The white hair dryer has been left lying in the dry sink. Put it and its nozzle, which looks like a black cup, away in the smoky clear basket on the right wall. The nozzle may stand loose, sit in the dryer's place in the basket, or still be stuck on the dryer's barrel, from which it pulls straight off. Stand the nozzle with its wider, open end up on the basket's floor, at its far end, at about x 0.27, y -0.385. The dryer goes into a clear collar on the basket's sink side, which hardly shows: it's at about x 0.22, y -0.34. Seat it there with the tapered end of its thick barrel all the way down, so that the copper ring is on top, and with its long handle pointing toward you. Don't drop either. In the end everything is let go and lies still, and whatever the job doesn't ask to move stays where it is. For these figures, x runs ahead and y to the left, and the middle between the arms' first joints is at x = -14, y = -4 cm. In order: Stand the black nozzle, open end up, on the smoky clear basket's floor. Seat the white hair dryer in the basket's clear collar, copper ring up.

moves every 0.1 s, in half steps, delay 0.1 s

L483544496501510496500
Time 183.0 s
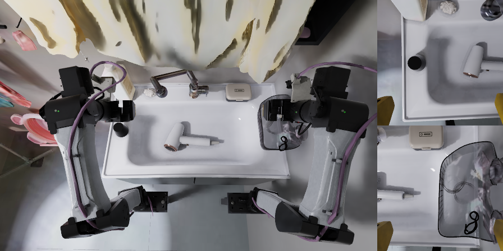C568 R578647324498589545600502501094 L441647325502590544600498499094

L463588492502520489500
L448618488507526486500
L446612497521534485500
L450600508538538487494
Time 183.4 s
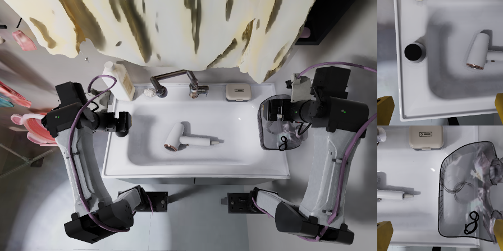C568 R578647324498589545600502501094 L434665320510592537599490498094

L450594514547540491494
L447592521556540495495
L445592528562542499500
L444600534566542502500
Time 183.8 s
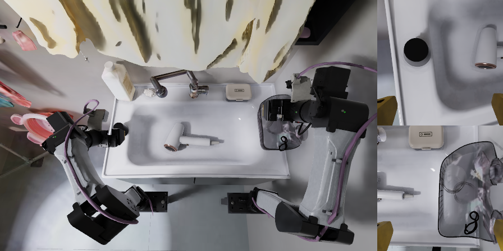C568 R578647324498589545600502501094 L424685316523585547597482486088

L446604540569544506500
L456586548569542512500
L463568552568540516500
L477534549558534517500
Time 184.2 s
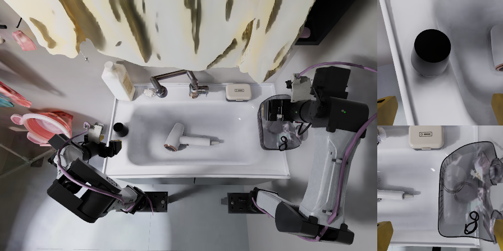C568 R578647324498589545600502501094 L416706318534572561593484467087

L485512539546526513500
L494494526533516508500
L500486516523510503500
L504486509516506498500
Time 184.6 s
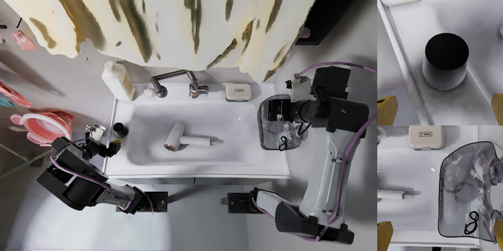C568 R578647324498589545600502501094 L413711323536563569589498455087

L508490506511504495500
L507492504509502494500
L507494502506502492500
L509494502506502492500
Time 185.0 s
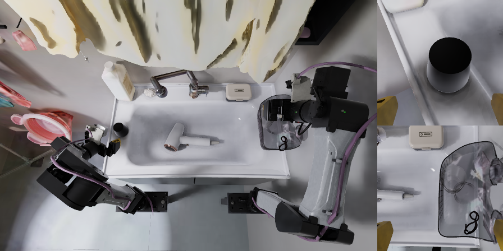C568 R578647324498589545600502501094 L413710324536562570589501454087

L511494502506502492500
L511494502506502492500
L511494502506502490500
L511494502506502490500
L511494502506502490500
L510494500506502490500
L510494500506502490500
L510494500506502490500
L510496500504502491500
L511496502504502491500
L508496500504502493500
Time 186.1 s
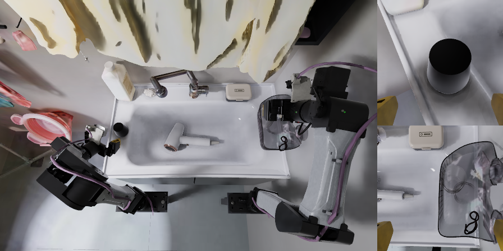C568 R578647324498589545600502501094 L413710324536561571589501454087

L508494500504500493500
L508496500502500493500
L508496500502500493500
L508496500502500493500
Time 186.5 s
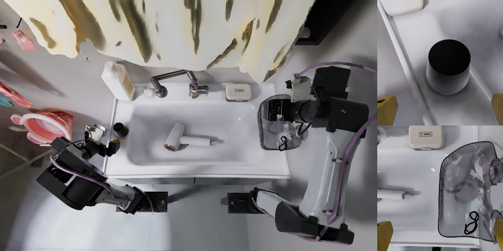C568 R578647324498589545600502501094 L413710324537560571589501453087

L508496500502500493500
L508496500502500493500
L508496500502500493500
L521506520502500493500
L531514534
L535520541
L521512534
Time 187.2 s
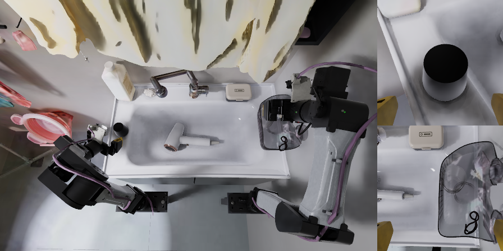C568 R578647324498589545600502501094 L416711326538559571588499453087

L507514529
L500514527
L504520526
L506520523
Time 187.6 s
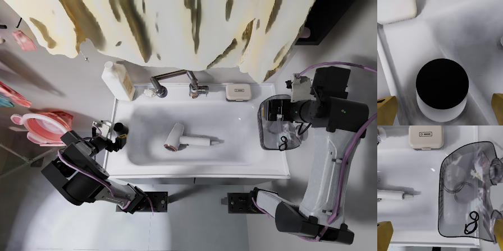C568 R578647324498589545600502501094 L419713330539558572588498453087

L503518520
L500516516
L500516516497498505488
L502518516497498505488
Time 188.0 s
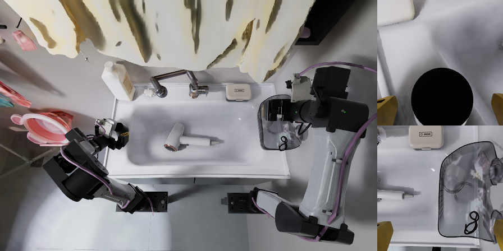C568 R578647324498589545600502501094 L421715333540557572588498453085

L499516513497498505494
L496514509497496505460
L495510505497496505460
L497510503497496503460
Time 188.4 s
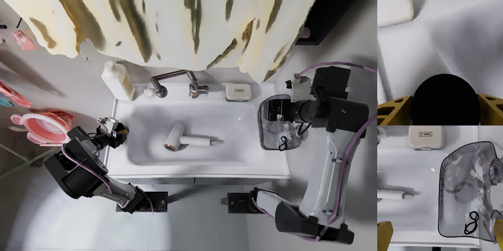C568 R578647324498589545600502501094 L421716335540557572588498453057

L497510503497498503460
L498510500497498503460
L498510500497498503460
L498510500
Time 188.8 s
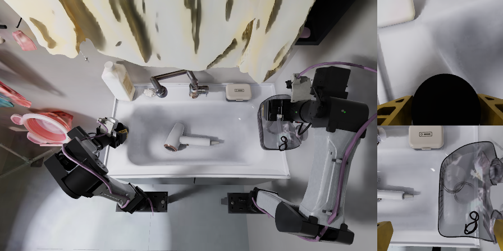C568 R578647324498589545600502501094 L421716335539557572588499453056

L498510500
L498510500
L498510500
L498510500
L498510499
L500508498
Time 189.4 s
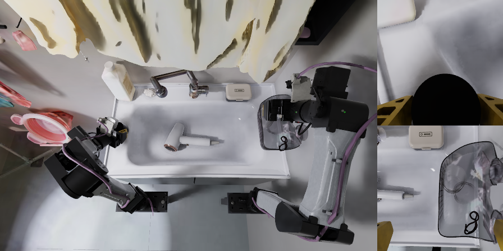C568 R578647324498589545600502501094 L421716335539557572588499453056

L500508498
L500508498
L499508496
L499508496
L499508496
L499508496
L499508496
L499508496
L499508496
L499508496
L499508496
R470510497503502505490 L501478498495498495490
R440518492509504510490 L505448497492496492490
R415524488512506516485 L520424499478490470490
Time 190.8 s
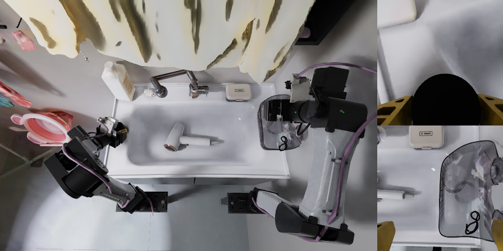C568 R576649324497589545600503502088 L421716335539558572589498454056

R411516491519510520490 L533404500469484450490
R417514498522514523487 L550394504465480434490
R420518501521516526492 L565398498459478424490
R419520505519516528488 L585410487453478419490
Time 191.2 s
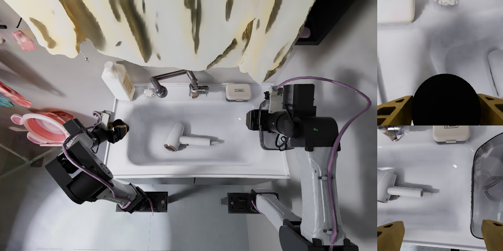C568 R560655319488587548599512504070 L424708335545562564589474463056

R417518508518514531492 L595414485451478415490
R417518508516516533488 L601420484447478418490
R417518508516516533492 L601422486446480421490
R416518508515516536488 L602428488443480425490
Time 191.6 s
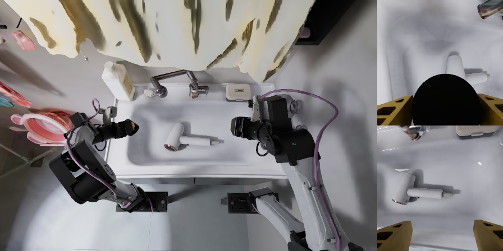C568 R546661317478583551597524502055 L437702333561562550576437486056

R416518510513516538492 L600434490441480428490
R415516513512518540489 L599444490436482431490
R413516513510518543493 L597450491432482432490
R411516515511518545488 L595460493427484437490
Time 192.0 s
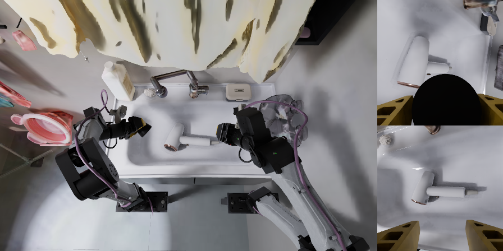C568 R532669314468579552593538500041 L453699330574557534555418516056

R412514517509520545491 L593466494422484441490
R410512520507522548491 L592470496419486448490
R407510523506522548495 L590472499416486450490
R408516527502524549500 L588474499413486457490
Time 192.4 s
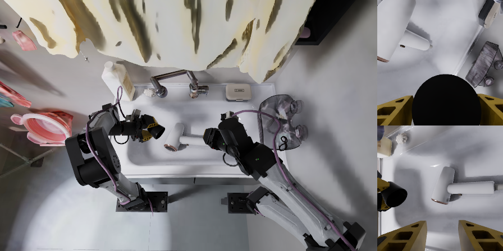C568 R519676313457573553585553495028 L467701327585550515537422551056

R406518527498524550500 L588476499412488462490
R417512531499524548500 L587478502410488466490
R423504531501524545500 L585480504407488471490
R444490530503520538500 L575480504414488476490
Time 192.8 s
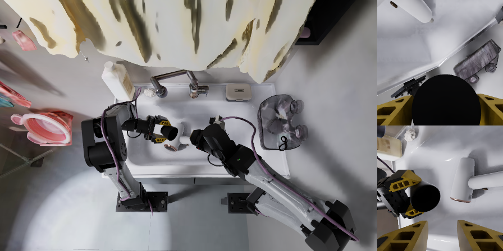C568 R506684314450568553573566485027 L481705325590543494530448580056

R459484524505516530500 L565476505421488480490
R476478520507512521500 L545470508438486484490
R485482514506508515500 L531464509455486486490
R490488511504506509500 L519460510470486487490
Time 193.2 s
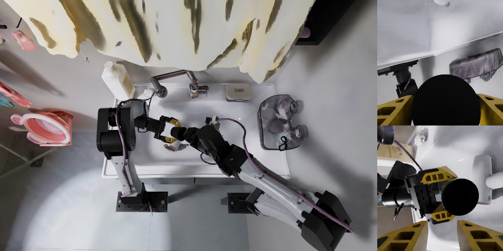C568 R501684316445562556564574480027 L490708324591536481528476593056

R494494508503504505500 L511460512481488488490
R496496507503502503500 L509462512485490487490
R495496505505502503500 L509462512489490488490
R495494505505502503500 L509464510489490488490
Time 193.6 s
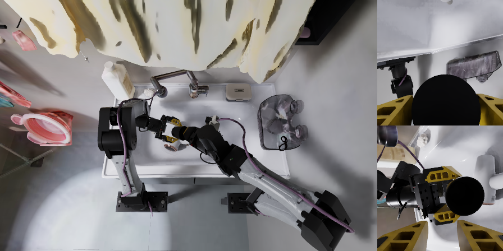C568 R500683317445561557562575479027 L491707325592535481527482595056

R495494505505502503500 L508464508491490488490
R495494505 L508464508493490487490
R495494505 L508464508493492487490
R495494505 L508464508493492487490
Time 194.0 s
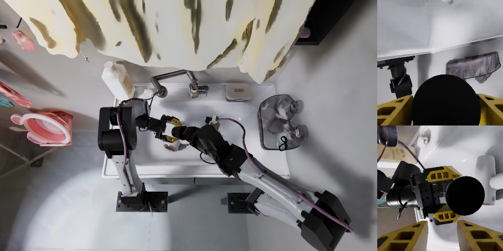C568 R500683317445561557562575479027 L491707325592535481526483595056

R495494505 L508464508493492487490
R495494505 L508464508493492487490
R497496505 L508464508493492487490
L508464508493492487490
L506468509495492489490
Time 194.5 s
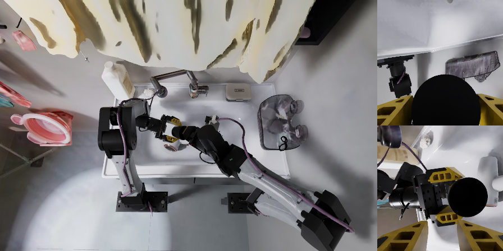C568 R500682317445560558562576480027 L491706325592533481525484595056

L504474507498494490490
L503482505499496494490
L501486506
L501488504
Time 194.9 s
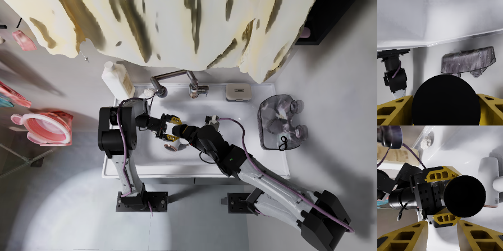C568 R500682318445559559561577481027 L492704325594530482523486596056

L501490504
L501490504
L501490504
L501492504
L501492504
L501492504
L501492504
R487516515 L501492504
R477530530499502502500 L500492502
R478526528 L500492502
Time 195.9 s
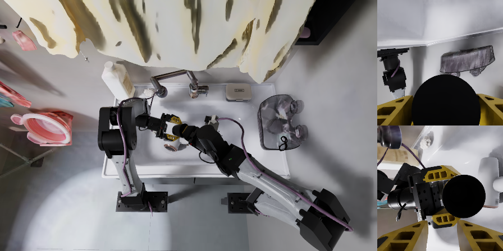C568 R499684319445560558562576480027 L492704326594529483522486596056

R477516532 L499494502
R477502532504500507500 L498494500
R476504535504500507500 L500494500
R475502533504500507500 L500496500
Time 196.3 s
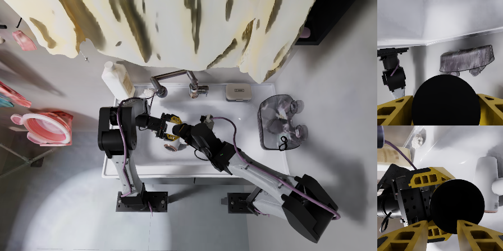C568 R496691322447562557563574478027 L492703326594529483522486596056

R472490529506500509500 L498496500
R474482527506498509500 L498496500
R477476524506498509500 L498496500
R477480522506498509495 L501496498
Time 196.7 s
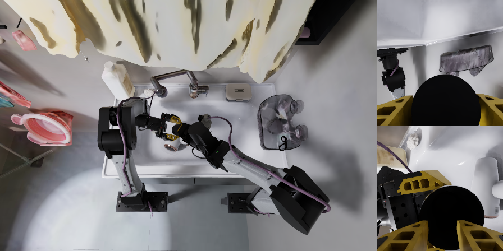C568 R494695324447563557563574477027 L492703326594529483522485597056

R475482523506498509495 L503496497
R473486523504498507500 L505494495
R472490521504498507500 L506494490
R476490518504498507500 L507492488494502499490
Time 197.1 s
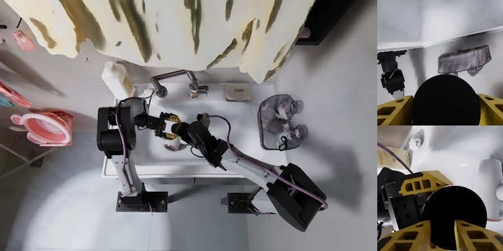C568 R493695325447562558562575478022 L491704328594530485520482596056

R480488517504498507500 L511490485494504499490
R481486517503498505500 L512488483491504498490
R483486514503498505478 L514488480491504498490
R483486514501498506478 L514488480489504498490
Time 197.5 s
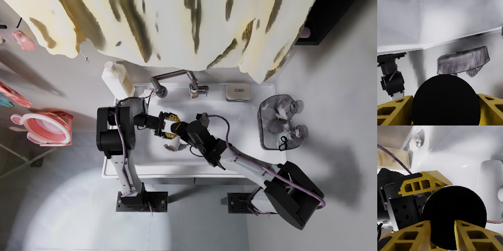C568 R492695326446561559562576479015 L490704328594531486520481596056

R488492509501498504493 L514488480491504498490
R489492507 L510488483493502498490
R487488505501496506500 L511490485493502498490
R487488505501496506500 L511490485495502497490
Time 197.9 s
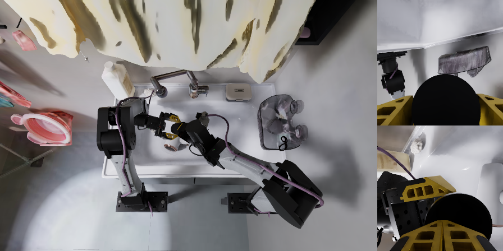C568 R492695327447561560562575478000 L491704328594530485521483596056

R487486505501496506500 L511490487495502497490
R487488505501496506500 L509490487495502497490
R487488505501496506500 L509490487495502497490
R487488505501496506500 L509490487495502497490
R487488505501496506500 L509490487495502497490
R487486505501496506500 L509490487495502497490
R487486505501496506500 L509492487
R484486504501496506500 L509492487
R484486504501496506500 L510492489
R492480502501496506500 L510492489
R500476500501496506500 L510492489
R505470497501496506500 L510492489
R510466491501496506500 L510492489
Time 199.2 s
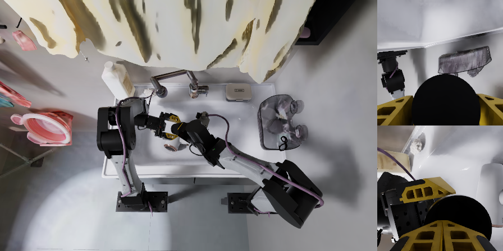C568 R492695327448561560562575478000 L491704327594530484521484596056

R504464493501496506532 L506494490
R497466497501494506532 L501498494
R488462501504494507525 L495502497
R474450504507492513505 L497504497
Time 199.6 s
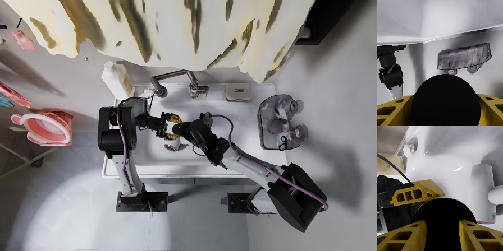C568 R496696327450564558564573474031 L492702326595527484520486597056

R469452508509492512500 L497504497
R461452509510492514500 L497504497503502505490
R458456512510492514500 L497504497503502505490
R454460513510492514500 L497504497503502505490
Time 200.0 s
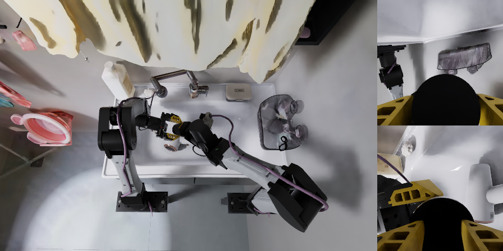C568 R496696326451565558564572474034 L492702326595527484520486597056

R452460514510492514500 L497504497503504505490
R450464514510492514500 L499502496503504503490
R448466513510492514500 L501502494503504503490
R447466511510492516500 L502502493501506504490
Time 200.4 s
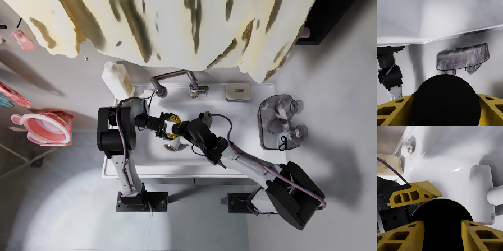C568 R496697327452565558565571473034 L491703327595527486519486597056

R449464508510490516500 L504502491501506504490
R450462506510490516500 L506500490501506504490
R450462506508490517500 L508500490501506504490
R450462506508488517500 L508500490501506504490
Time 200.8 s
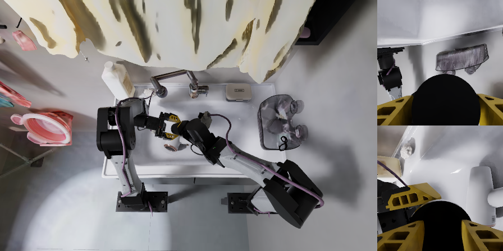C568 R495697328453565559565571473034 L491703327595528486519485597056

R450462506508488517500 L508500490500506502490
R450460506508488517500 L507498488499506502490
R450460506508488517500 L507498488499506502490
R450460506508488517500 L507498488499506502490
R471456501508488517500 L507498488499506502490
R487454499508488517500 L509498487499506502490
R489454498508488517500 L509498487499506502490
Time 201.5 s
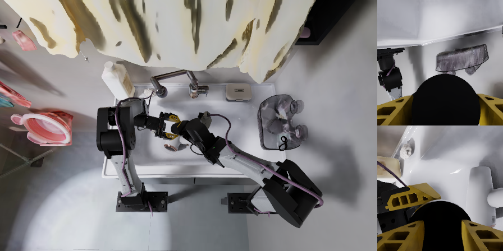C568 R495697328453565559565571473034 L491703327595528486519485597056

R499450494510488516500 L508498490500506502490
R501446496510490514500 L502500493
R499450496511490512500 L497502497
R493448496509490510500 L494504501505502505490
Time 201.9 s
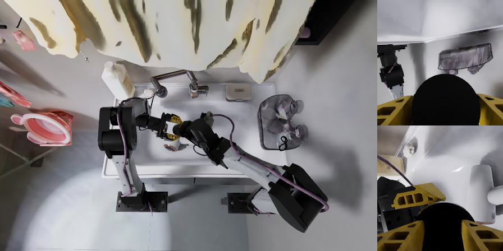C568 R497695327449563559563574474034 L493702326595527483521487597056

R492454492506492507500 L493504504505500505490
R494458491505494503500 L489506507507500504490
R496456491 L487506507507498504490
R496460493 L487506507507498504490
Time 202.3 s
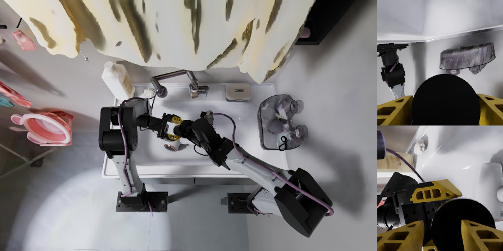C568 R496691326446560558560576477035 L494702325595527482522488597056

R497466495 L487506507507498504490
R499476494 L488506509507498504490
R499480496 L488506511507498504490
R499478496 L488506509507500504490
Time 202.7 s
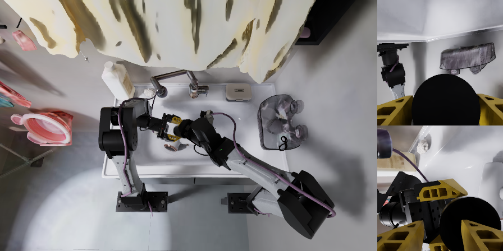C568 R495689326445560558560577478035 L494702324595527482522488597056

R500478498 L490506509507500504490
R500478498 L490506509507500504490
R498476499 L490506509507500504490
R498476499 L488506509507500504490
R498476499 L488506509507500504490
R498476499 L490506509507500504490
R498476499 L490506509507500504490
R498478499 L490506509507500504490
R500488498 L490506509507500504490
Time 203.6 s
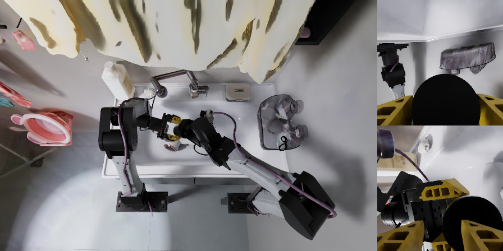C568 R495687326445559558560577478035 L494702325595527482522488597056

R501496498 L490506509507500504490
L492506508507500504490
L492506508505500503490
L494504508
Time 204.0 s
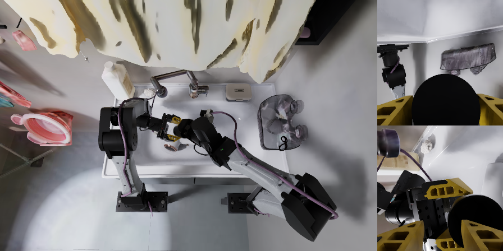C568 R495686326445559559560577479035 L493702325594527482522487597056

L496502507
L495502505
L495504505
L495504505
L495504505
L495504505
L495504505
L495504505
L499504502
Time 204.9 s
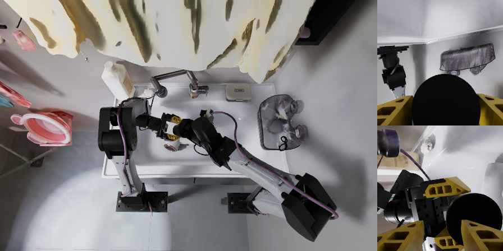C568 R495686326445559559560577480035 L493702325594528482522486596056

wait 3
R493510504
R485516508
R480522509
R476528512
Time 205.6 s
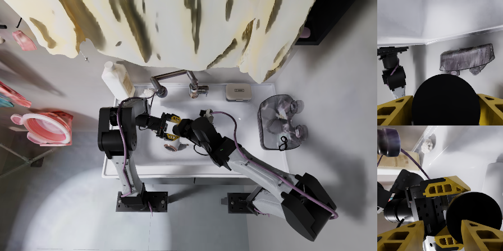C568 R494686326444559558560577480035 L493702326594528483522485596056

R479524513
R485514514
R487510515
R485510516
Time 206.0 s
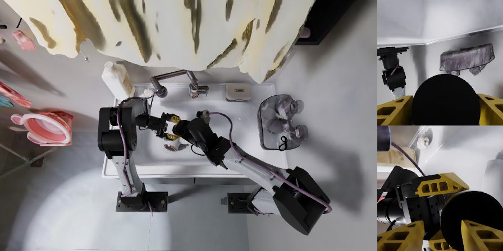C568 R492690326444560557561576480035 L493702326594529483522485596056

R483514516
R483516514
R487510513
R491506513
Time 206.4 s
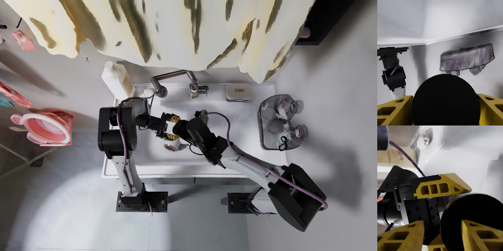C568 R491691327444560557562576480035 L493702326594529483522485596056

R493502512500506502500
R495504512
R496506509
R496508509
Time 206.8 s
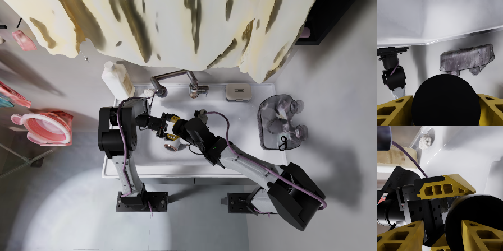C568 R490691327444559558561577481035 L493703326594528483522485596056

R496510509
R496510509
R496510509
R496508509
R496508509
R498506507
R497504505
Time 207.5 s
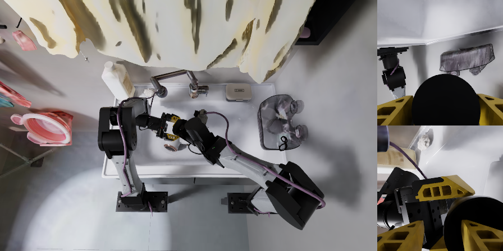C568 R490692327444560558561576480035 L493703326594528483522485596056

R497504505
R497504505
R497504505
R497504505
R499504504
R499502504
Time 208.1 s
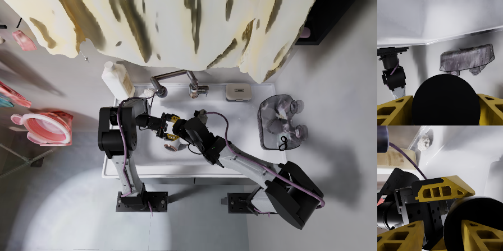C568 R490692328445559558561577480035 L493703326594528483522485596056

R499502504
R499502504
R499502504
R499502504
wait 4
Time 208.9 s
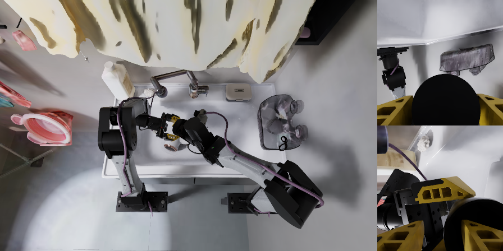C568 R490692328445559559561577479035 L493703326594528483522485596056

hold
R502504500500500500487
R504506499500500500487
R504506499500500500470
R503508497500500500477
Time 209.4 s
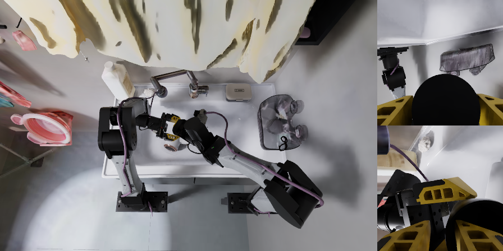C568 R490692328445560559561577479015 L492703326594528483522485596056

R500500500501498504492
R500500498500498502492
R500498498500498502492
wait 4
L500500498500500502532
L500500498500500502532
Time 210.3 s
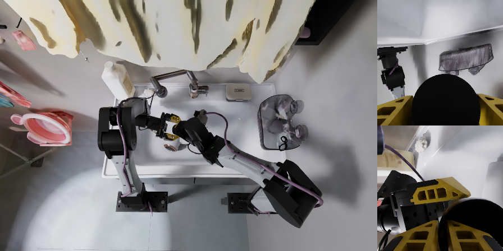C568 R490693328446560559561576478008 L492703326594528483522485597058

L500500500502500501527
R501504498 L501496504
R503506495 L501494504
R505506495 L501494504
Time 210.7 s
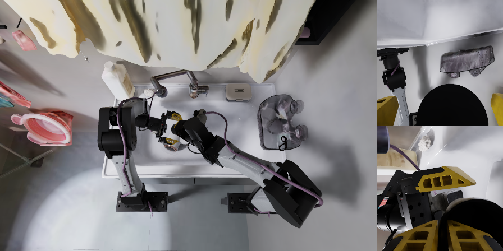C568 R489692328444559559560577480008 L492704325594529483522486597086

R505508497 L501492504
R505508497 L501492506
R505506497 L501492506
R531488492 L501492506
R559468488501500494492 L501492506
R594460514500502482492 L501492506
R613462540500502467492 L501492504
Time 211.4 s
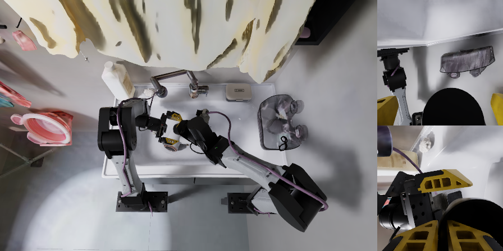C568 R493688328444558559559578480008 L492704325594529483522486597086

R622472553498498459492 L502496483524510505500
R620470545496494458492 L505500462546520510500
R622460528496488460492 L507504443568532516500
R620446518497486464492 L507508443585540520500
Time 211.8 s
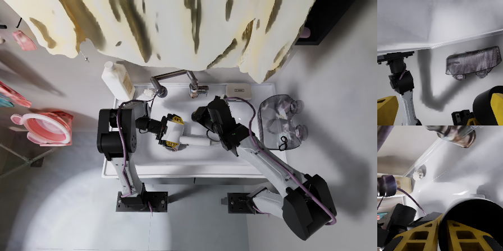C568 R513681340456564563569569478008 L493704321592533480527480594086

R620438510498484466492 L503520454594546522500
R620440502498484467492 L499530463596550524500
R620446495496482466492 L497538478595554526496
R623450491495482464492 L495540487593556527500
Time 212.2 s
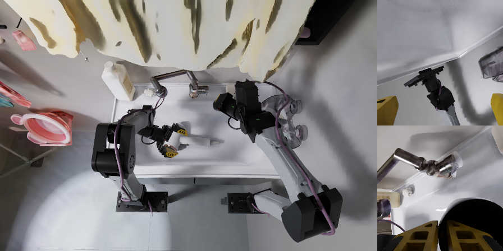C568 R533670347465568565578559480008 L494706310583551477550451571086

R624460493491482461492 L494540501593560529495
R624474494486482458492 L492538510591562529500
R626504500475482457492 L495536524588566530500
R626530502466482455492 L495534532584568531500
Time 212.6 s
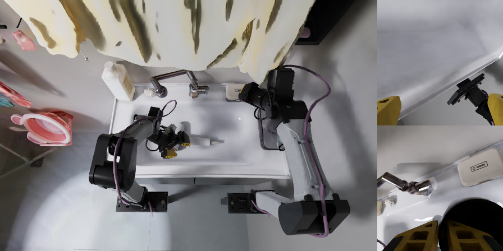C568 R556660351477571566588545482008 L495712306568570478573439530081

R622556503458480455492 L498532542580572532500
R620570502454480456492 L500528549578574533500
R602574498455480459492 L506522560574578533494
R589572493457482465492 L511518569570582534494
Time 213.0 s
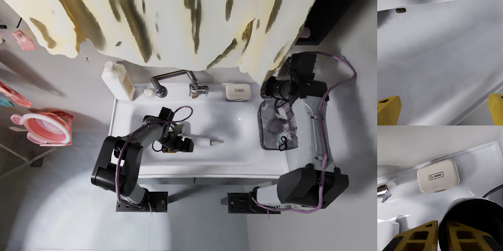C568 R577666357490584553596523482008 L495718307548586481584449483080

R560552483465486474492 L516520576565584538495
R541534482473488482492 L517526572557584540500
R521518478481492488492 L520530567552586543500
R512510481486496493492 L522530565548586544500
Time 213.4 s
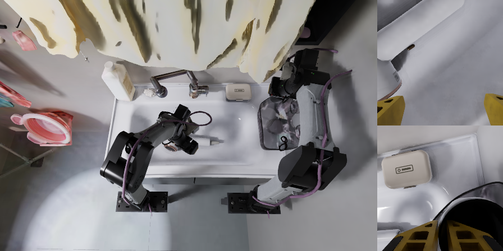C568 R586674358498591542599508486008 L499721313526596490574474438074

R505508480487498497492 L523530562544588545500
R504508481487498499492 L524530558540588548500
R504508483490500500492 L523532554537586549500
R504510483490500500492 L524534550535586551500
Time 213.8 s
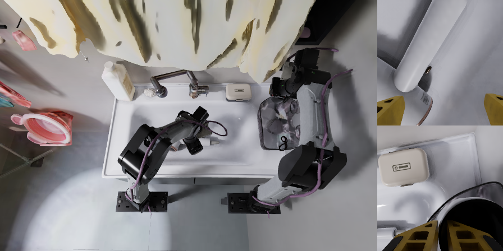C568 R586673357499591541599507487008 L504727319502600501542500409074

R504510483490500500492 L521530544530578546500
R504510483490500500492 L516526541527570543500
R504510483490500500492 L511514538522550530500
R504510483489500498492 L509506537517536520500
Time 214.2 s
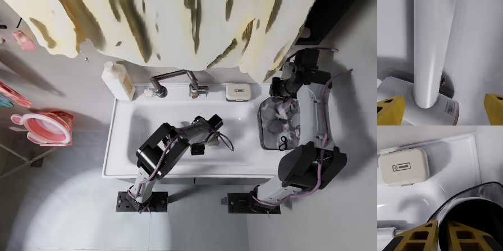C568 R587673357499591541599507487008 L507733321483598513503514401074

R504510485489500498492 L509498535515522511500
R504510483490500500492 L510496531512514505500
R504510483490500500492 L510498524509508502500
R504510483490500500492 L512498522508506500500
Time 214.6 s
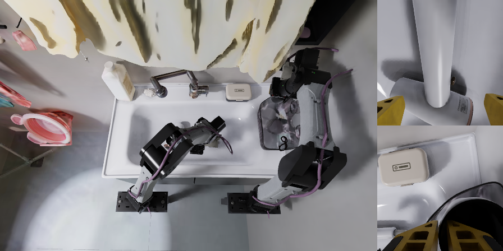C568 R587673357499591541599507487008 L507734323478596519492518402074

R504510483490500500492 L513500519508506500500
R504510483490500500492 L513500519506504501500
R504510483490500500492 L513500518506504499500
R504510483490502500492 L511500518506504499500
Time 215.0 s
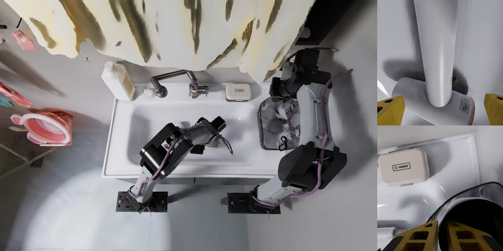C568 R587673357499591541599507488008 L507734323478595520492518402074

R504510483490502500492 L510500516506504499500
R503510485490502500493 L510500516506504499500
R503508487492500500492 L510500516506504499500
R503508487492500500493 L508500517506504499500
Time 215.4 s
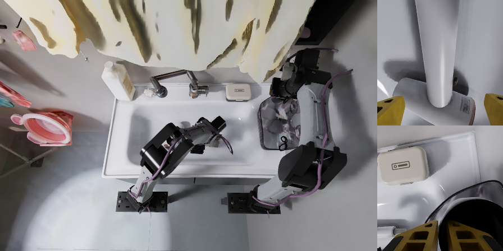C568 R587674357499592540599507487008 L507734323478595520492518402074

R503508489492500500492 L510500516506504499500
R503508489492500500493 L508500515506504499500
R503508489492500500492 L508500515
R503508489492502500493 L507500513
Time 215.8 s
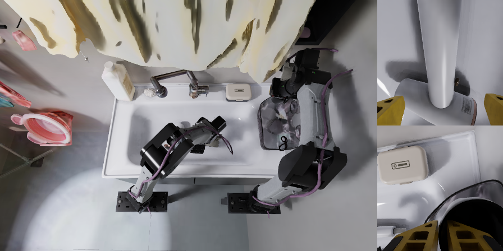C568 R587674357499592540599506488008 L508734324478595521491519402074

R503508489492502500493 L505500511
R503506489492502500493 L505500511
R502506489492502500493 L505500511
R502506489492500500493 L505500511
R502506491492500500493 L505500511
R502506491494500501493 L505500511
R502506491494500501493 L505500511
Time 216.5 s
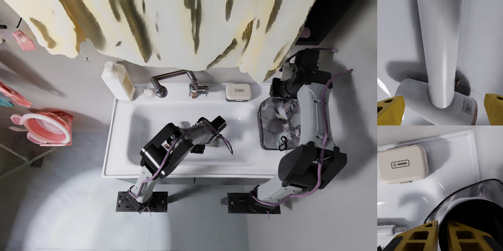C568 R587674356499592539599506488008 L508734324478595521490519402074

R502506489494502499493 L505500511
R502506489494502499493 L504500509
R502506491494502499493 L504500507
R502506491494500499493 L503500505
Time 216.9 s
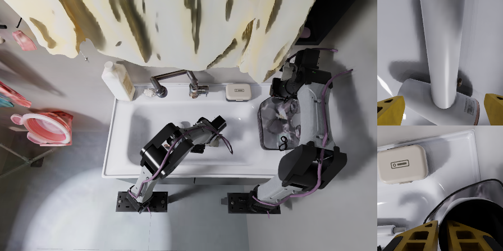C568 R587674356499592539599506488008 L508733324479595522490520403074

R500506490494500499493 L503502503
R500506490494500501493 L503502503
R505522488492500502493 L503528505
R509540486492500502493 L506556509504498499500
R513554485492502502493 L503570512
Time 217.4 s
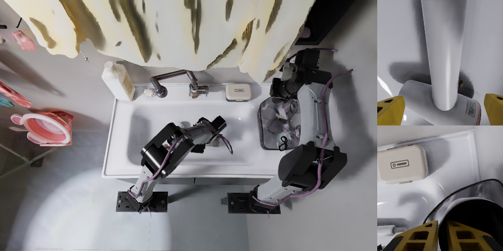C568 R587674356499592539599506487008 L508735325479595523490521403074

R512562483493500504493 L497568513
R508550492 L494556516503500497495
R503542497 L492550516503500497495
R500538500 L489540515504500499488
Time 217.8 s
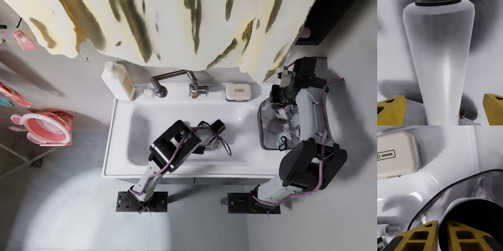C568 R589684354499594535599507486008 L509746326479595523489521403071

R500540500 L488532511502498500490
R500540500 L489518505500500500494
R500536498 L492510502
R501532498 L492506500
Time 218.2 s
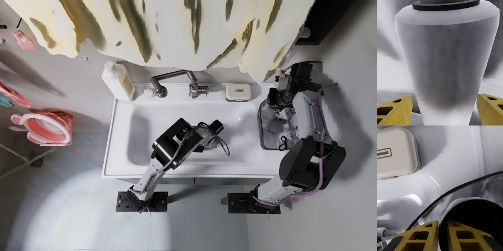C568 R589689355498593537599507487008 L508750328479595525489523403060

R501524496 L491506498
R503524495 L489506497
R502528493 L489506497
R502532491494502499493 L489506497
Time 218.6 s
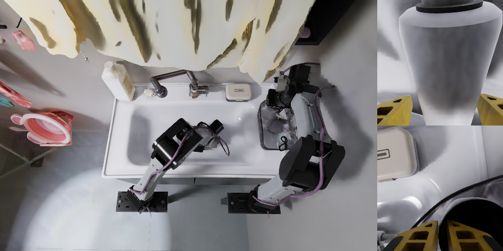C568 R589691355498592538599508487008 L509750328480595525489523403060

R502534489492502500493 L489506497
R502532489492502500493 L489506497
R500528490492502502493 L491506496499498502460
R502524489492502500493 L493506496498498500460
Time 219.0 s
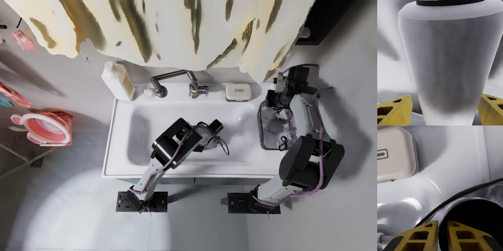C568 R589693356497592539599508488008 L508750328479595525489523403052

R501522487492502500493 L497504497500498500460
R501522487492500500493 L497504497500500500460
R501522487492502500493 L497504497500500500460
R501522487492502500493 L497504497
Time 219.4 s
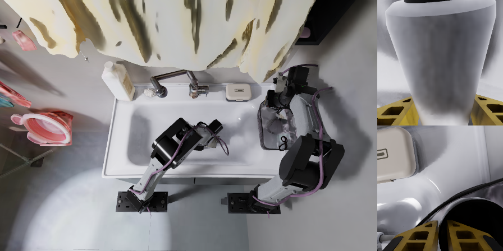C568 R589693356497592539599508488008 L508750328479595525489523403045

R501522487492502500493 L497504497
R501524487492502500493 L497504497
R501522487492502500493 L497504497
R501522487492500500493 L497504497
R501522487492500500493 L497504497
R501522487492502502493 L497504497
R501522487492502500493 L497504497
R501522487492502500493 L497504497
R501522487492502500493 L497504497
R501522487492500500493 L497504497
R501522487492500500493 L497504497
R500514492492500500514 L497476497
R501504494492502500508 L497450497
R501504494492502502505 L506414509502488481490
R495502497495500503500 L514380523504478464490
R497488497 L526356541509466444490
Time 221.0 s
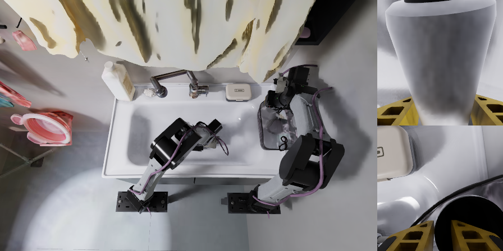C568 R589694355498593538599507487015 L507748327482596521491520402045

R497474497 L536352553513460435490
R496450493 L542370545512458429490
R498426490 L545388534507460426490
R477418473492500516516 L551396531504460423490
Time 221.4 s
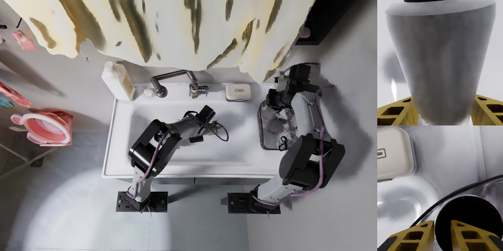C568 R590690356498593537599507487015 L509731333505597523517522404045

R456418453485502530516 L556392536505460419490
R432434430480502544524 L564384544506460414490
R412446416476502553516 L568378549507462410490
R399456407475502558521 L570372549506464406490
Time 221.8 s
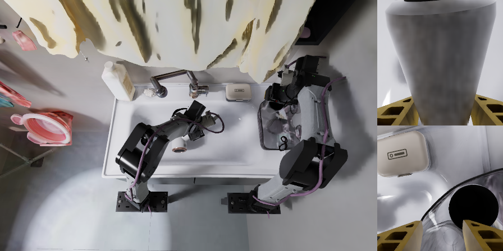C568 R585681353489594533598517486041 L512724335529593523543508410045

R393454409475504560513 L569366547504468404490
R388456412477504559519 L566358544501470403490
R386468411475504560513 L564346544501472401490
R381480410471502560518 L559334539498476400490
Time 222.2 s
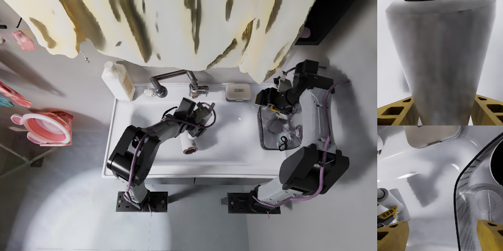C568 R574678342467591523591538481067 L515717338554580526561484422045

R380482414470502561512 L554324534498480398490
R381482418470502561517 L546310528495484396490
R384482419471502559511 L538300522493488395490
R384486421469500557508 L530300515495494404490
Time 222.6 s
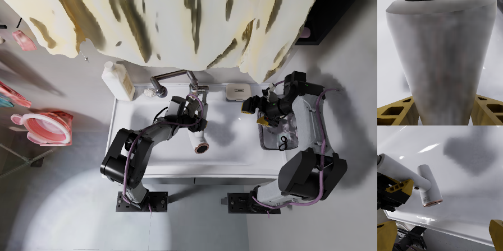C568 R558680331445583511578556474089 L517707341574560531564453439045

R385486427469500557500 L525302510499500412490
R399486438472500552500 L524322505508506430490
R411486448474502545500 L522344499513510443490
R436478464482502535500 L522368497519512458490
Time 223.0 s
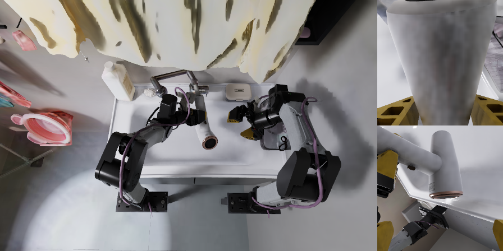C568 R544684321428569498565567464093 L517694344586539534551428453045

R453474476488502528500 L519386495521512468490
R470470487493502520500 L517394496525512475490
R478474487494502516500 L516398496525512477490
R482476486495502512500 L516400496528512479490
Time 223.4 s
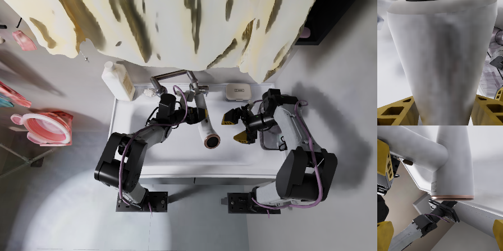C568 R539684319422562495558571461093 L518691343588534533547424455045

R482478486495502512500 L516400496528512479490
R484476485494502510500 L516400496528512479490
R484476485494500510500 L516400496528512479490
R484474485494500510500 L514400497528512479490
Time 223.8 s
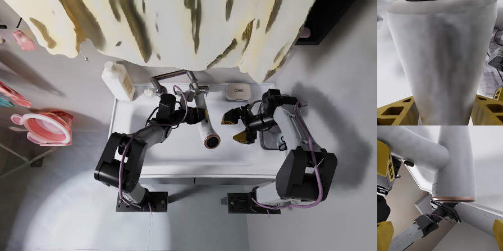C568 R538684319421561496558572460093 L518691343588534532546423455045

R484474485494500510500 L514402499528510481490
R484474485494500510500 L514402499528510481490
R484474485494500510500 L514402499528510481490
R484474485494500510500 L514402499528510481490
R486474485494500510500 L514402499528510481490
R488478486496500507500 L514402499528510481490
R491480490 L514408499528510481490
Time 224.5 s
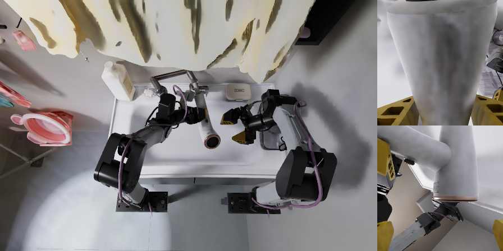C568 R537683318420559495556572459093 L518689343589533532545423454045

R494484491 L513428501523508484490
R494484493 L509454504516506490490
R496486493 L506474507511502495490
R496488493 L504476507511502495490
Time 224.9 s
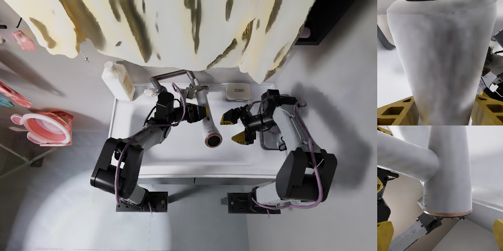C568 R537682318419559495556572459093 L520682342592525531538424448045

R496488493 L504478509511500495490
R496488493 L504478509511500495490
R496488493 L504478509511500495490
R496488493 L504480509510500498490
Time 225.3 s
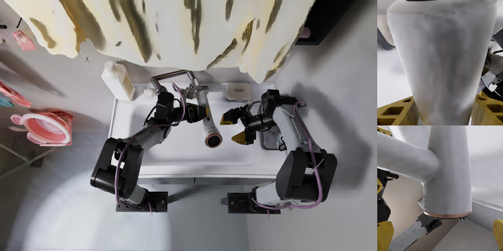C568 R537682318419559495556572459093 L520681342592525530538424447045

R497488495 L504480509510500498490
R497492497 L504480509510500498490
R498496499 L502480510510500498490
L502480510510500498490
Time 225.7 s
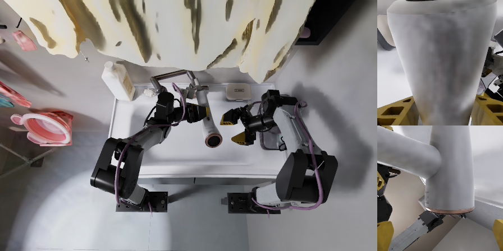C568 R536681317419558494555573459093 L520681342592525530538424447045

L504480509510500498490
L502480510510500498490
L502480510510500498490
R480518495495498503500 L504480509510500498490
R463538491489496505500 L502480510510500498490
R460544489489496505500 L502480510510500498490
R460546495490500502500 L502480510510500498490
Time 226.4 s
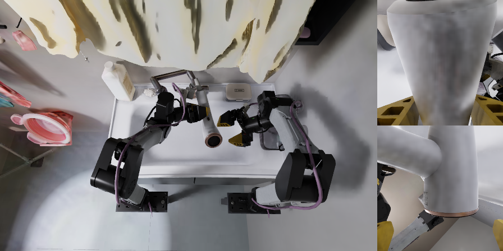C568 R533683315418557491555572458093 L520681342592524530538424447045

R464544505 L502480510510498498490
R469538508 L502480510510498498490
R474534511 L502480510510498498490
R478528512 L502480510510498498490
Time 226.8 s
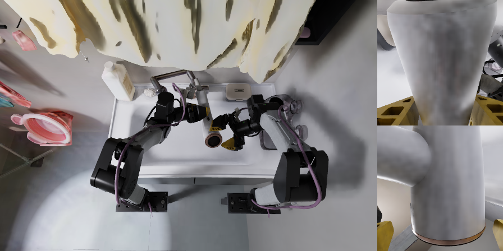C568 R527688313418556488555571455093 L520681342592524530538424447045

R480526509 L502482510510498498490
R482522509 L502482510510498498490
R483518508 L502484510508500498490
R488514509 L502486508506500499490
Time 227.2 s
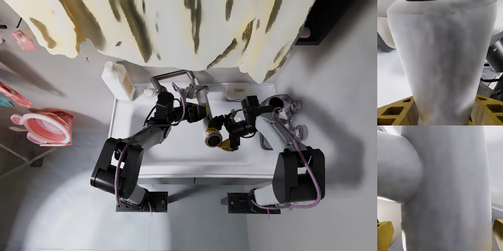C568 R523691313418556488555570454093 L520681342592524531537425446045

R489514507 L502488508506498499490
R489514507 L502488508
R489514505 L501490506
R491510504 L501490506
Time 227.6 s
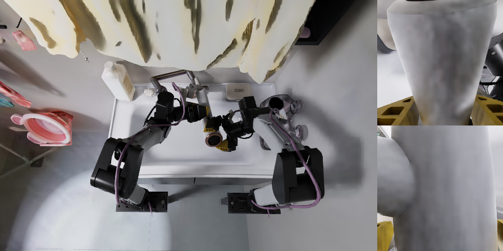C568 R521692313418556488554570454093 L520680342592523531537425445045

R495508505 L501490506
R499506506504500501460 L501490506
R501506504504500501460 L501490506
R501506504504500501460 L501492506
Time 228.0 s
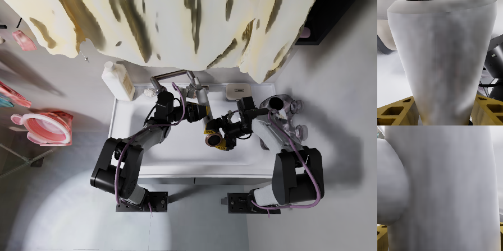C568 R521693313418556488555570454073 L520680343592523531537425445045

R499504504505500503460 L501494506
R499504504505500503460 L501494506
R499504504505500503460 L501494506
R499504504 L499494506
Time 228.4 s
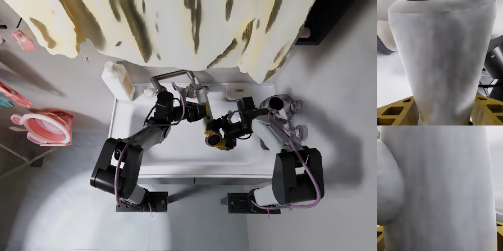C568 R521693313418556488555570454072 L520680343592523531537425445045

R499502504 L499494506
R499502504 L499494506
L501494504
L501494504
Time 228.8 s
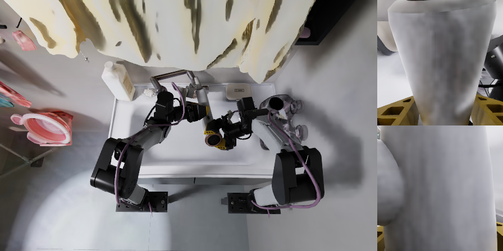C568 R520693313418556489555570454072 L520680343592523531537426445045

L501494504
L499494506
L499494506
L499496504501498498538
L500498502501500498538
L500500502500500500532
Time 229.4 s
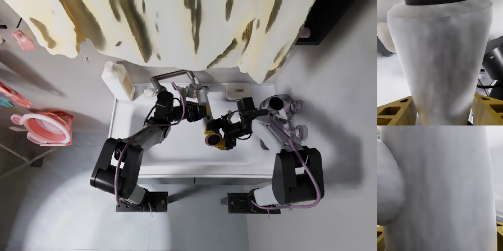C568 R520694313418556489554570454072 L520678343592521532536426443064

R499494506 L499526494491500504500
R500494508 L467538475485500508500
R499494506 L434532458485500508500
R512504522508496484490 L398528436488496511500
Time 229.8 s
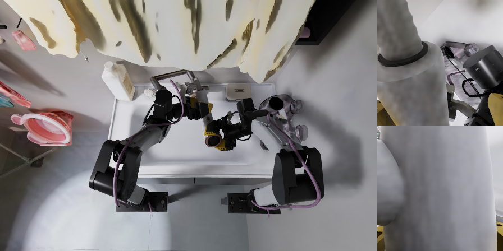C568 R521694313418556488554570454072 L519673344593516534535428440081

R526512539514494464490 L382532422490496517500
R542514554522490447490 L376554421482494521500
R552514560530484439490 L374582424473492523500
R557506550531478435490 L386606431462492520500
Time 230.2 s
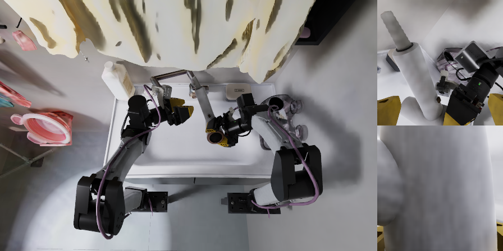C568 R524696318428568490565563458072 L498663337589514543542437435081

R561502541531474433490 L405612431454494515500
R568492533531470433490 L441604436454500507500
R571484530533466432490 L467594440457504502500
R574472525533464432490 L492580450463506499500
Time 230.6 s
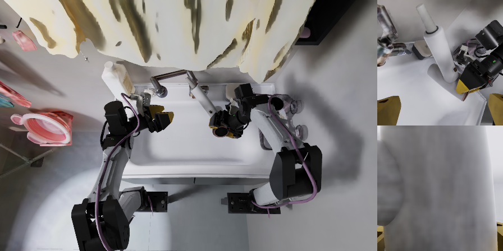C568 R532696323452587495585546475072 L482666332584522550551437441081

R576460525533460432490 L500572459467506498500
R577446522533458432490 L504566466468504497500
R579432522533456432490 L503566470468504497500
R581422519533456432490 L504564472468504497500
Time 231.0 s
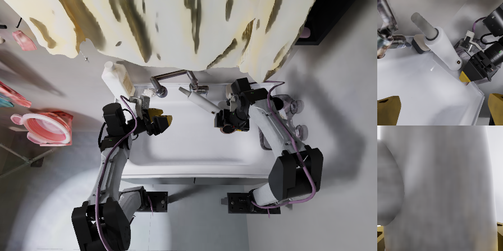C568 R540692326479598499598521497072 L481668330584524548551436442081

R580412517531454435490 L504564472470504497500
R581404513529454433490 L502562475470502497500
R581400513529452433490 L502560475470502497500
R580398509525452432490 L502560475470502497500
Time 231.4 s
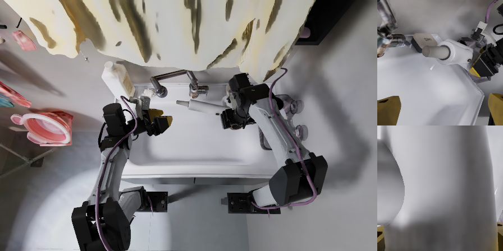C568 R549684327505600507598494521072 L481668330585524547551436442081

R582396509523452433490 L502562475470502497500
R580394509518452432490 L502562475470502497500
R580392509518454430490 L502562475470502497500
R579392510514454429490 L502562475470502497500
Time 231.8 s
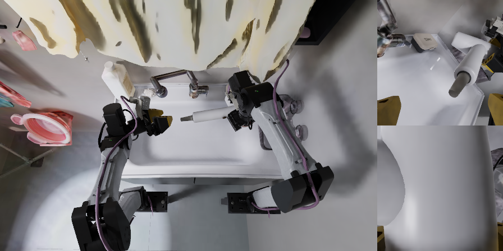C568 R557673327526595517584469545072 L481668330585524547551436442081

R576390508511454427490 L502562475470502497500
R577390510507456426490 L503556477472502496500
R575390511504458425490 L502546481477502497500
R571392512500460426490 L501528487483502498500
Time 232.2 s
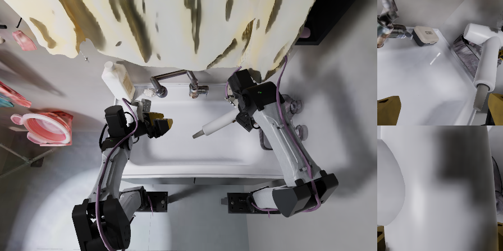C568 R565663328545586525559451564072 L481673328585527545550433446081

R569394512498460424490 L502518489487500499500
R567398514494462423490 L502516491487500499500
R565400515489464422490 L502516493489500498500
R561402520485466423490 L502516493489500498500
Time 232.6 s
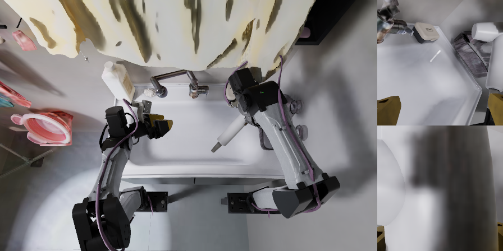C568 R572656329560574531527445579072 L481674328585528545550432447081

R559406523484468424490 L502514493489500498500
R558416527477472423490 L502514493489500498500
R556426534473476422490 L502514493489500498500
R555438540468480421490 L502514493489500498500
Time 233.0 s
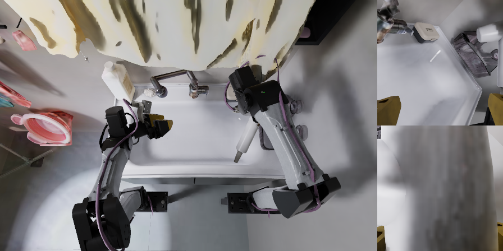C568 R576649332570562535497454589072 L481674328585528545550432447081

R554446544465482422490 L502514493489500498500
R555454546461484425490 L502514493489500498500
R555460546457486426490 L501512494491500498500
R551464541460490429490 L501510496494500499500
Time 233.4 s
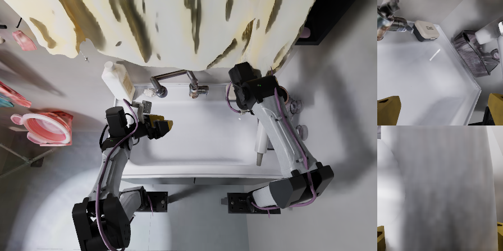C568 R580649339579552533476477594072 L481675327585528544550430448081

R548466536461492433490 L501508498
R541462523472496443490 L500506498
R536458512479500449490 L500506498
R532456503489502455490 L500504498
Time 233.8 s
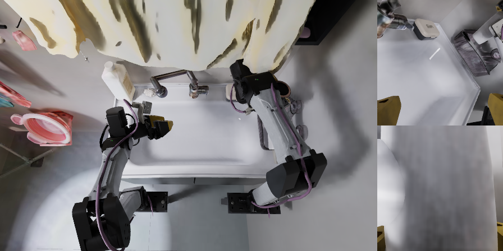C568 R584651345584545531466498594072 L481675327585529544550429449081

R528456497494504460490
R527456493497506464490
R527456491498506466490
R526456489498508466490
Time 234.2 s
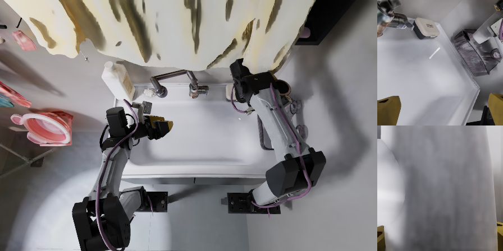C568 R584651346584543532464502593072 L481676327585529543550429450081

R526456489500508465490
R526456489500508465490
R526456489500508465490
R526456489500508465490
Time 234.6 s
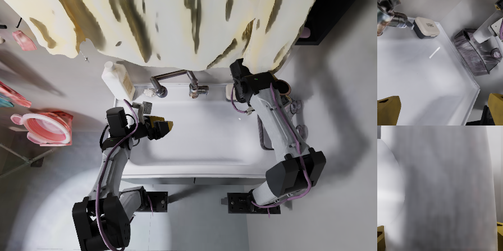C568 R584651346585543532464502593072 L481676326585529543550429450081

R526456489500508465490
R526456489500508465490
R526458489498508467490
R526458489498508467490
R524458490498508467490
R523460492501506469490
R523460492501506469490
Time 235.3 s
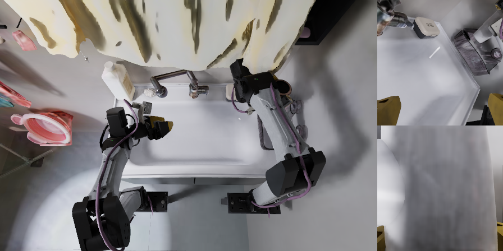C568 R585651346585542531464503593072 L481676326585529543550429450081

R523458492501506471490
R522458490501506471490
R522458490501508471490
R522458490501508471490
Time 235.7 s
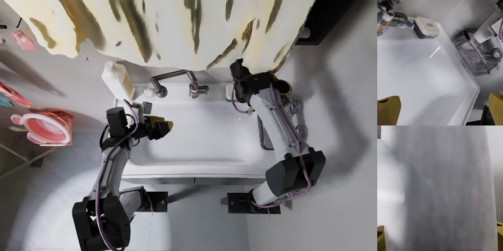C568 R585651346586541531464504593072 L481676326585529543550429450081

R522458490501508471490
R521458493503506470490
R521458493504506472490
R521458493504508472490
R523458492503508470490
R523458492503508470490
R521458493504506472490
R521458493504506472490
R521458493504506472490
R522458490503508470490
R522458490503508470490
R522458490503508470490
R521458493504506472490
R521458493504506472490
R521460493504506472490
R522460490502508473490
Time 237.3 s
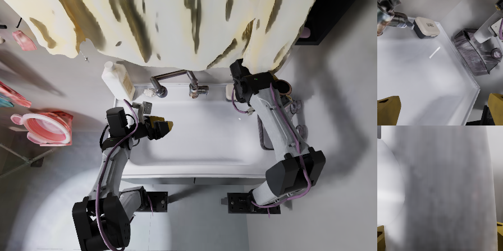C568 R585651346586541531464504593072 L481676326585529543550429450081

R522460490501508471490
R522460490501508471490
R520458491504508472490
R520458491504508472490
R521458493504508472490
R521458493504506472490
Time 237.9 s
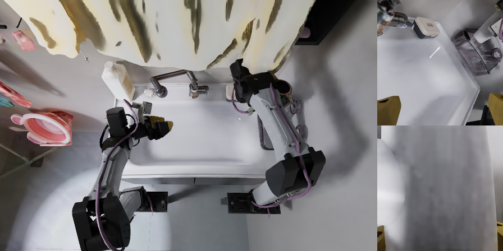C568 R585651346586541531464504593072 L481676326585529543550429450081

R521458493504506472490
R521458493504506472490
R521458493504506472490
R520460491502506473490
R520458491502506473490
R522460490501508471490
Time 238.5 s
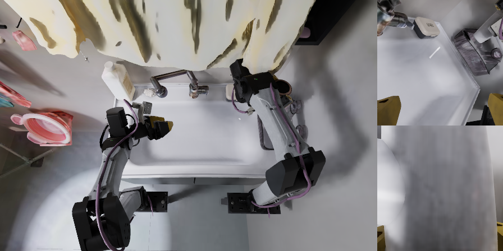C568 R585651346586541531464504593072 L481676326585529543550429450081

R522460490501506471490
R520458491502506473490
R520460491502506473490
R522460490502508473490
R527458491501508469490
R531458492500510465490
R534462494499512461490
R536466495496512460490
R530470497495510462490
R526472498495508464490
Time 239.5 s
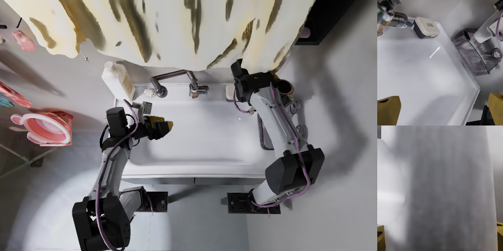C568 R587651347588538529467507594072 L481676326585529543550429450081

R524474498493508465490
R522478499493508465490
R522474497496506466490
R519466495498506467490
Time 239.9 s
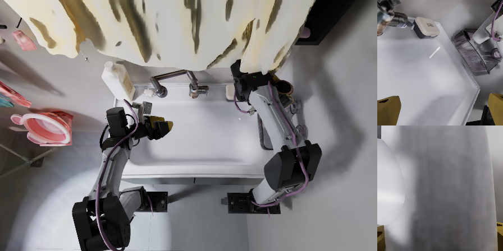C568 R587654347589537527468510594072 L481676326585529543550429450081

R521460493501506469490
R521456493501506469490
R521456493501506469490
R518456491501506469490
R519456493501506469490
R519456493501506469490
R519456493501506469490
R519456493501506469490
R518454491501506469490
R518454491501504469490
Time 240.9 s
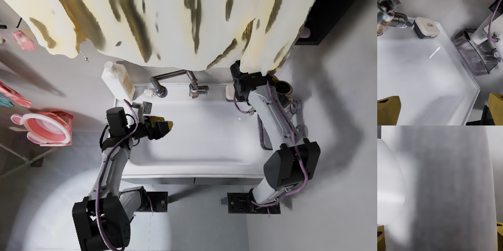C568 R588655348589537526468511594072 L481676326585529543550429450081

R519454493501504469490
R519454493501504469490
R518454491499504469490
R520454489499506469490
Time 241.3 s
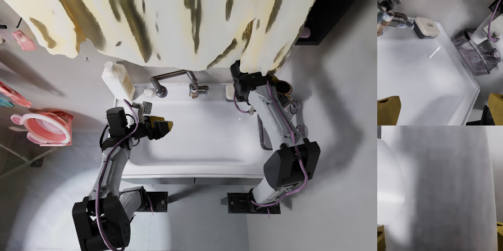C568 R588655348589537526468510594072 L481676326585529543550429450081

R520454489499506469490
R520454489499506469490
R518454491501506469490
R519454493501506471490
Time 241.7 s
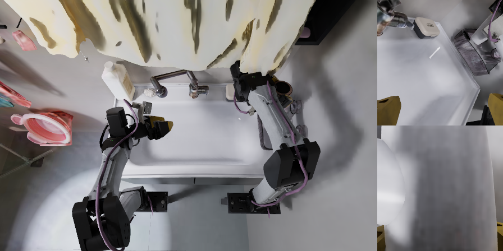C568 R588655348589537526468511594072 L481676326585529543550429450081

R519454493501504471490
R519454493501504471490
R519454493501504471490
R519454493501504469490
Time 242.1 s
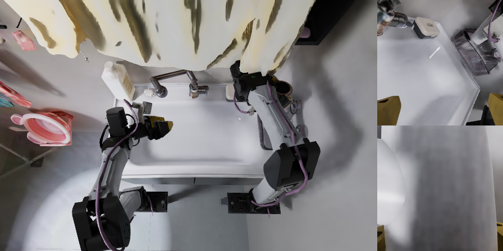C568 R588655348589537526468511594072 L481676326585529543550429450081

R518454491501504469490
R520454491501506469490
R520454489501506469490
R520454489499506469490
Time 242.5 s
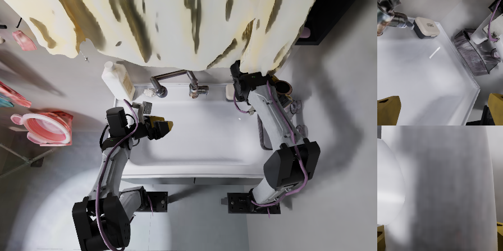C568 R588655348589537526468511594072 L481676326585529543550429450081

R519466493494506468490
R517478496492504467490
R518490500488504466490
R517496502486504466490
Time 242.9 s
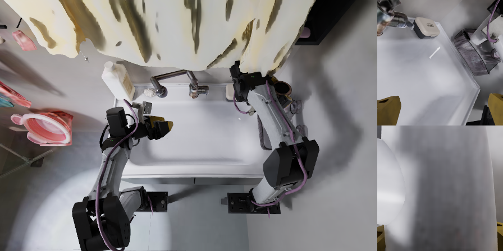C568 R588656348590537525468513594071 L481676326585529543550429450081

R517502502484504467490
R517504502486502466490
R517502494490502469490
R514502490495500472490
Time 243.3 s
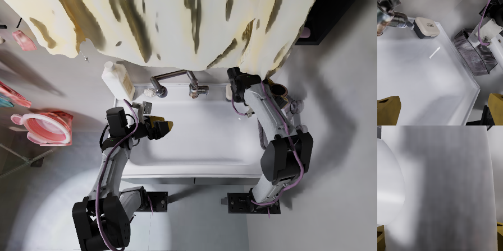C568 R587663349590537523468519593071 L481676326585529543550429450081

R512502491498500474490
R510502489498500476490
R508498490501498477490
R506500490501498479490
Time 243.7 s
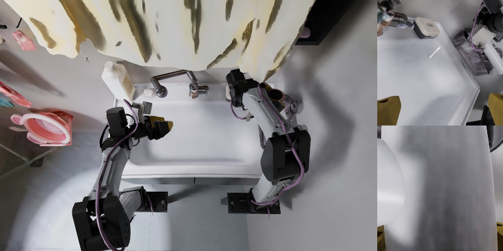C568 R588669348590537522468522592072 L481676326585529543550429450081

R508490492503498479490
R505484495505498480490
R503486495506498482490
R503490495504498483490
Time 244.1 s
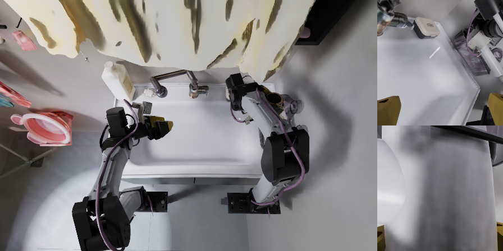C568 R588673347591536522468522592071 L481676326585529543550429450081

R503490495502498483490
R503496495501500485490
R502502493501500487490
R502508493502500489490
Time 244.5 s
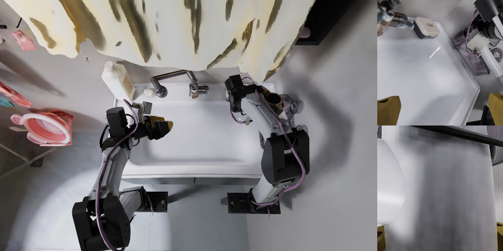C568 R588673346591534524468522592071 L481676326585529543550429450081

R502512491502500489490
R502516491500500492490
R502516493
R502516493
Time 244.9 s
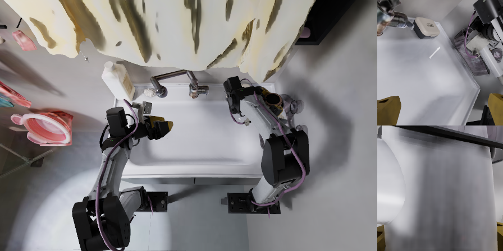C568 R587673346592531526467522592071 L481676326585529543550429450081

R502516493
R502518493
R504516493
R502516493
R502516493
R502516493
R503510495497502497523
R501504498497502497523
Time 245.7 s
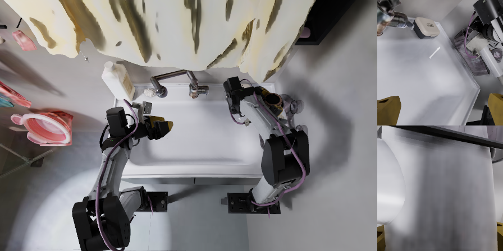C568 R587673346592531526467522592072 L481676326585529543550429450081

R501504498497502497521
R503500497499502494500
R505496497498502492500
R505494497498502490500
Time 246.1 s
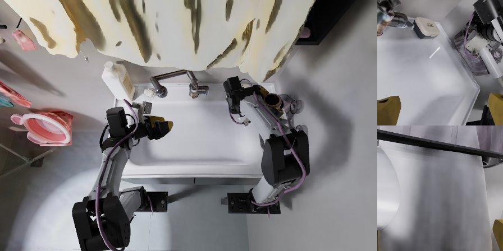C568 R586674346591534526466521592093 L481676326585529543550429450081

R476484487498502490500
R448474480500502490500
R423470469498498490500
R413472457495492489500
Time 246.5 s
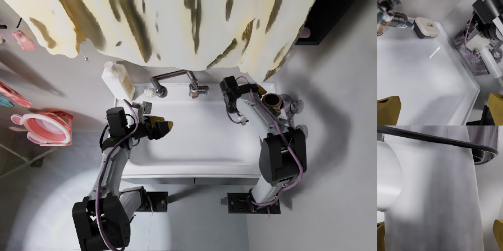C568 R581672346590534527466518592093 L481676326585529543550429450081

R420482433495476487500
R425488419494458485500
R435490419499452486500
R441480436504452491500
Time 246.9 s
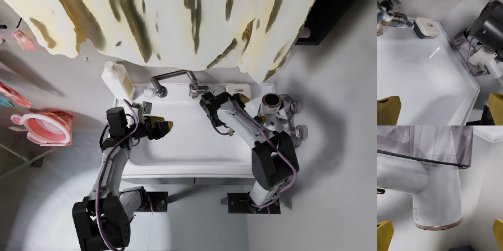C568 R566673336585534539452522585093 L481676326585529543550429450081

R459480467508464492500
R473488484505476488500
R489490497503486487500
R496488501503492487500
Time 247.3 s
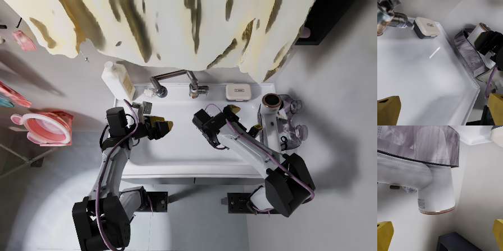C568 R558672330576535554437519575093 L481676326585529543550429450081

R502484500503496487500
R504482499503496487500
R505482497503496487500
R503482497503496487500
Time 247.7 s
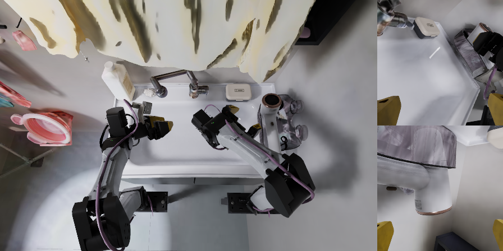C568 R558673330575535555436520574093 L481676326585529543550429450081

R505482497505498486500
R505482497505498486500
R505482497505498486500
R505482497503496487500
R505482497503496487500
R505482497505498486500
R505484497505498486500
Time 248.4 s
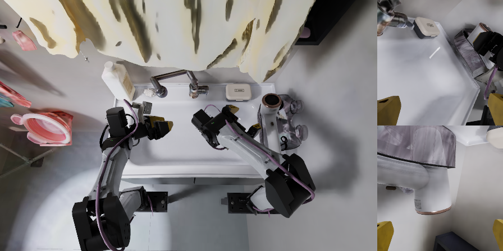C568 R558672330575535556436520574093 L481676326585529543550429450081

R505484497503498487500
R505484497503498487500
R505484497503498487500
R505484497503498487500
R505484497503498487500
R505484497503498487500
R505484497503498487500
R504486499503498489500
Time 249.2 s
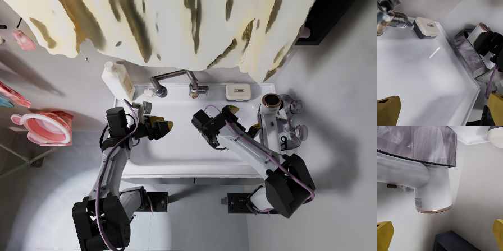C568 R558672330576534556436521574093 L481676326585529543550429450081

R504490499504498493500
R502494500503498495500
R502496500
R502496500
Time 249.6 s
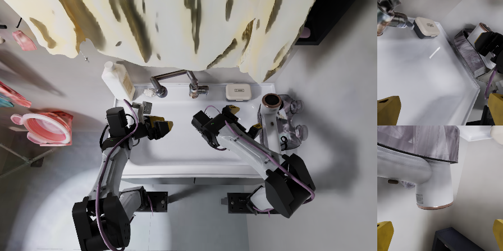C568 R558671329576532556436522574093 L481676326585529543550429450081

R502494501
R502494501
R500494502
R500494502
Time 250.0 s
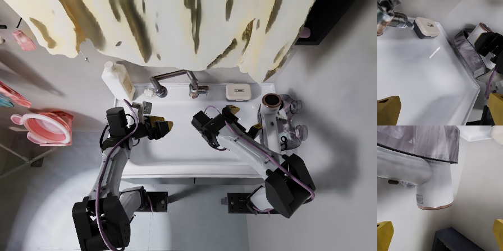C568 R558671329576532557436522574093 L481676326585529543550429450081

R502494501
R502494501
R502494501
R502494501
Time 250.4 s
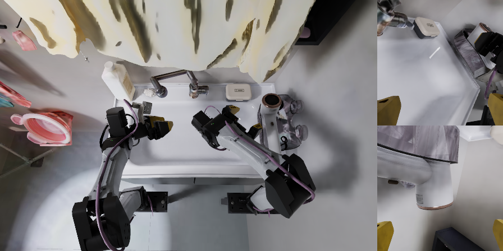C568 R558671329576532557436522574093 L481676326585529543550429450081

R502494501
R502494500
R502494500
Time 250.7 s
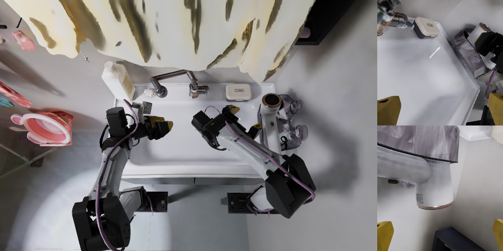C568 R558671329576531557436522574093 L481676326585529543550429450081

done
